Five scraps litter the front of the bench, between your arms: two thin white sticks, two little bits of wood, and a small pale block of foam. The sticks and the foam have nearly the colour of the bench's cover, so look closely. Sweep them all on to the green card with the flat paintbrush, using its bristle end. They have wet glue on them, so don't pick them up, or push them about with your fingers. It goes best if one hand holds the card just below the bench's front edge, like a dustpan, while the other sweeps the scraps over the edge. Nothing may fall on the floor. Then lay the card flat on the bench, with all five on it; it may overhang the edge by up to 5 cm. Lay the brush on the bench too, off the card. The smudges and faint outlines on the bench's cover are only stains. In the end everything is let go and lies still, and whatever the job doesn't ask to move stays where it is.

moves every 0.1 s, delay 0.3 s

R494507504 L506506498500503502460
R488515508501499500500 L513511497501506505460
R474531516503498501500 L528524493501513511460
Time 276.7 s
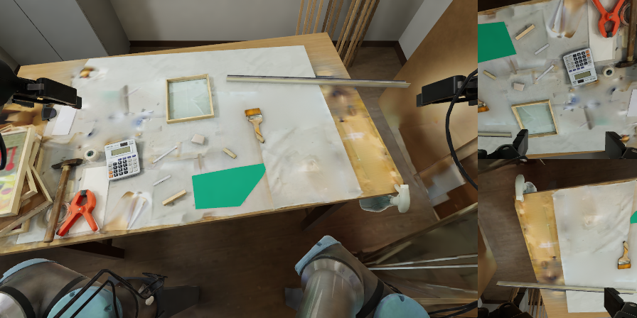C562 R595586326503588548400502501088 L413588330502589546400500504088

R463546524504497501500 L540535490502519516490
R451559530505496501500 L556548487503526522460
R443568535506495501500 L567558484503531526470
R438575538507495501500 L576565483504535529479
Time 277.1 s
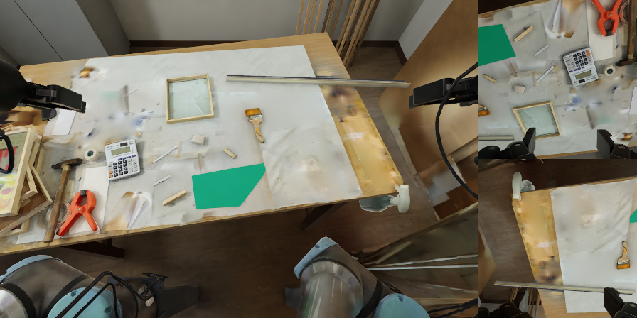C562 R592589328502587549400502500088 L416591329501589546401496509065

R434578539507495501500 L580569482505537531480
R433580540507495502500 L583571481505538532493
R432580540507494502500 L584572480505539533500
R431581540507494502500 L585573479506539533500
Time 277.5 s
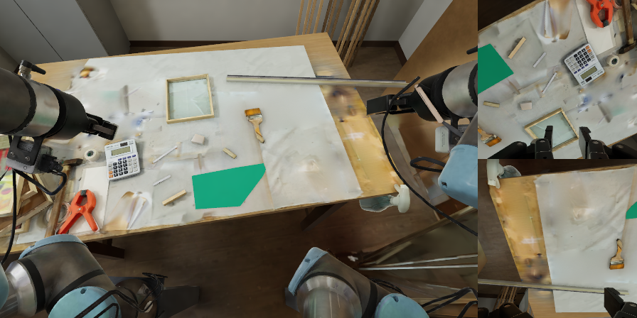C562 R580605337500585553400502497088 L431604326494587549408476532031

R431581539507494502500 L585574477507539533500
R431581539507494502500 L582577472509536533500
R431581539507495501500 L579580468512534533500
R432581539507495501500 L571583460517529531500
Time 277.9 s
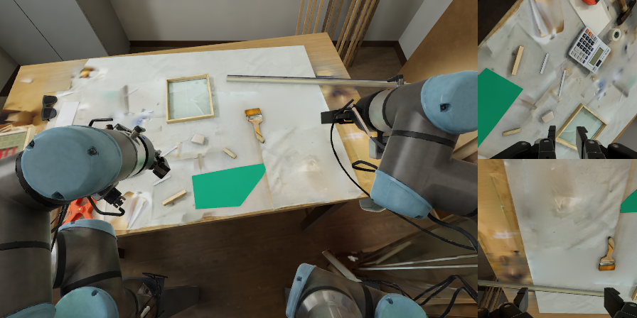C562 R564624347496582558400501492088 L451621321488583555432453557027

R432581538507495501500 L564585453522524529500
R432581538507495502500 L550583447527518524500
R432581538507494502500 L539580443531512520500
R435578537507495502500 L528574443533508515500
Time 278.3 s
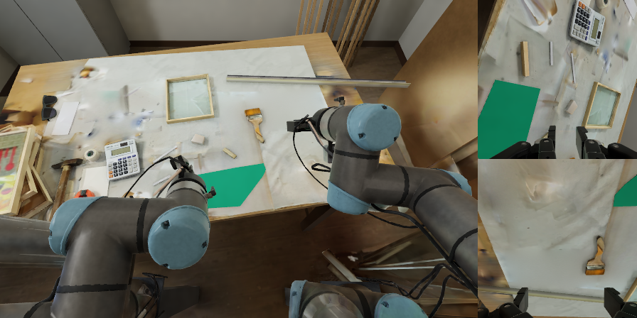C562 R548643357492578562401500487088 L470640314483573566466433566027

R437574536507495501500 L521570444535506512500
R448562530506496501500 L515566447535504509500
R457552525505496501500 L512563449535504508500
R471535517503498501500 L509562454535505506500
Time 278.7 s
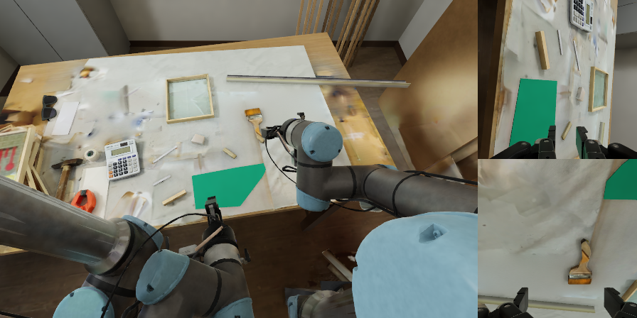C562 R532662367488574566401500483088 L482660300480553583487415551027

R482522510 L508561458534506506500
R490512506 L505553467530507505500
R495506503 L504545475525506504500
R497502502 L502531484517505503500
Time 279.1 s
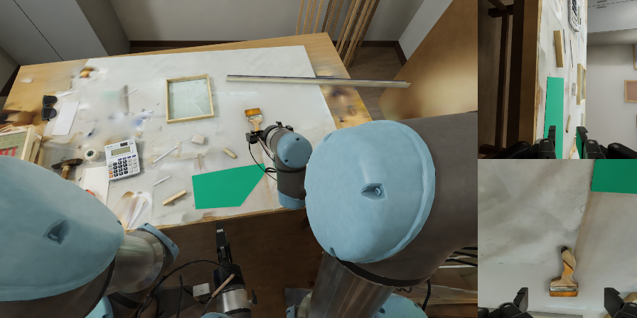C562 R522675373486571569402500480088 L485676288480526595495403525027

R499501501 L501520491511503502500
L500511495506502501500
L500506497
L500503498
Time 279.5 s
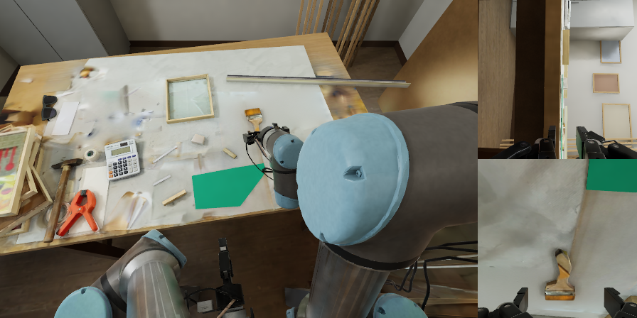C562 R520677374485571569402500480088 L486687281484504599499400504027

hold
hold
hold
hold
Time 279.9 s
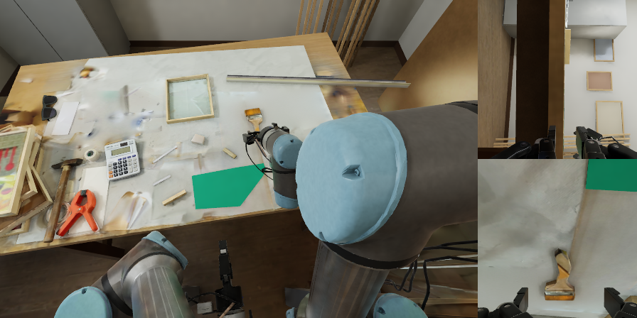C562 R520677374485571569402500480088 L486689280486500599500400500027

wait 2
R498507507500500500491
R496514515500500500491
R494522524500500500491
R493528531
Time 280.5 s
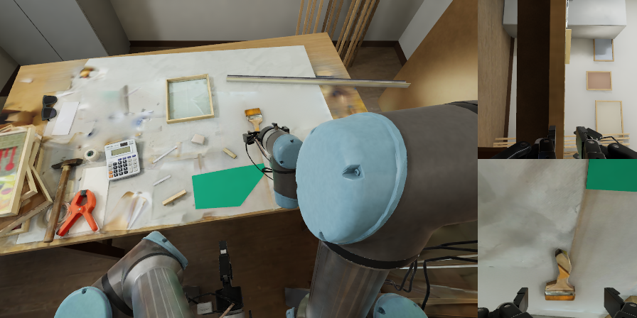C562 R520677374485571569402500480088 L486689280486500599500400500027

R493528530
R494525527
R496519519500501500460
R497512512500501500460
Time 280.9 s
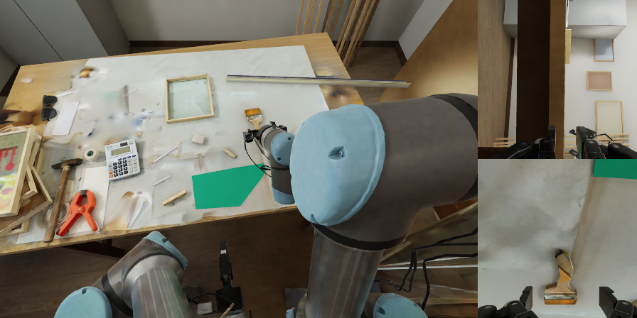C562 R519682379485571569402500480079 L486689280486500599500400500027

R498507506500501500460
R499504503
R499502501500500500460
R499501501500500500460
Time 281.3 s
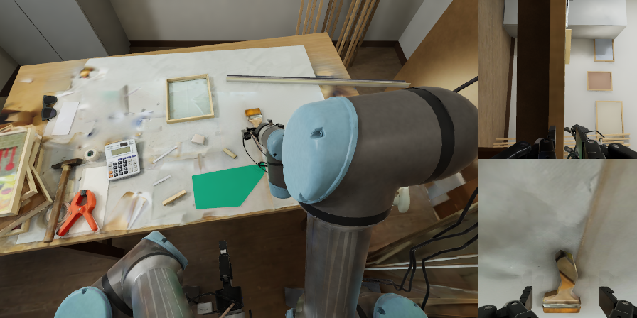C562 R518686384486571569402500480074 L486689280486500599500400500027

R499501500500500500461
R499500500500500500461
R500500500500500500467
R500500500500500500479
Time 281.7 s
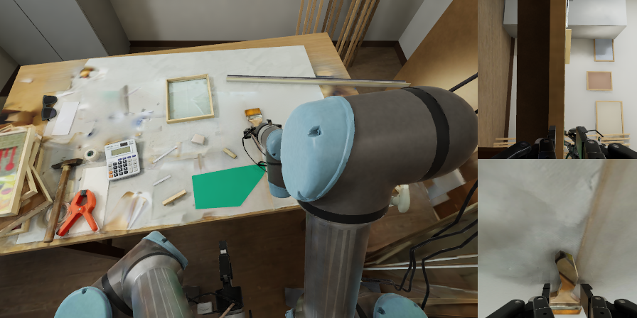C562 R518687385486571569402500481036 L486689280486500599500400500027

R500500500500500500479
R500500500500500500479
R500490500
R500480500
R495462493496500499490
R490446486492500498490
R482445473485500497490
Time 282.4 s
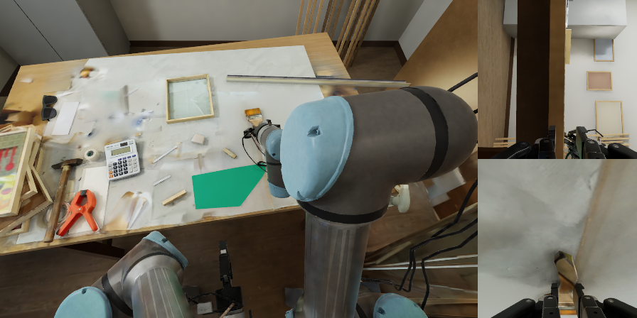C562 R518687385486571569402500481021 L486689280486500599500400500027

R476447463479500496490
R470452454475500495490
R467456448471500494490
R464460444469500493490
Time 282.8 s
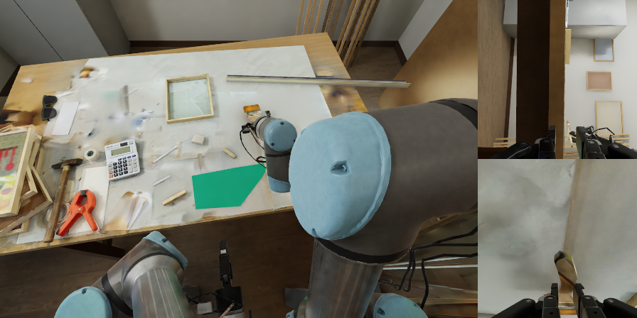C562 R515677382487576564402500481021 L486689280486500599500400500027

R463462442468500493490
R461465438466500492490
R459468435464500492490
R455477430461500492490
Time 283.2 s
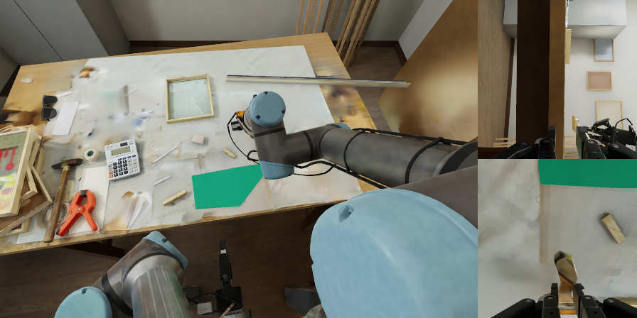C562 R507667371491589545402499481021 L486689280486500599500400500027

R452485425458501491490
R455499428461501492490
R460511432464501492490
R472520448474500494490
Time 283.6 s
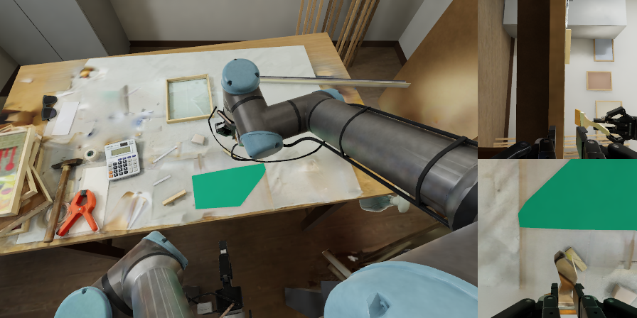C562 R497660356496598517402500481021 L486689280486500599500400500027

R483526462483500496490
R491522477490500498490
R496516487495500499490
R498510493
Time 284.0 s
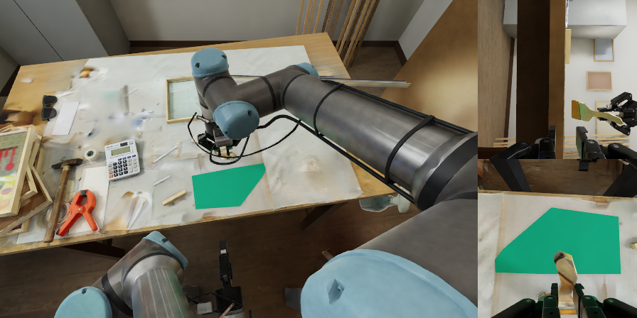C562 R488661340502599487402500481021 L486689280486500599500400500027

R500506496
R500503497
R500502498
hold
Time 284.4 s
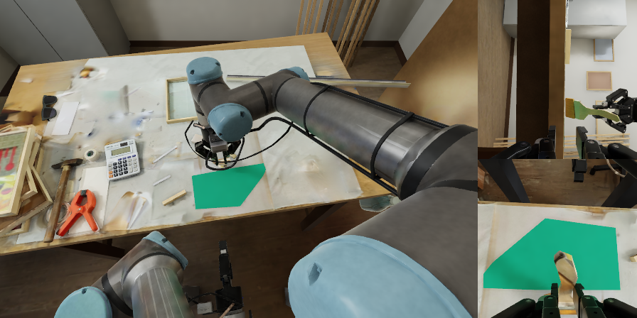C562 R486666336504598482402500481021 L486689280486500599500400500027

hold
hold
hold
hold
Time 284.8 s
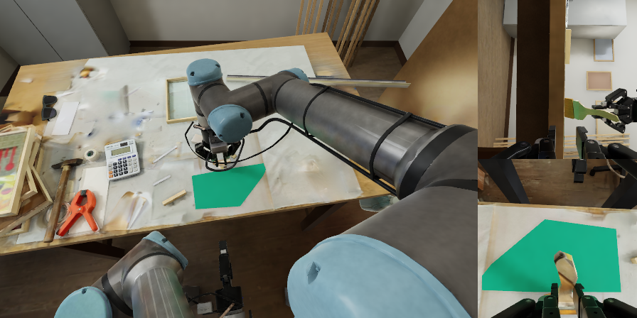C562 R486666336504598481402500481021 L486689280486500599500400500027

R501501497
R502504492
R503506487
R503506482
R505506475
R506505469
R508504465
R510503462
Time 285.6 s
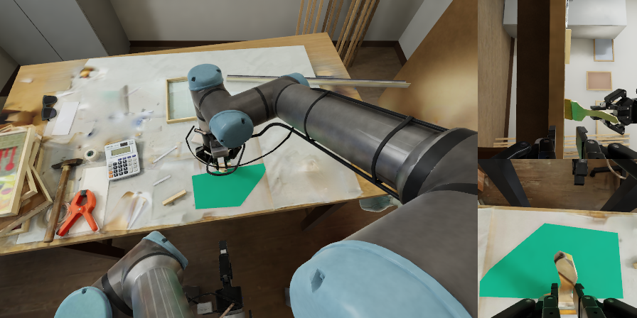C562 R487668333504598481402500481021 L486689280486500599500400500027

R511502461
R512502460
R512502460
R512502459
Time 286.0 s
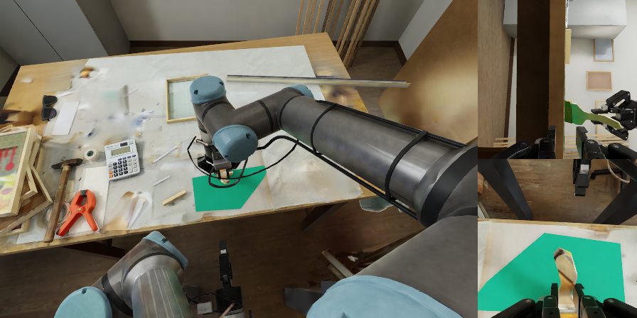C562 R488669325504598481402500481021 L486689280486500599500400500027

R511502462
R511501464
R508501474
R505500483
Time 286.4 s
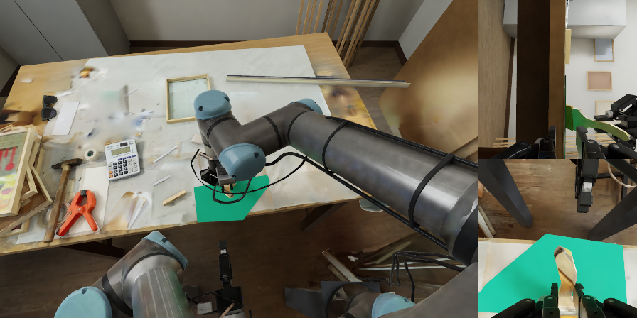C562 R491670315504598481402500481021 L486689280486500599500400500027

R503500491
R501499495
R501499498
hold
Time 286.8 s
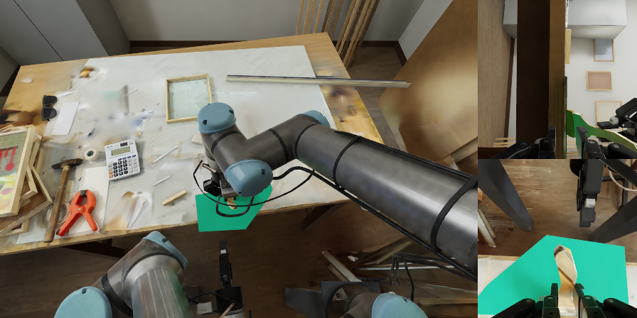C562 R493671308504598481402500481021 L486689280486500599500400500027

hold
hold
hold
hold
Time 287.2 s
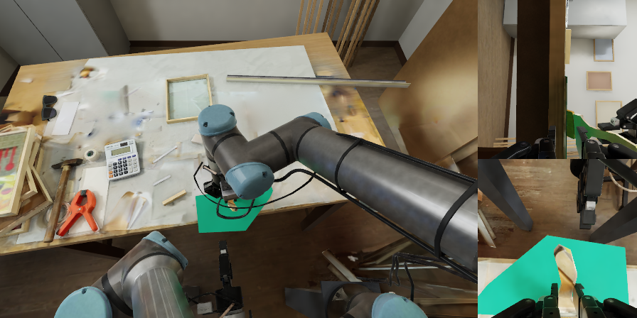C562 R493670307504598481402500481021 L486689280486500599500400500027

hold
R499494504497499499490 L498499510500501500500
R498487508493499499490 L496497520500502500500
R496473519485500497490 L495497529
R495461528478501496490 L494497534
R494462549478512497490 L495497533
R495466568481522498490 L495498532
R496476583487533499490 L497499523
R497486593492541500490 L498499516
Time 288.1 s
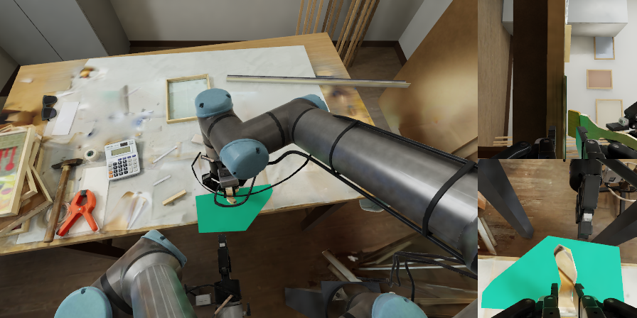C562 R493665311506596471402500481021 L485688286487500599500400500027

R498493599496545500490 L499500509500501500474
R499497601498547500490 L499500505500501500474
R499508591499543500490 L499500502500501500474
R498518580499539500490
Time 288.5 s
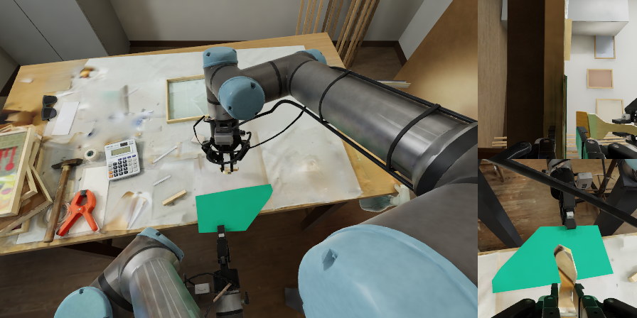C562 R491658329498591459400500505021 L485688291487500599500400500027

R498527555499528500490 L499500501500500500489
R497533534499518500490
R498527517499510500490
R498519508500505500490
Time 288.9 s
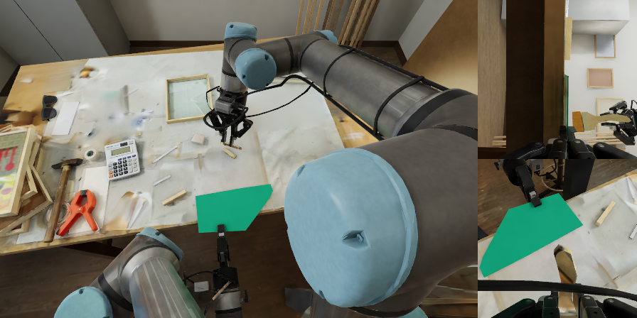C562 R491659351484591462408500540021 L485688292488500599500400500003

R499512503
R500507501
R500505500
R500503500
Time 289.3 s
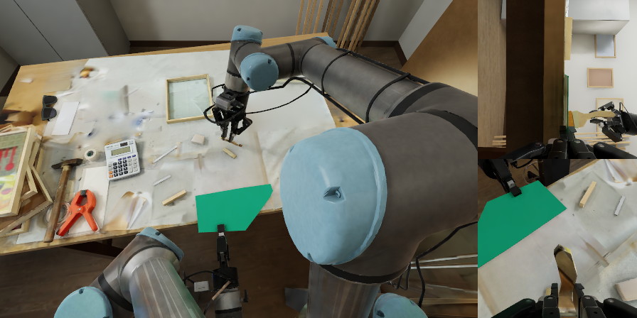C562 R490665358479591463413500550021 L484688292488500599500400500003

R500503500
hold
hold
hold
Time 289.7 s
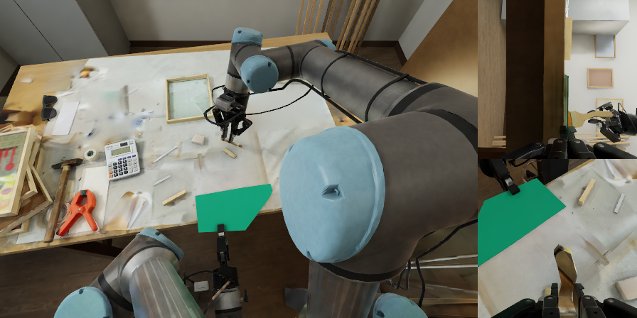C562 R490666358479591464414500551021 L484688293488500599500400500003

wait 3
L502498488
L503495477
L505495456
L506496438500501500498
L505498423499502500498
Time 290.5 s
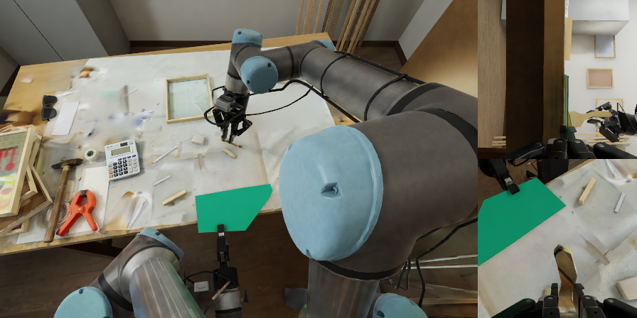C562 R490667358479591464414500551021 L484688292488500599500400500003

L504499413
L488514426494502499498
L473529441489502498498
L467530475489502498498
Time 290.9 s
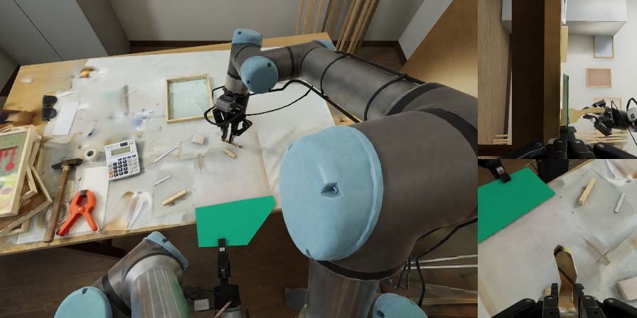C562 R490667358479591463414500551021 L486687279488500599500400500003

L465527503490502498498
L472517527494501499498
L478509541496501499498
L485504545
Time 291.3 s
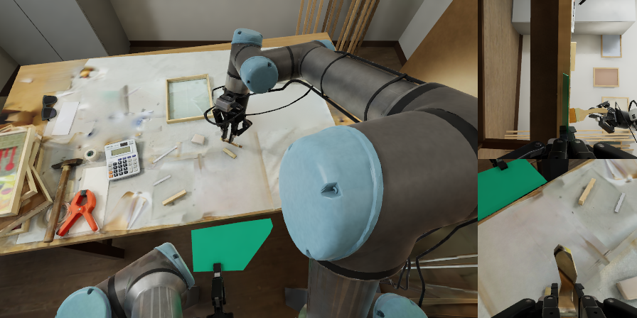C562 R490667358479591464414500551021 L481692264490506599499400506003

L489501545
L493500534
L496499523
L498499513
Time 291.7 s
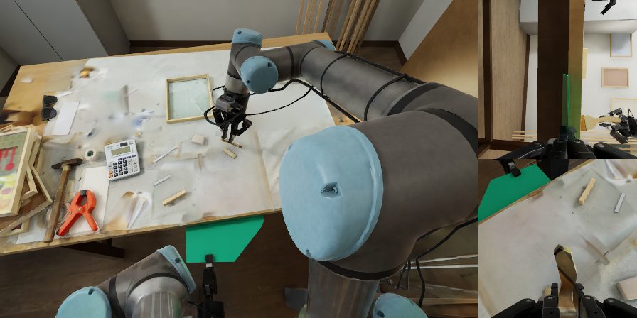C562 R490667358479591464414500551021 L475695272491510599498401510003

L499499506
L499500503
hold
hold
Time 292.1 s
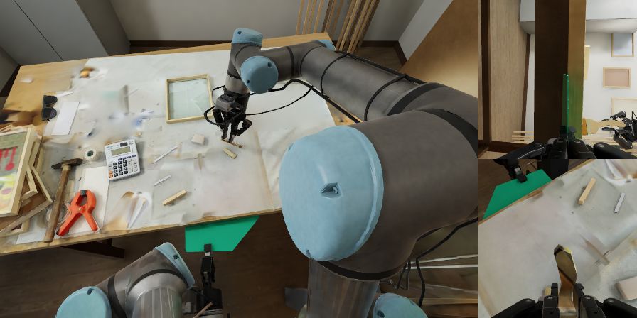C562 R490667358479591464414500551021 L474695279491511599498401511003

hold
hold
hold
R497501494
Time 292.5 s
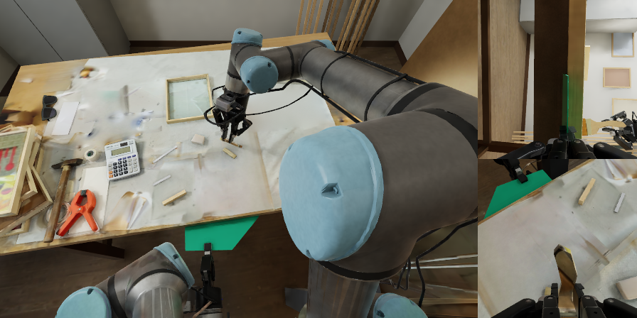C562 R490667358479591464414500551021 L474695279491511599498401511003

R494502489
R490503480500498500490
R486504473
R484503465500490500490
R483502458499483500490
R486501453499475500490
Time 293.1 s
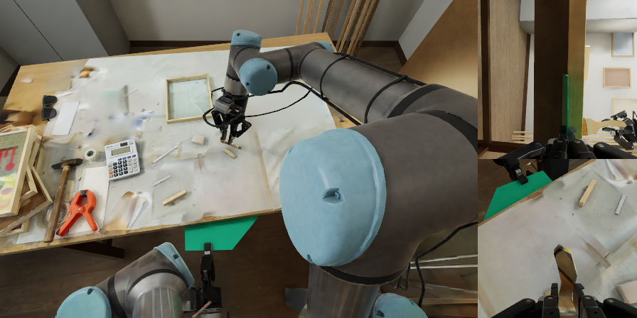C562 R489667356479591464414500550021 L474695279491511599498401511003

R489501451499470500490
R494500450500467500490
R498500450500465500490
R503500450500464500490
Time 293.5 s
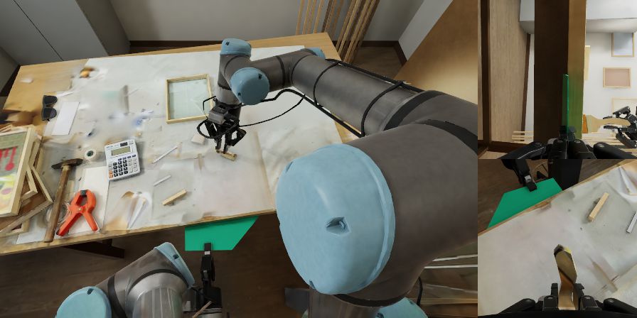C562 R486667347484591461408500540021 L474695279491511599498401511003

R506500450500463500490
R511500450499462500490
R515500450499462500490
R518500445499469500490
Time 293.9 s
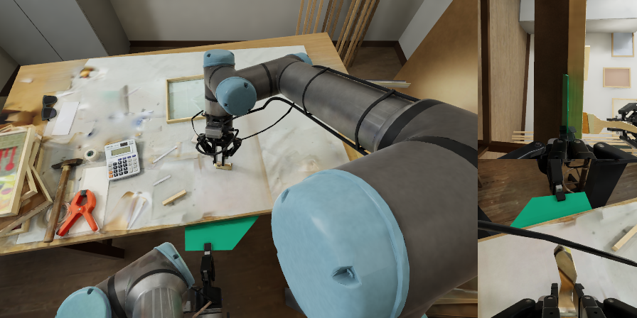C562 R485667335495591458401500513021 L474695279491511599498401511003

R520500440500476500490
R521500434500484500490
R522501431500491500490
R521501431500495500490
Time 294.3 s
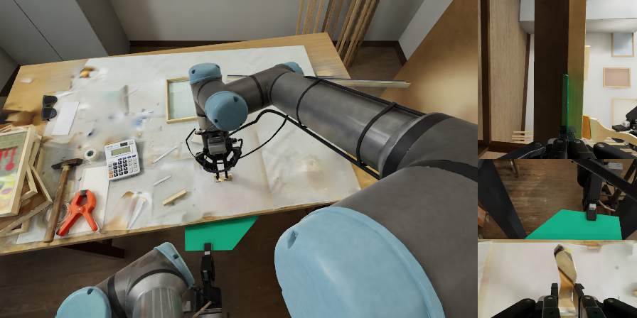C562 R488667323508591458402500483021 L474695279491511599498401511003

R521501433
R518501439500501500490
R515501444500504500490
R513501449500505500490
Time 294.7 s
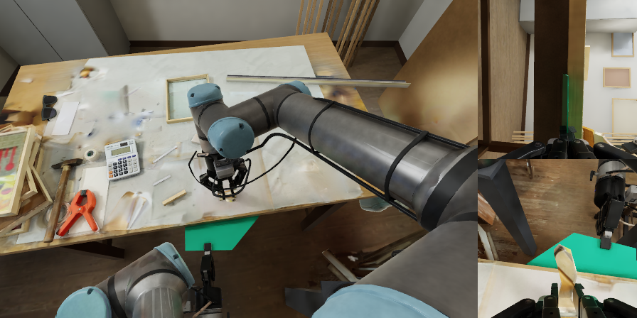C562 R493667307512591459404500473021 L474695279491511599498401511003

R511501453500505500490
R510501457500503500490
R509500461
R507490471
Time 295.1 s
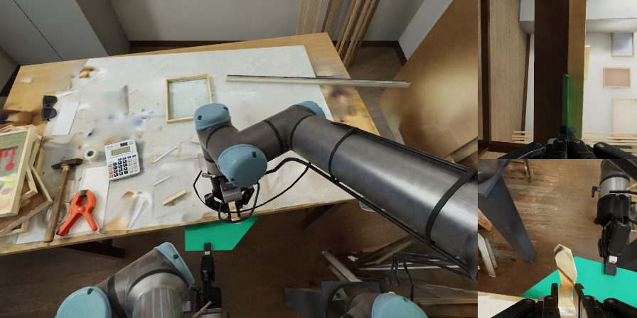C562 R496667293511591459403500475021 L474695279491511599498401511003

R505479480
R495471506500501500490
R486466529500502500490
R475473557501503500490
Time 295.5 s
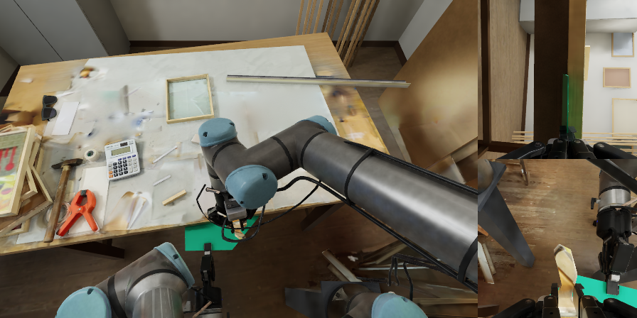C562 R499667284510591459403500477021 L474695279491511599498401511003

R467482577501505500490
R462491590501505500490
R459496598502506500490
R457500601502506501490
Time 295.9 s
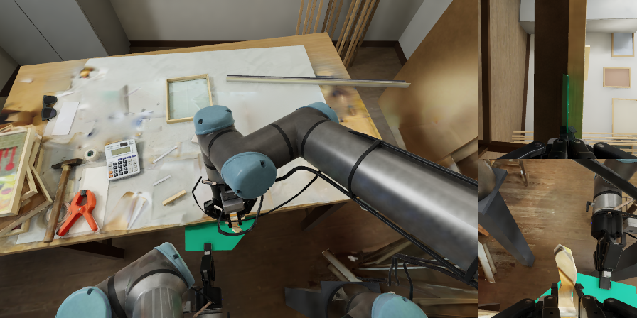C562 R496659289510591460402500478021 L474695279491511599498401511003

R456501603502506501490
R456502604502506501490
R456503604502506500490
R456503604502506500490
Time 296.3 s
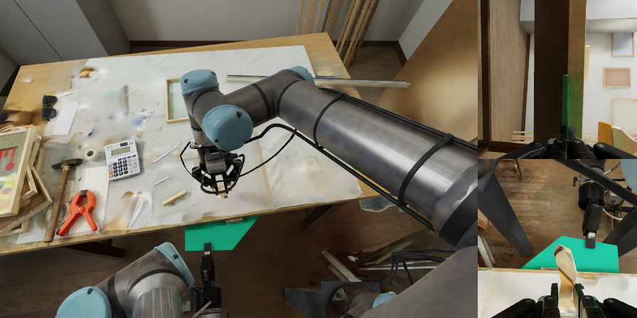C562 R487657312507592461402500482021 L474695279491511599498401511003

R456503604501506500490
R456503604501506500490
R456504604501505500490
R460512595502505500490
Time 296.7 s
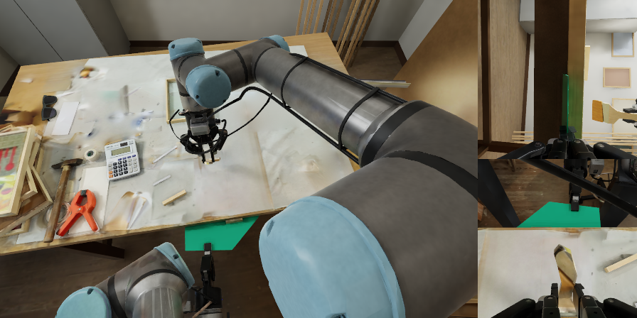C562 R476658337505592462401500487021 L474695279491511599498401511003

R463520587502505500490
R474529560501504500490
R483535537
R491529518
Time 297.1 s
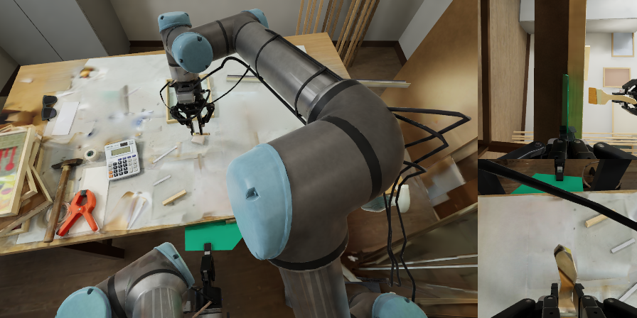C562 R466658362503593463400500492021 L474695279491511599498401511003

R495521508
R498513503
R499508501
R499505501
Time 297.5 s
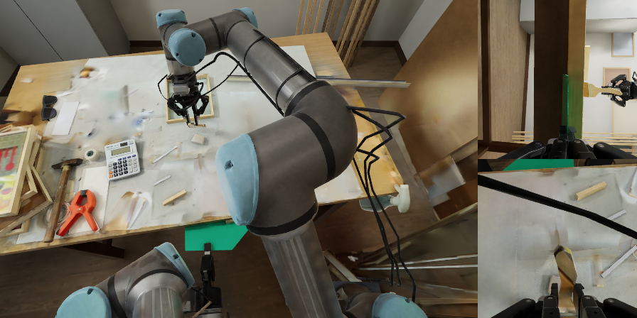C562 R461665373503593464400500494021 L474695279491511599498401511003

R500504500
R500503500
hold
hold
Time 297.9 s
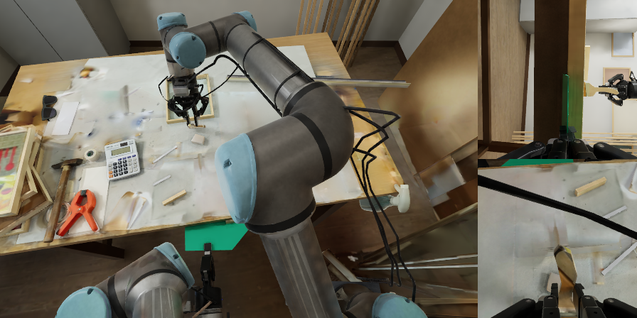C562 R460667374502593464400500494021 L474695279491511599498401511003

hold
hold
hold
hold
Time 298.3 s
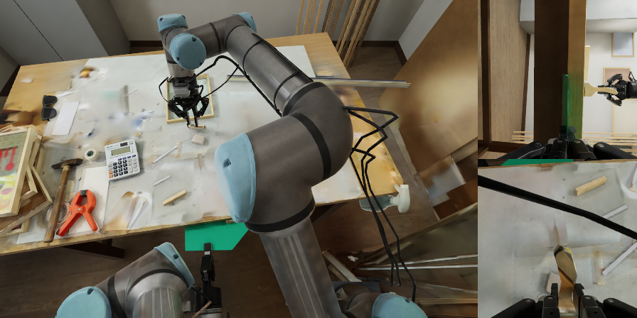C562 R460668374502593464400500495021 L474695279491511599498401511003

R500500494
R501501487
R502502477500498500490
R502500469
R505500459500491501490
R508499450500486501490
R513499442500480500490
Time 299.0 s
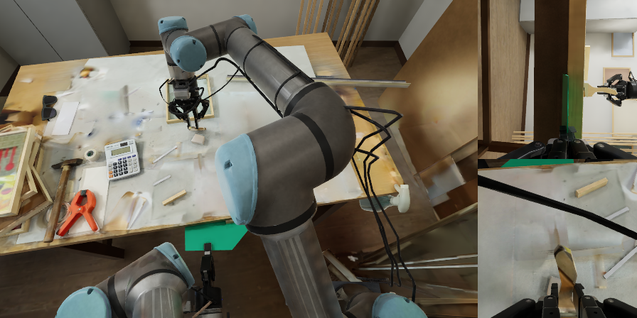C562 R461668372503593464400501494021 L474695279491511599498401511003

R517499436500476500490
R521498431500480500490
R523498429500486500490
R524498427500491500490
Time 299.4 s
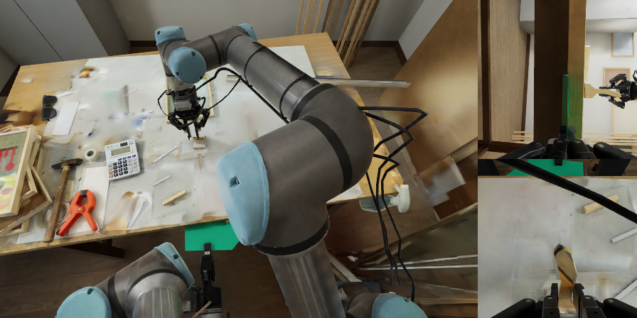C562 R462668361506593464401500485021 L474695279491511599498401511003

R524499426500495500490
R524499426
R524499425
R524499425
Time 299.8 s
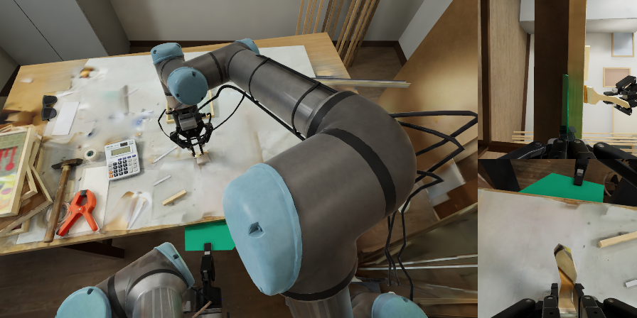C562 R467668344511593464404500472021 L474695279491511599498401511003

R524499425499500500490
R524499425
R524499425
R524499426
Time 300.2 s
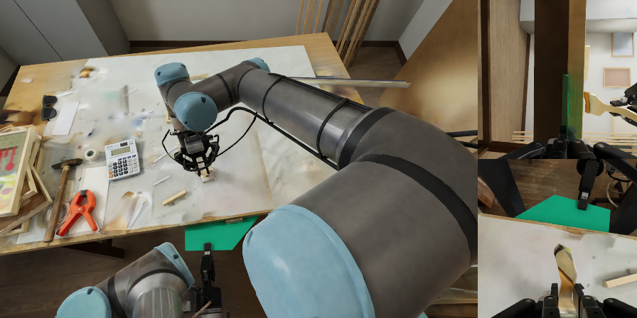C562 R473668326511593465405500470021 L474695279491511599498401511003

R523499427499501500490
R521500433500503500490
R518500438500505500490
R516500445500505500490
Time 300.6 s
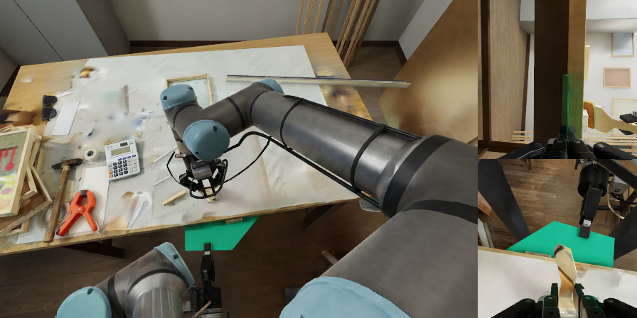C562 R479668309511592464405500470021 L474695279491511599498401511003

R514500450500505500490
R512500455500503500490
R510500460
R507489470
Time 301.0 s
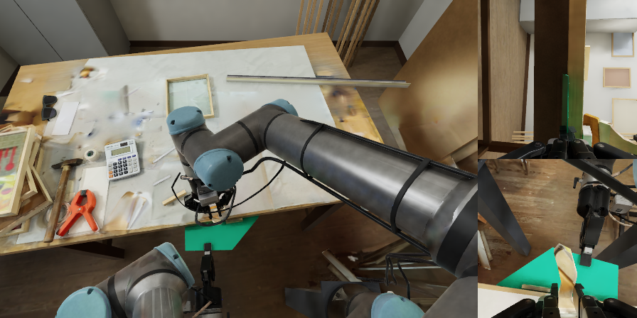C562 R483668293510592463404500473021 L474695279491511599498401511003

R505479480
R489470499498496499490
R474465515496493498490
R453470534494487497490
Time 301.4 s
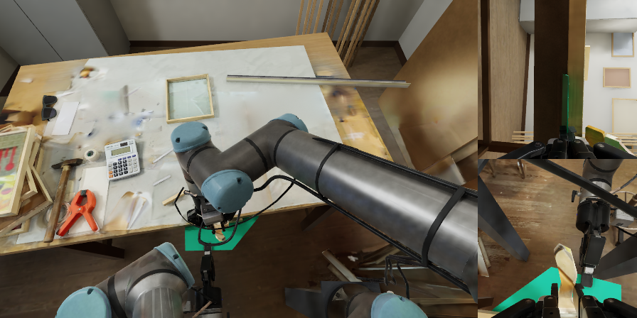C562 R485667284510592463403500475021 L474695279491511599498401511003

R438479548492483496490
R427486558491480495490
R420492563490478495490
R417495566490478495490
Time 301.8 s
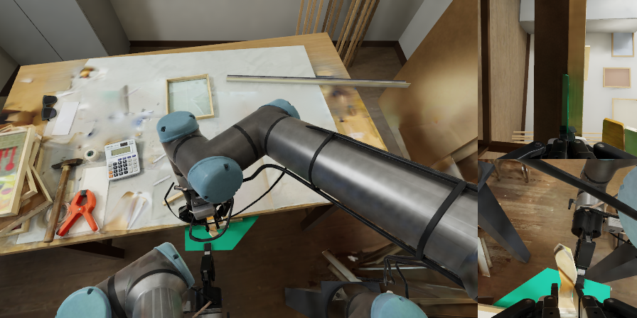C562 R480660287513591461405501470021 L474695279491511599498401511003

R416497567489477495490
R423507561490479495490
R431516554491480495490
R452525536494486497490
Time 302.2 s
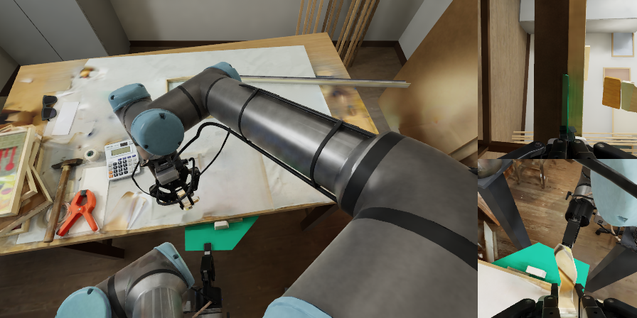C562 R462657302523587457411501454021 L474695279491511599498401511003

R470532521496491498490
R485527510498495499490
R493519504499497499490
R497511501
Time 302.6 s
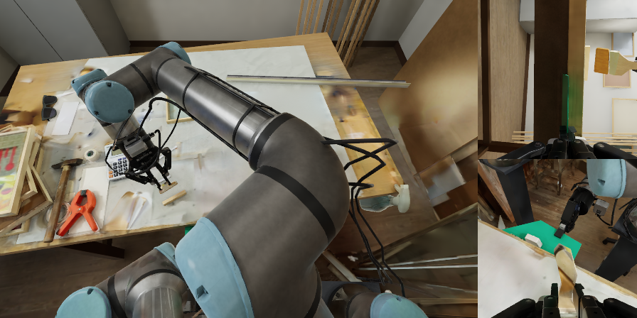C562 R445659315534583455419500441021 L474695279491511599498401511003

R499506500
R499503500
hold
hold
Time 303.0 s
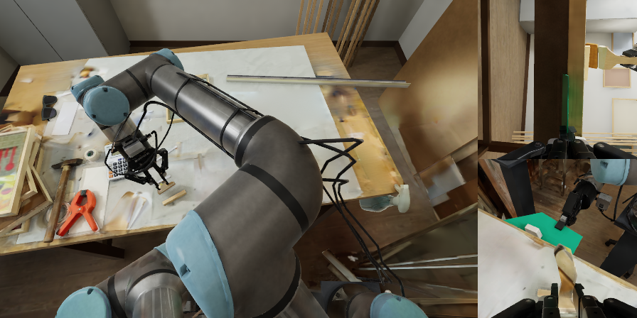C562 R443664317536582455421500438021 L474695279491511599498401511003

hold
hold
hold
hold
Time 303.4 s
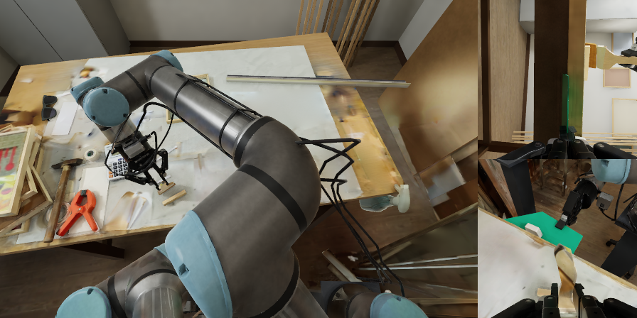C562 R443665317536582455422500438021 L474695279491511599498401511003

R504501495
R508502491
R513502484
R516501480
R520500477500493500490
R523500475500486500490
R526499477500478500490
R527499479500472500490
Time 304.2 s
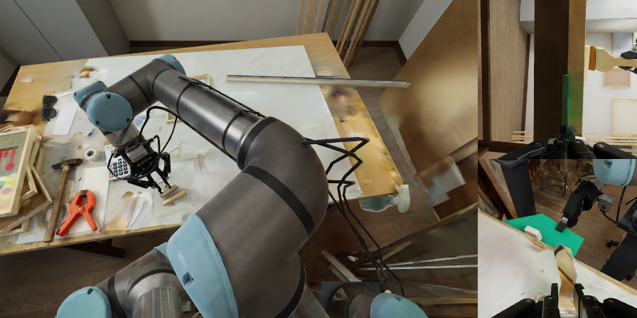C562 R445666314536582455422500438021 L474695279491511599498401511003

R535499477500473500490
R541499474500476500490
R543498472500491500490
R543498470500505500490
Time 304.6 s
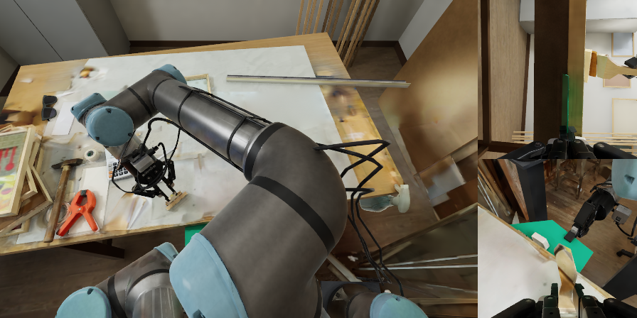C562 R451666308543582461432500426021 L474695279491511599498401511003

R535498471500519500490
R528499473500529501490
R521499474500534501490
R516499475500537500490
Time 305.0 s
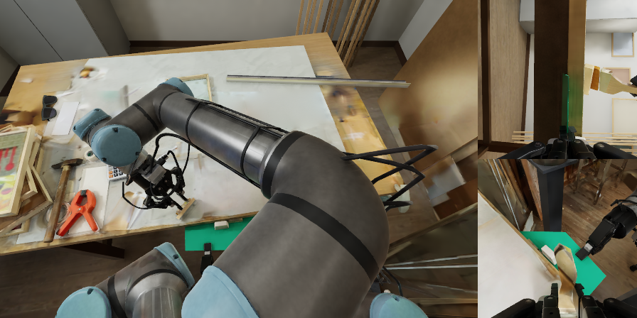C562 R460666302547582466441500419021 L474695279491511599498401511003

R513499474500537500490
R511499473500537500490
R511499470500530500490
R512499468500522500490
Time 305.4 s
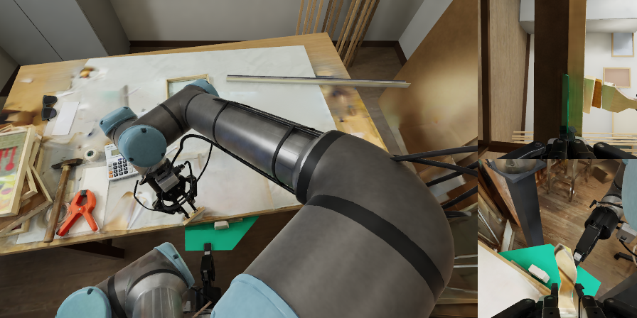C562 R466666295536582455422500437021 L474695279491511599498401511003

R512499467500514500490
R512499468500508500490
R510488475500504500490
R507477482
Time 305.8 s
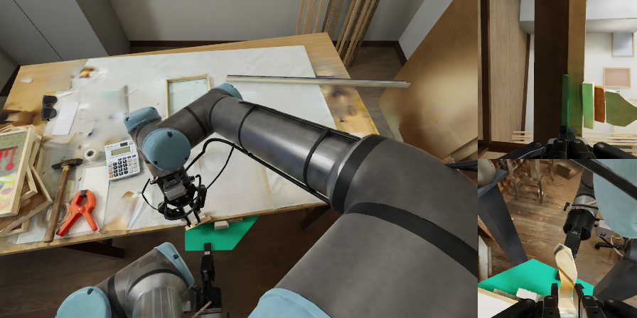C562 R469666289524582448409500459021 L474695279491511599498401511003

R491470505501498501490
R476466526502495502490
R457474550504491503490
R444483567505488503490
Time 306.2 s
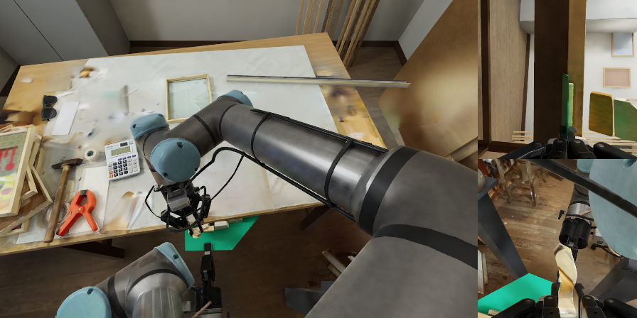C562 R471664283522582447407501463021 L474695279491511599498401511003

R435492578506486504490 L501500496
R430498584507485504490 L502500492
R428501587507485504490 L502500488
R427502588507484504490 L503500485
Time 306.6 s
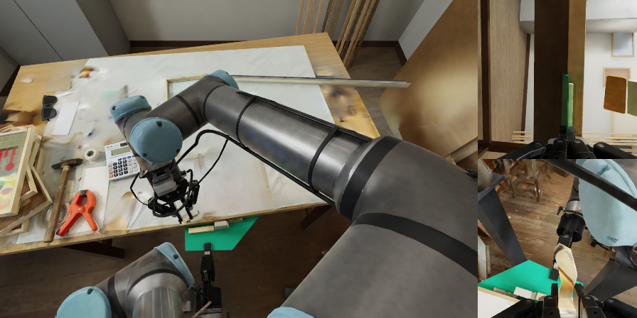C562 R462657292523584450409500458021 L474695279491511599498401511003

R432511582507485504490 L502500484
R438518575506486503490 L502500484
R457527553504490502490 L502500487
R473534533503493501490 L501500491
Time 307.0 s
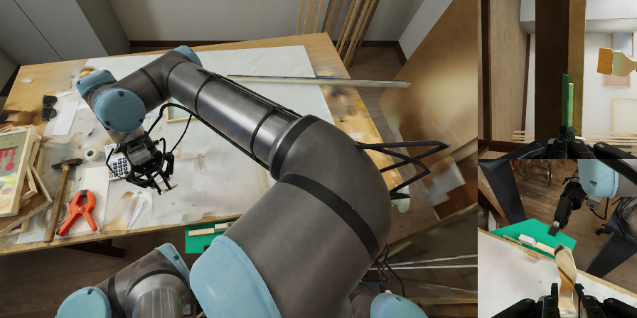C562 R445657313526587458416499447021 L474695277491511599498401511003

R487528517502496501490 L501500495
R494520507 L501500497
R498512503
R500506501
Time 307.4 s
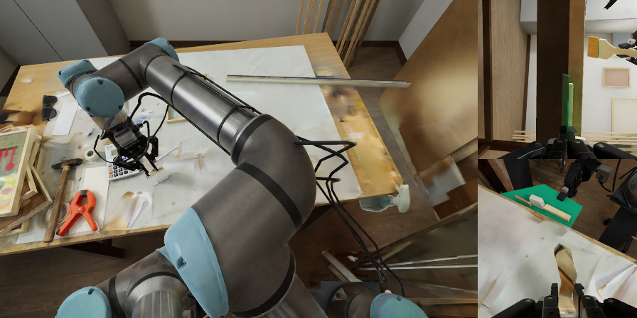C562 R434663328528589464421500439021 L475695274491511599498401511003

R500504500
R500502500
hold
hold
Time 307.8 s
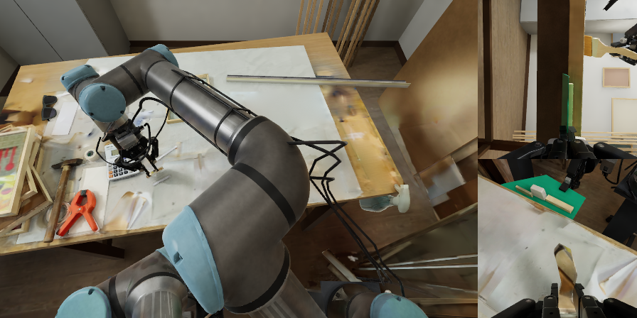C562 R432666329527590466422500438021 L475695273491511599498401511003

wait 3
R504501495
R508503490
R515504483500499500490
R520502477500497500490
R528501473499489500490
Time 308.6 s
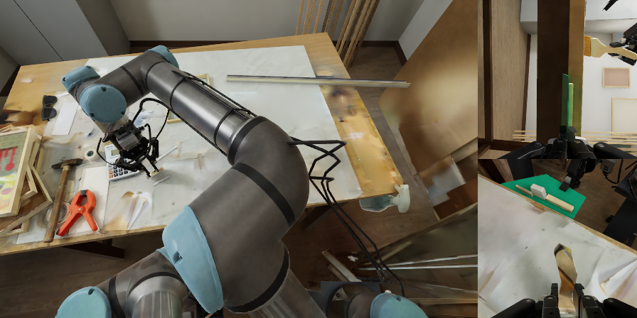C562 R433667329528590466422500438021 L475695273491511599498401511003

R534500471499481499490
R542499470498476499490
R547498469498472498490
R554497466498478498490
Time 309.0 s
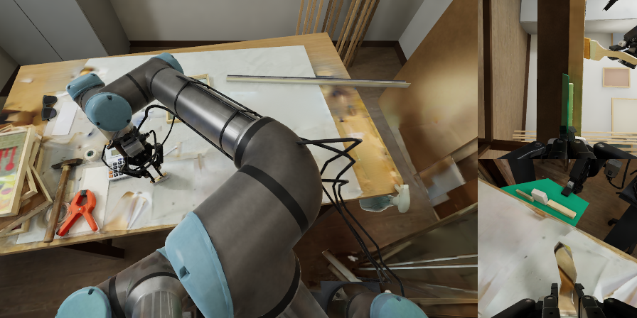C562 R437668324529589466424500435021 L475695273491511599498401511003

R559497463498484497490
R560497460498494497490
R560497458498502497490
R552497457498515497490
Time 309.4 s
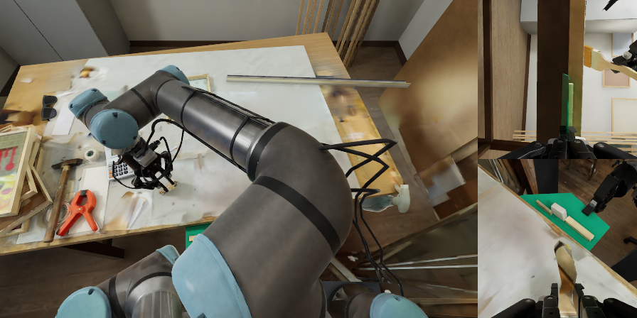C562 R448668316537588471438500421021 L475695273491511599498401511003

R545497458498525498490
R536497457498533498490
R529498456498538498490
R523498455498539499490
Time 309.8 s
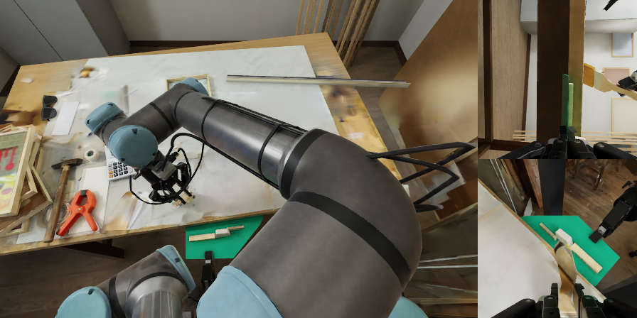C562 R462668306539587469439500421021 L475695273491511599498401511003

R519498455498538499490
R516498456499531499490
R515498457499524499490
R514498461499515500490
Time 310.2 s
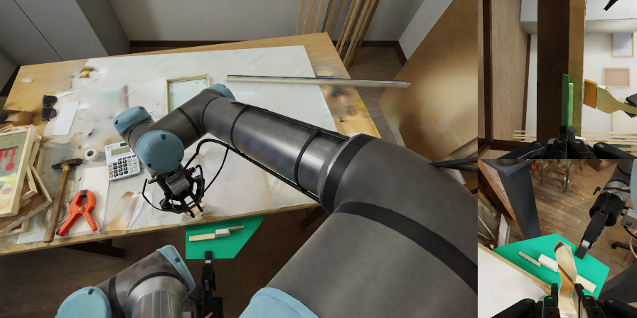C562 R470668296530585458418500442021 L475695273491511599498401511003

R513498463500509500490
R510488473500505500490
R507478482
R495469504501498501490
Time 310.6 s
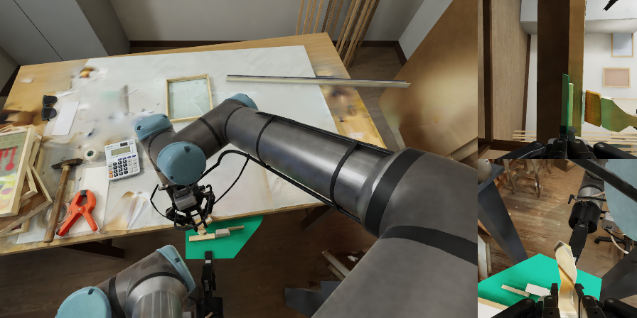C562 R473668285521585451408500461021 L475695273491511599498401511003

R485462524503495502490
R470470550504490504490
R459479570506487504490
R452490583507485505490
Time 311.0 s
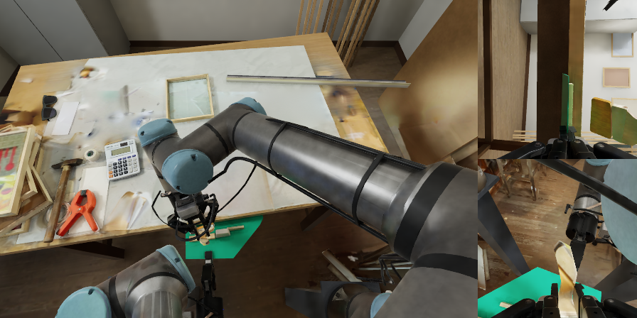C562 R475664281520585451407500463021 L475695273491511599498401511003

R447496591507484505490
R445500595508483505490
R444502597508483505490
R444503598508483505490
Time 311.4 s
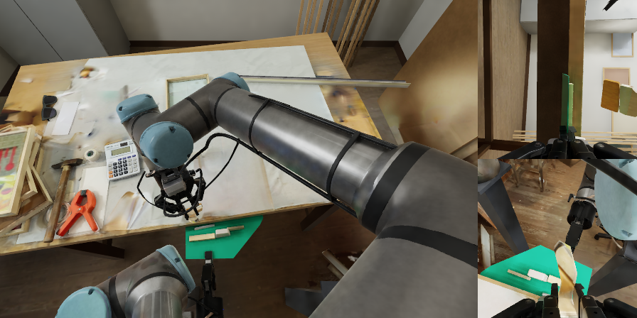C562 R466658295522587456411499455021 L475695273491511599498401511003

R444504598508482506490
R444504598508482506490
R444504598507482506490
R450511590507484505490
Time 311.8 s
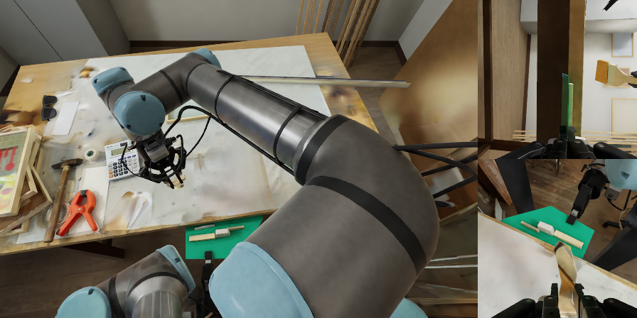C562 R453658319523591465418499442021 L475695273491511599498401511003

R455519582506485504490
R470527557505490503490
R483533536503493502490
R492527519502496501490
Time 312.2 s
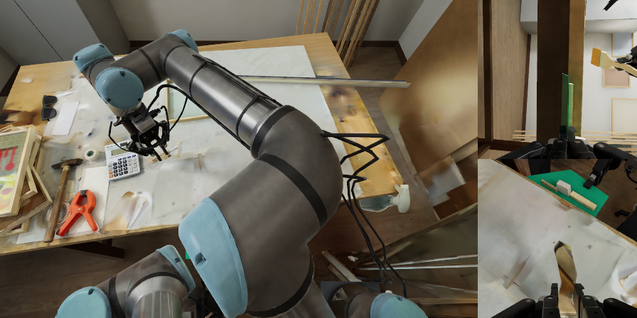C562 R440660342523594474428499431021 L475695273491511599498401511003

R497519510
R499510505
R500506502
R500503501
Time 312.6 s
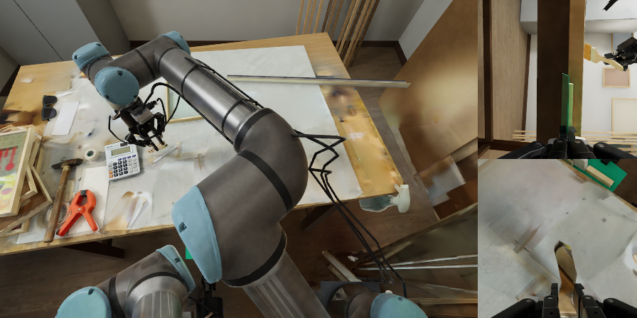C562 R434666352523595479433500426021 L475695273491511599498401511003

hold
hold
hold
hold
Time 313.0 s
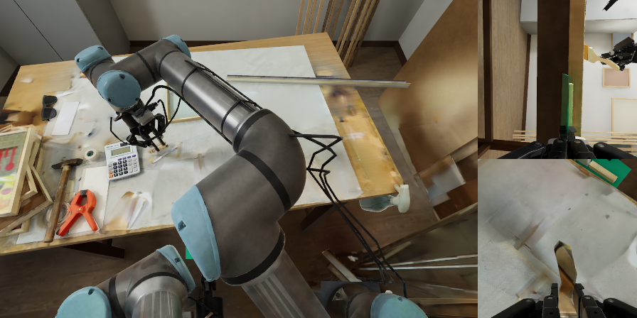C562 R434668353523595479433500425021 L475695273491511599498401511003

hold
R504502497499500499490
R507505494497500497490
R513506489497500497490
R517506485496500496490
R526505479497498497490
R533501475498496498490
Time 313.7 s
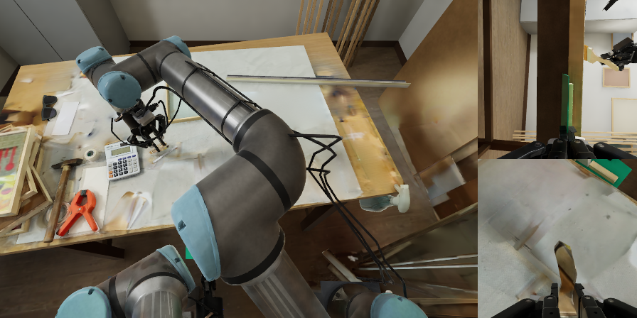C562 R435669353524595479433500425021 L475695273491511599498401511003

R542499469499495498490
R548498465499494498490
R554497460499495498490
R557497457498496498490
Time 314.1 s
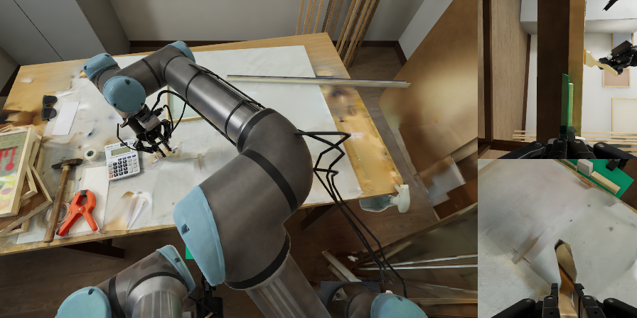C562 R440671348527593476434500425021 L475695273491511599498401511003

R560497454498498498490
R561497453498499498490
R561497452
R561497452499500498490
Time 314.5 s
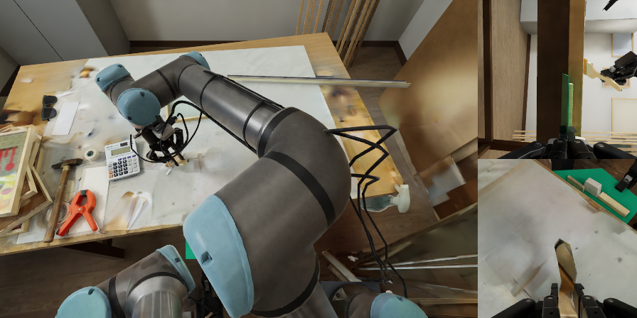C562 R453671339530592476438500422021 L475695273491511599498401511003

R561496452499500498490
R561497452498500498490
R561497452498500497490
R561497452498500497490
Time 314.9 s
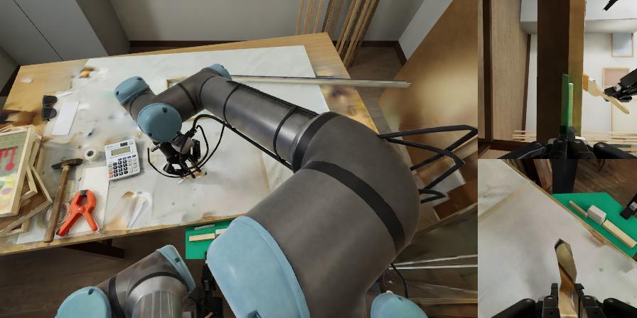C562 R467671328532591475438500422021 L475695273491511599498401511003

R560497451498503498490
R559497450498506498490
R551497450499515498490
R542497451499523498490
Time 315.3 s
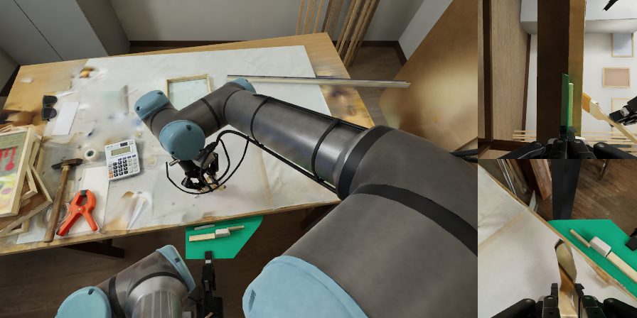C562 R482670316534590473438500422021 L475695273491511599498401511003

R532498452499529499490
R524498453499533499490
R518498454499534499490
R513498455498534499490
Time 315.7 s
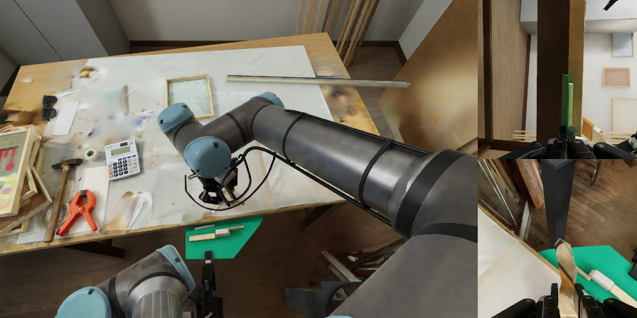C562 R495670304532589469430500428021 L475695273491511599498401511003

R512498456499528499490
R511498458499521500490
R512498461499514500490
R512499464500508500490
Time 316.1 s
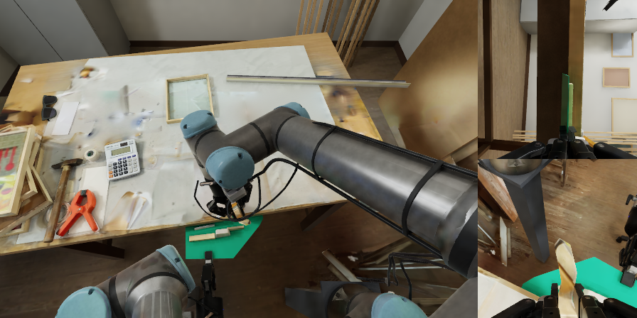C562 R500669293523589460413500450021 L475695273491511599498401511003

R509489473500504500490
R506478481
R501467505
R497459527
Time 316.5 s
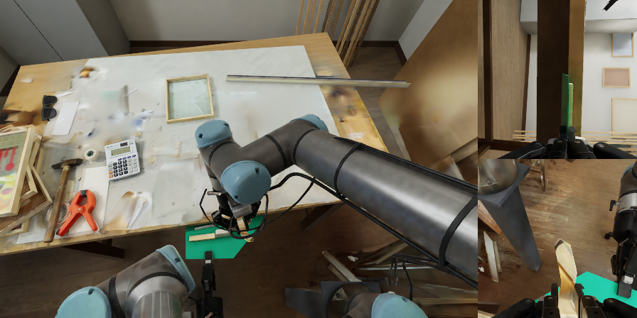C562 R502669284518588456407500463021 L475695273491511599498401511003

R492464553
R489472572
R489483570
R490490563
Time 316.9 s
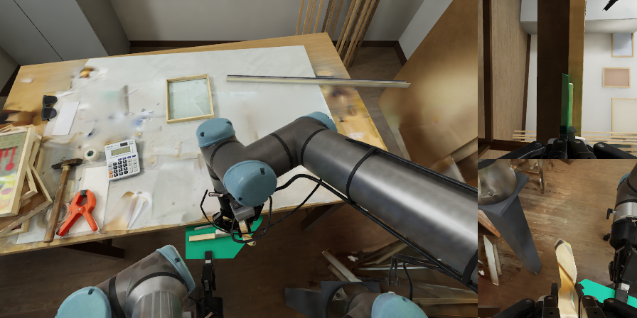C562 R503663283517588456407500464021 L475695273491511599498401511003

R494494544
R496497527
R498498515
R499499507
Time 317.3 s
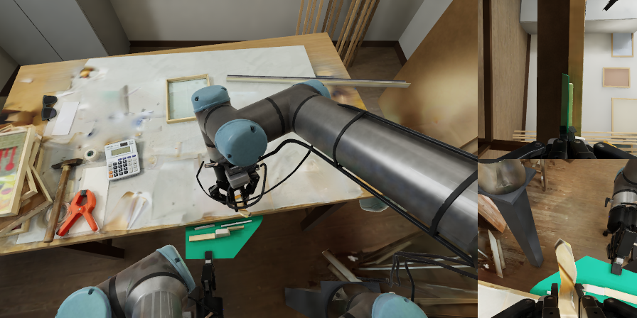C562 R501658299517588456407500464021 L475695273491511599498401511003

R499499504
R499499502
hold
hold
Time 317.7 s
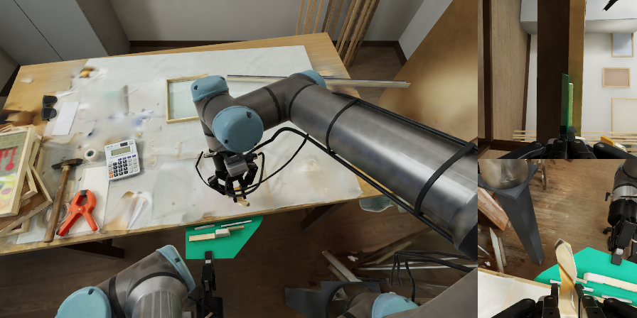C562 R500657304517588456407500464021 L475695273491511599498401511003

hold
hold
hold
R503502507503500501490 L502501491501500501498
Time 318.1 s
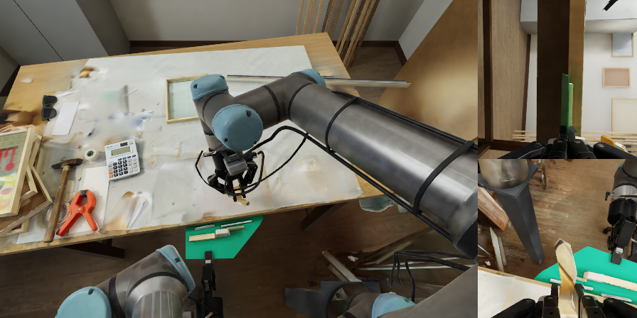C562 R500657305517588456407500464021 L475695273491511599498401511003

R507505515505500502490 L504501483502500501498
R514510534511501505490 L506500471504500501498
R520515550516501507490 L508498463505500501498
R527520568522501509490 L509484465506500501498
R531524581527501510490 L509470470507500501498
R535526590530501511490 L508459486507499501498
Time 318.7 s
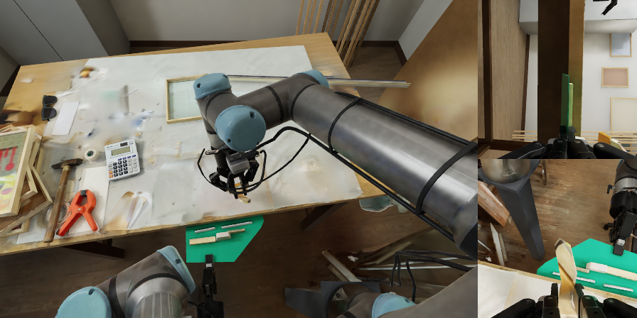C562 R501658308516590460407500464021 L476695270491510599498400510003

R537527595532501512490 L508452500507498501498
R539527598533501512490 L506462523505496501498
R540527599533501512490 L504475541504495501498
R540527600533501512490 L502488555502493500498
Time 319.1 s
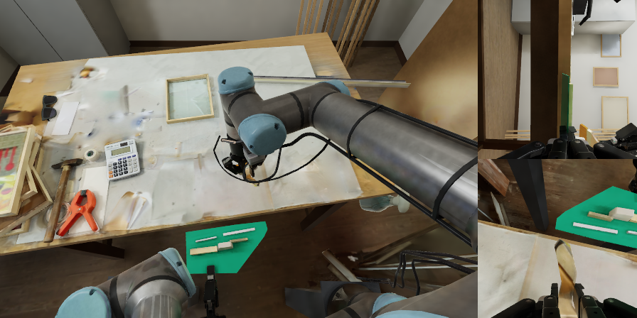C562 R508664326508597479406500465021 L478690263491504599499400504003

R540527599533501512490 L500496564501493500498
R538528595531501512490 L500501567501492500498
R536529590530500511490 L499504568500492500498
R528535569523500509490 L499509557500494500498
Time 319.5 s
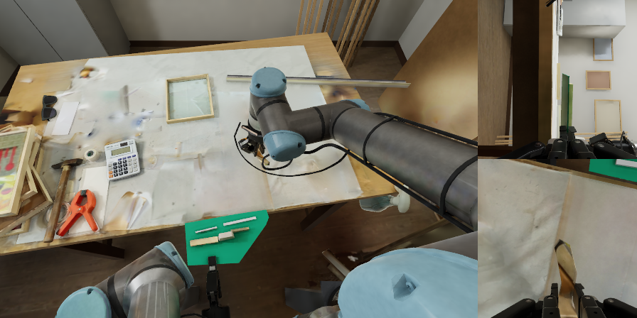C562 R517671350497600506406500465021 L479683271487500599500400500003

R521541549517500506490 L498513546500495500498
R513538529510500504490 L498515532
R508534515506500502490 L498517521
R504524507 L499513512
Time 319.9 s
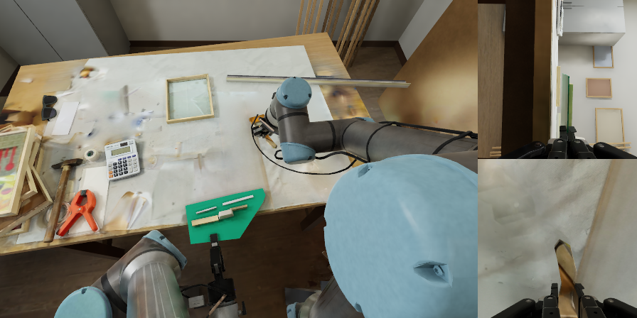C562 R525678372488595530406499466021 L480684286481500598500400500003

R502515503 L500509506
R501509501 L500505503
R501505500 L500503501
R500503500
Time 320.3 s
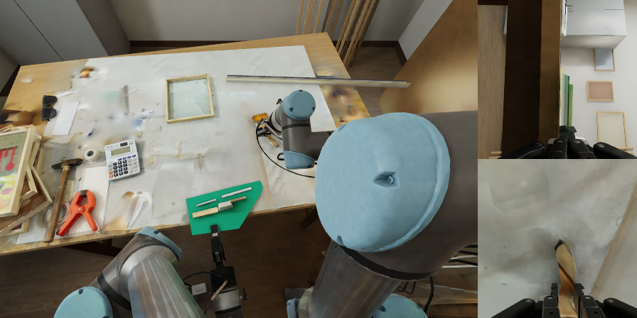C562 R528686377486592536406500466021 L479687292479500598500400500003

R500502499
hold
hold
hold
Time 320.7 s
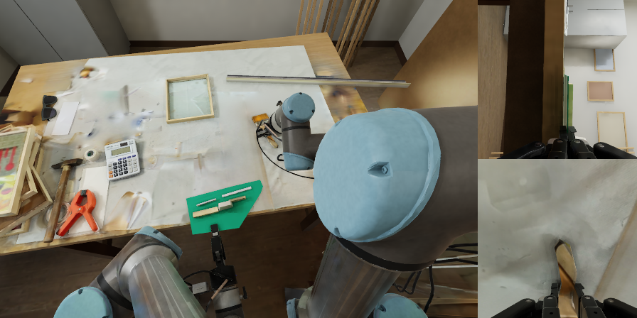C562 R528687378486592537406500466021 L479688292479500598500400500003

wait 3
R500499500500500500527 L500500500500500500520
R500499500500500500527 L500500500500500500520
R500499500500500500527 L500500500500500500520
R500498501500500500527 L500500499500500500520
R501491499500500500525 L502500491500500500506
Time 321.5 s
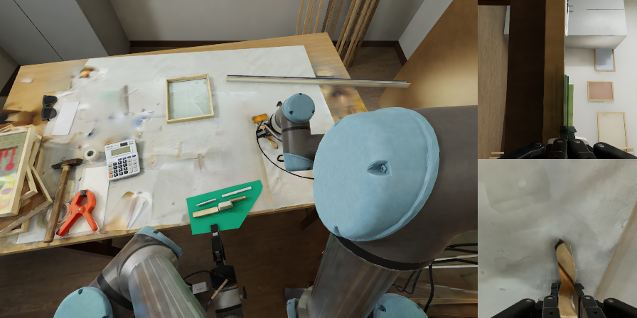C562 R528688377486592537406500466021 L479688292479500598500400500003

R502484497500500500508 L504500483
R503470494 L506500471
R504459491 L509499461
R505451488 L509499459
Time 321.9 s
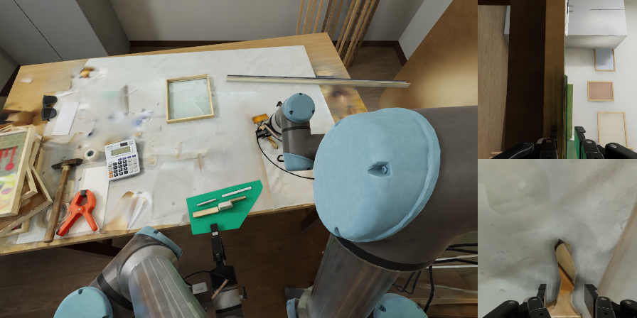C562 R528687377486592536406499466048 L479688292479500598500400500023

R505446486 L509499460
R505451487 L506499470
R504457488 L504500480
R503470492 L502500489
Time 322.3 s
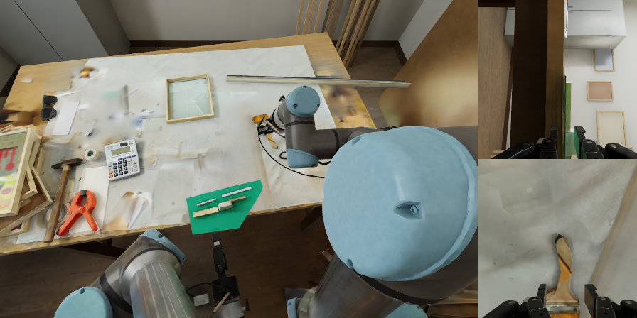C562 R529679375486592536406499466048 L481688284479500598500400500023

R502481495 L501500494
R501489497 L500500497
R501494499
R501497500
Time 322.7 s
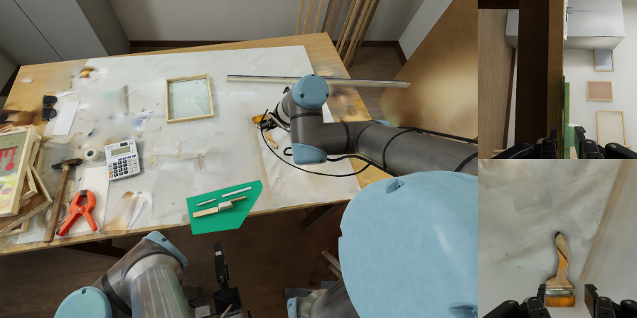C562 R530668372486592536406499466048 L482688278479500598500400500023

hold
hold
hold
hold
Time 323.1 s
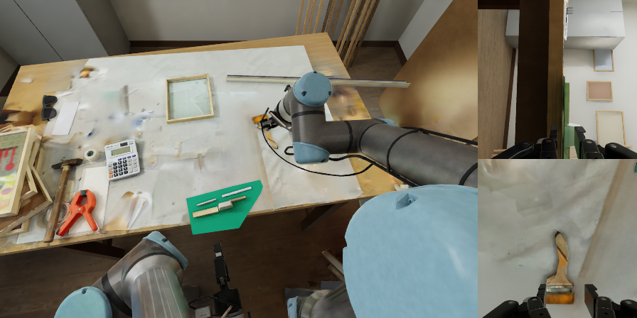C562 R530666372486592536406499466048 L482688278479500598500400500023

hold
hold
hold
hold
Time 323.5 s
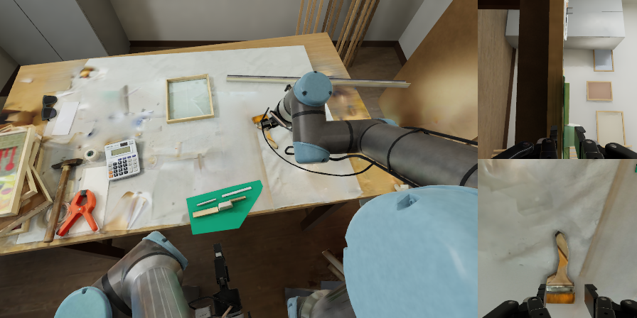C562 R530666372486592537406499466048 L482688278479500598500400500023

hold
hold
hold
hold
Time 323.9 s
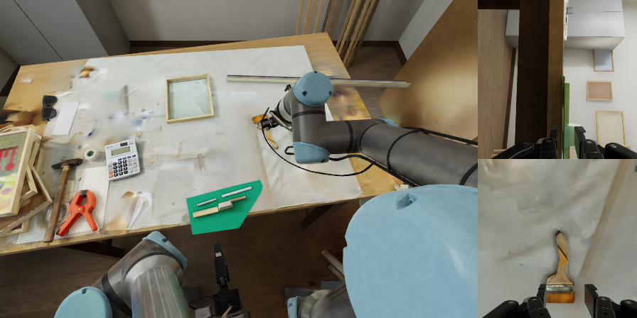C562 R530666372486592537406500466048 L482688278479500598500400500023

hold
hold
hold
hold
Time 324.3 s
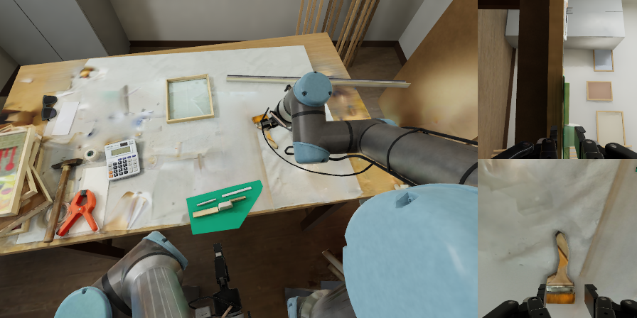C562 R530667372486592537406499466048 L482688278479500598500400500023

done
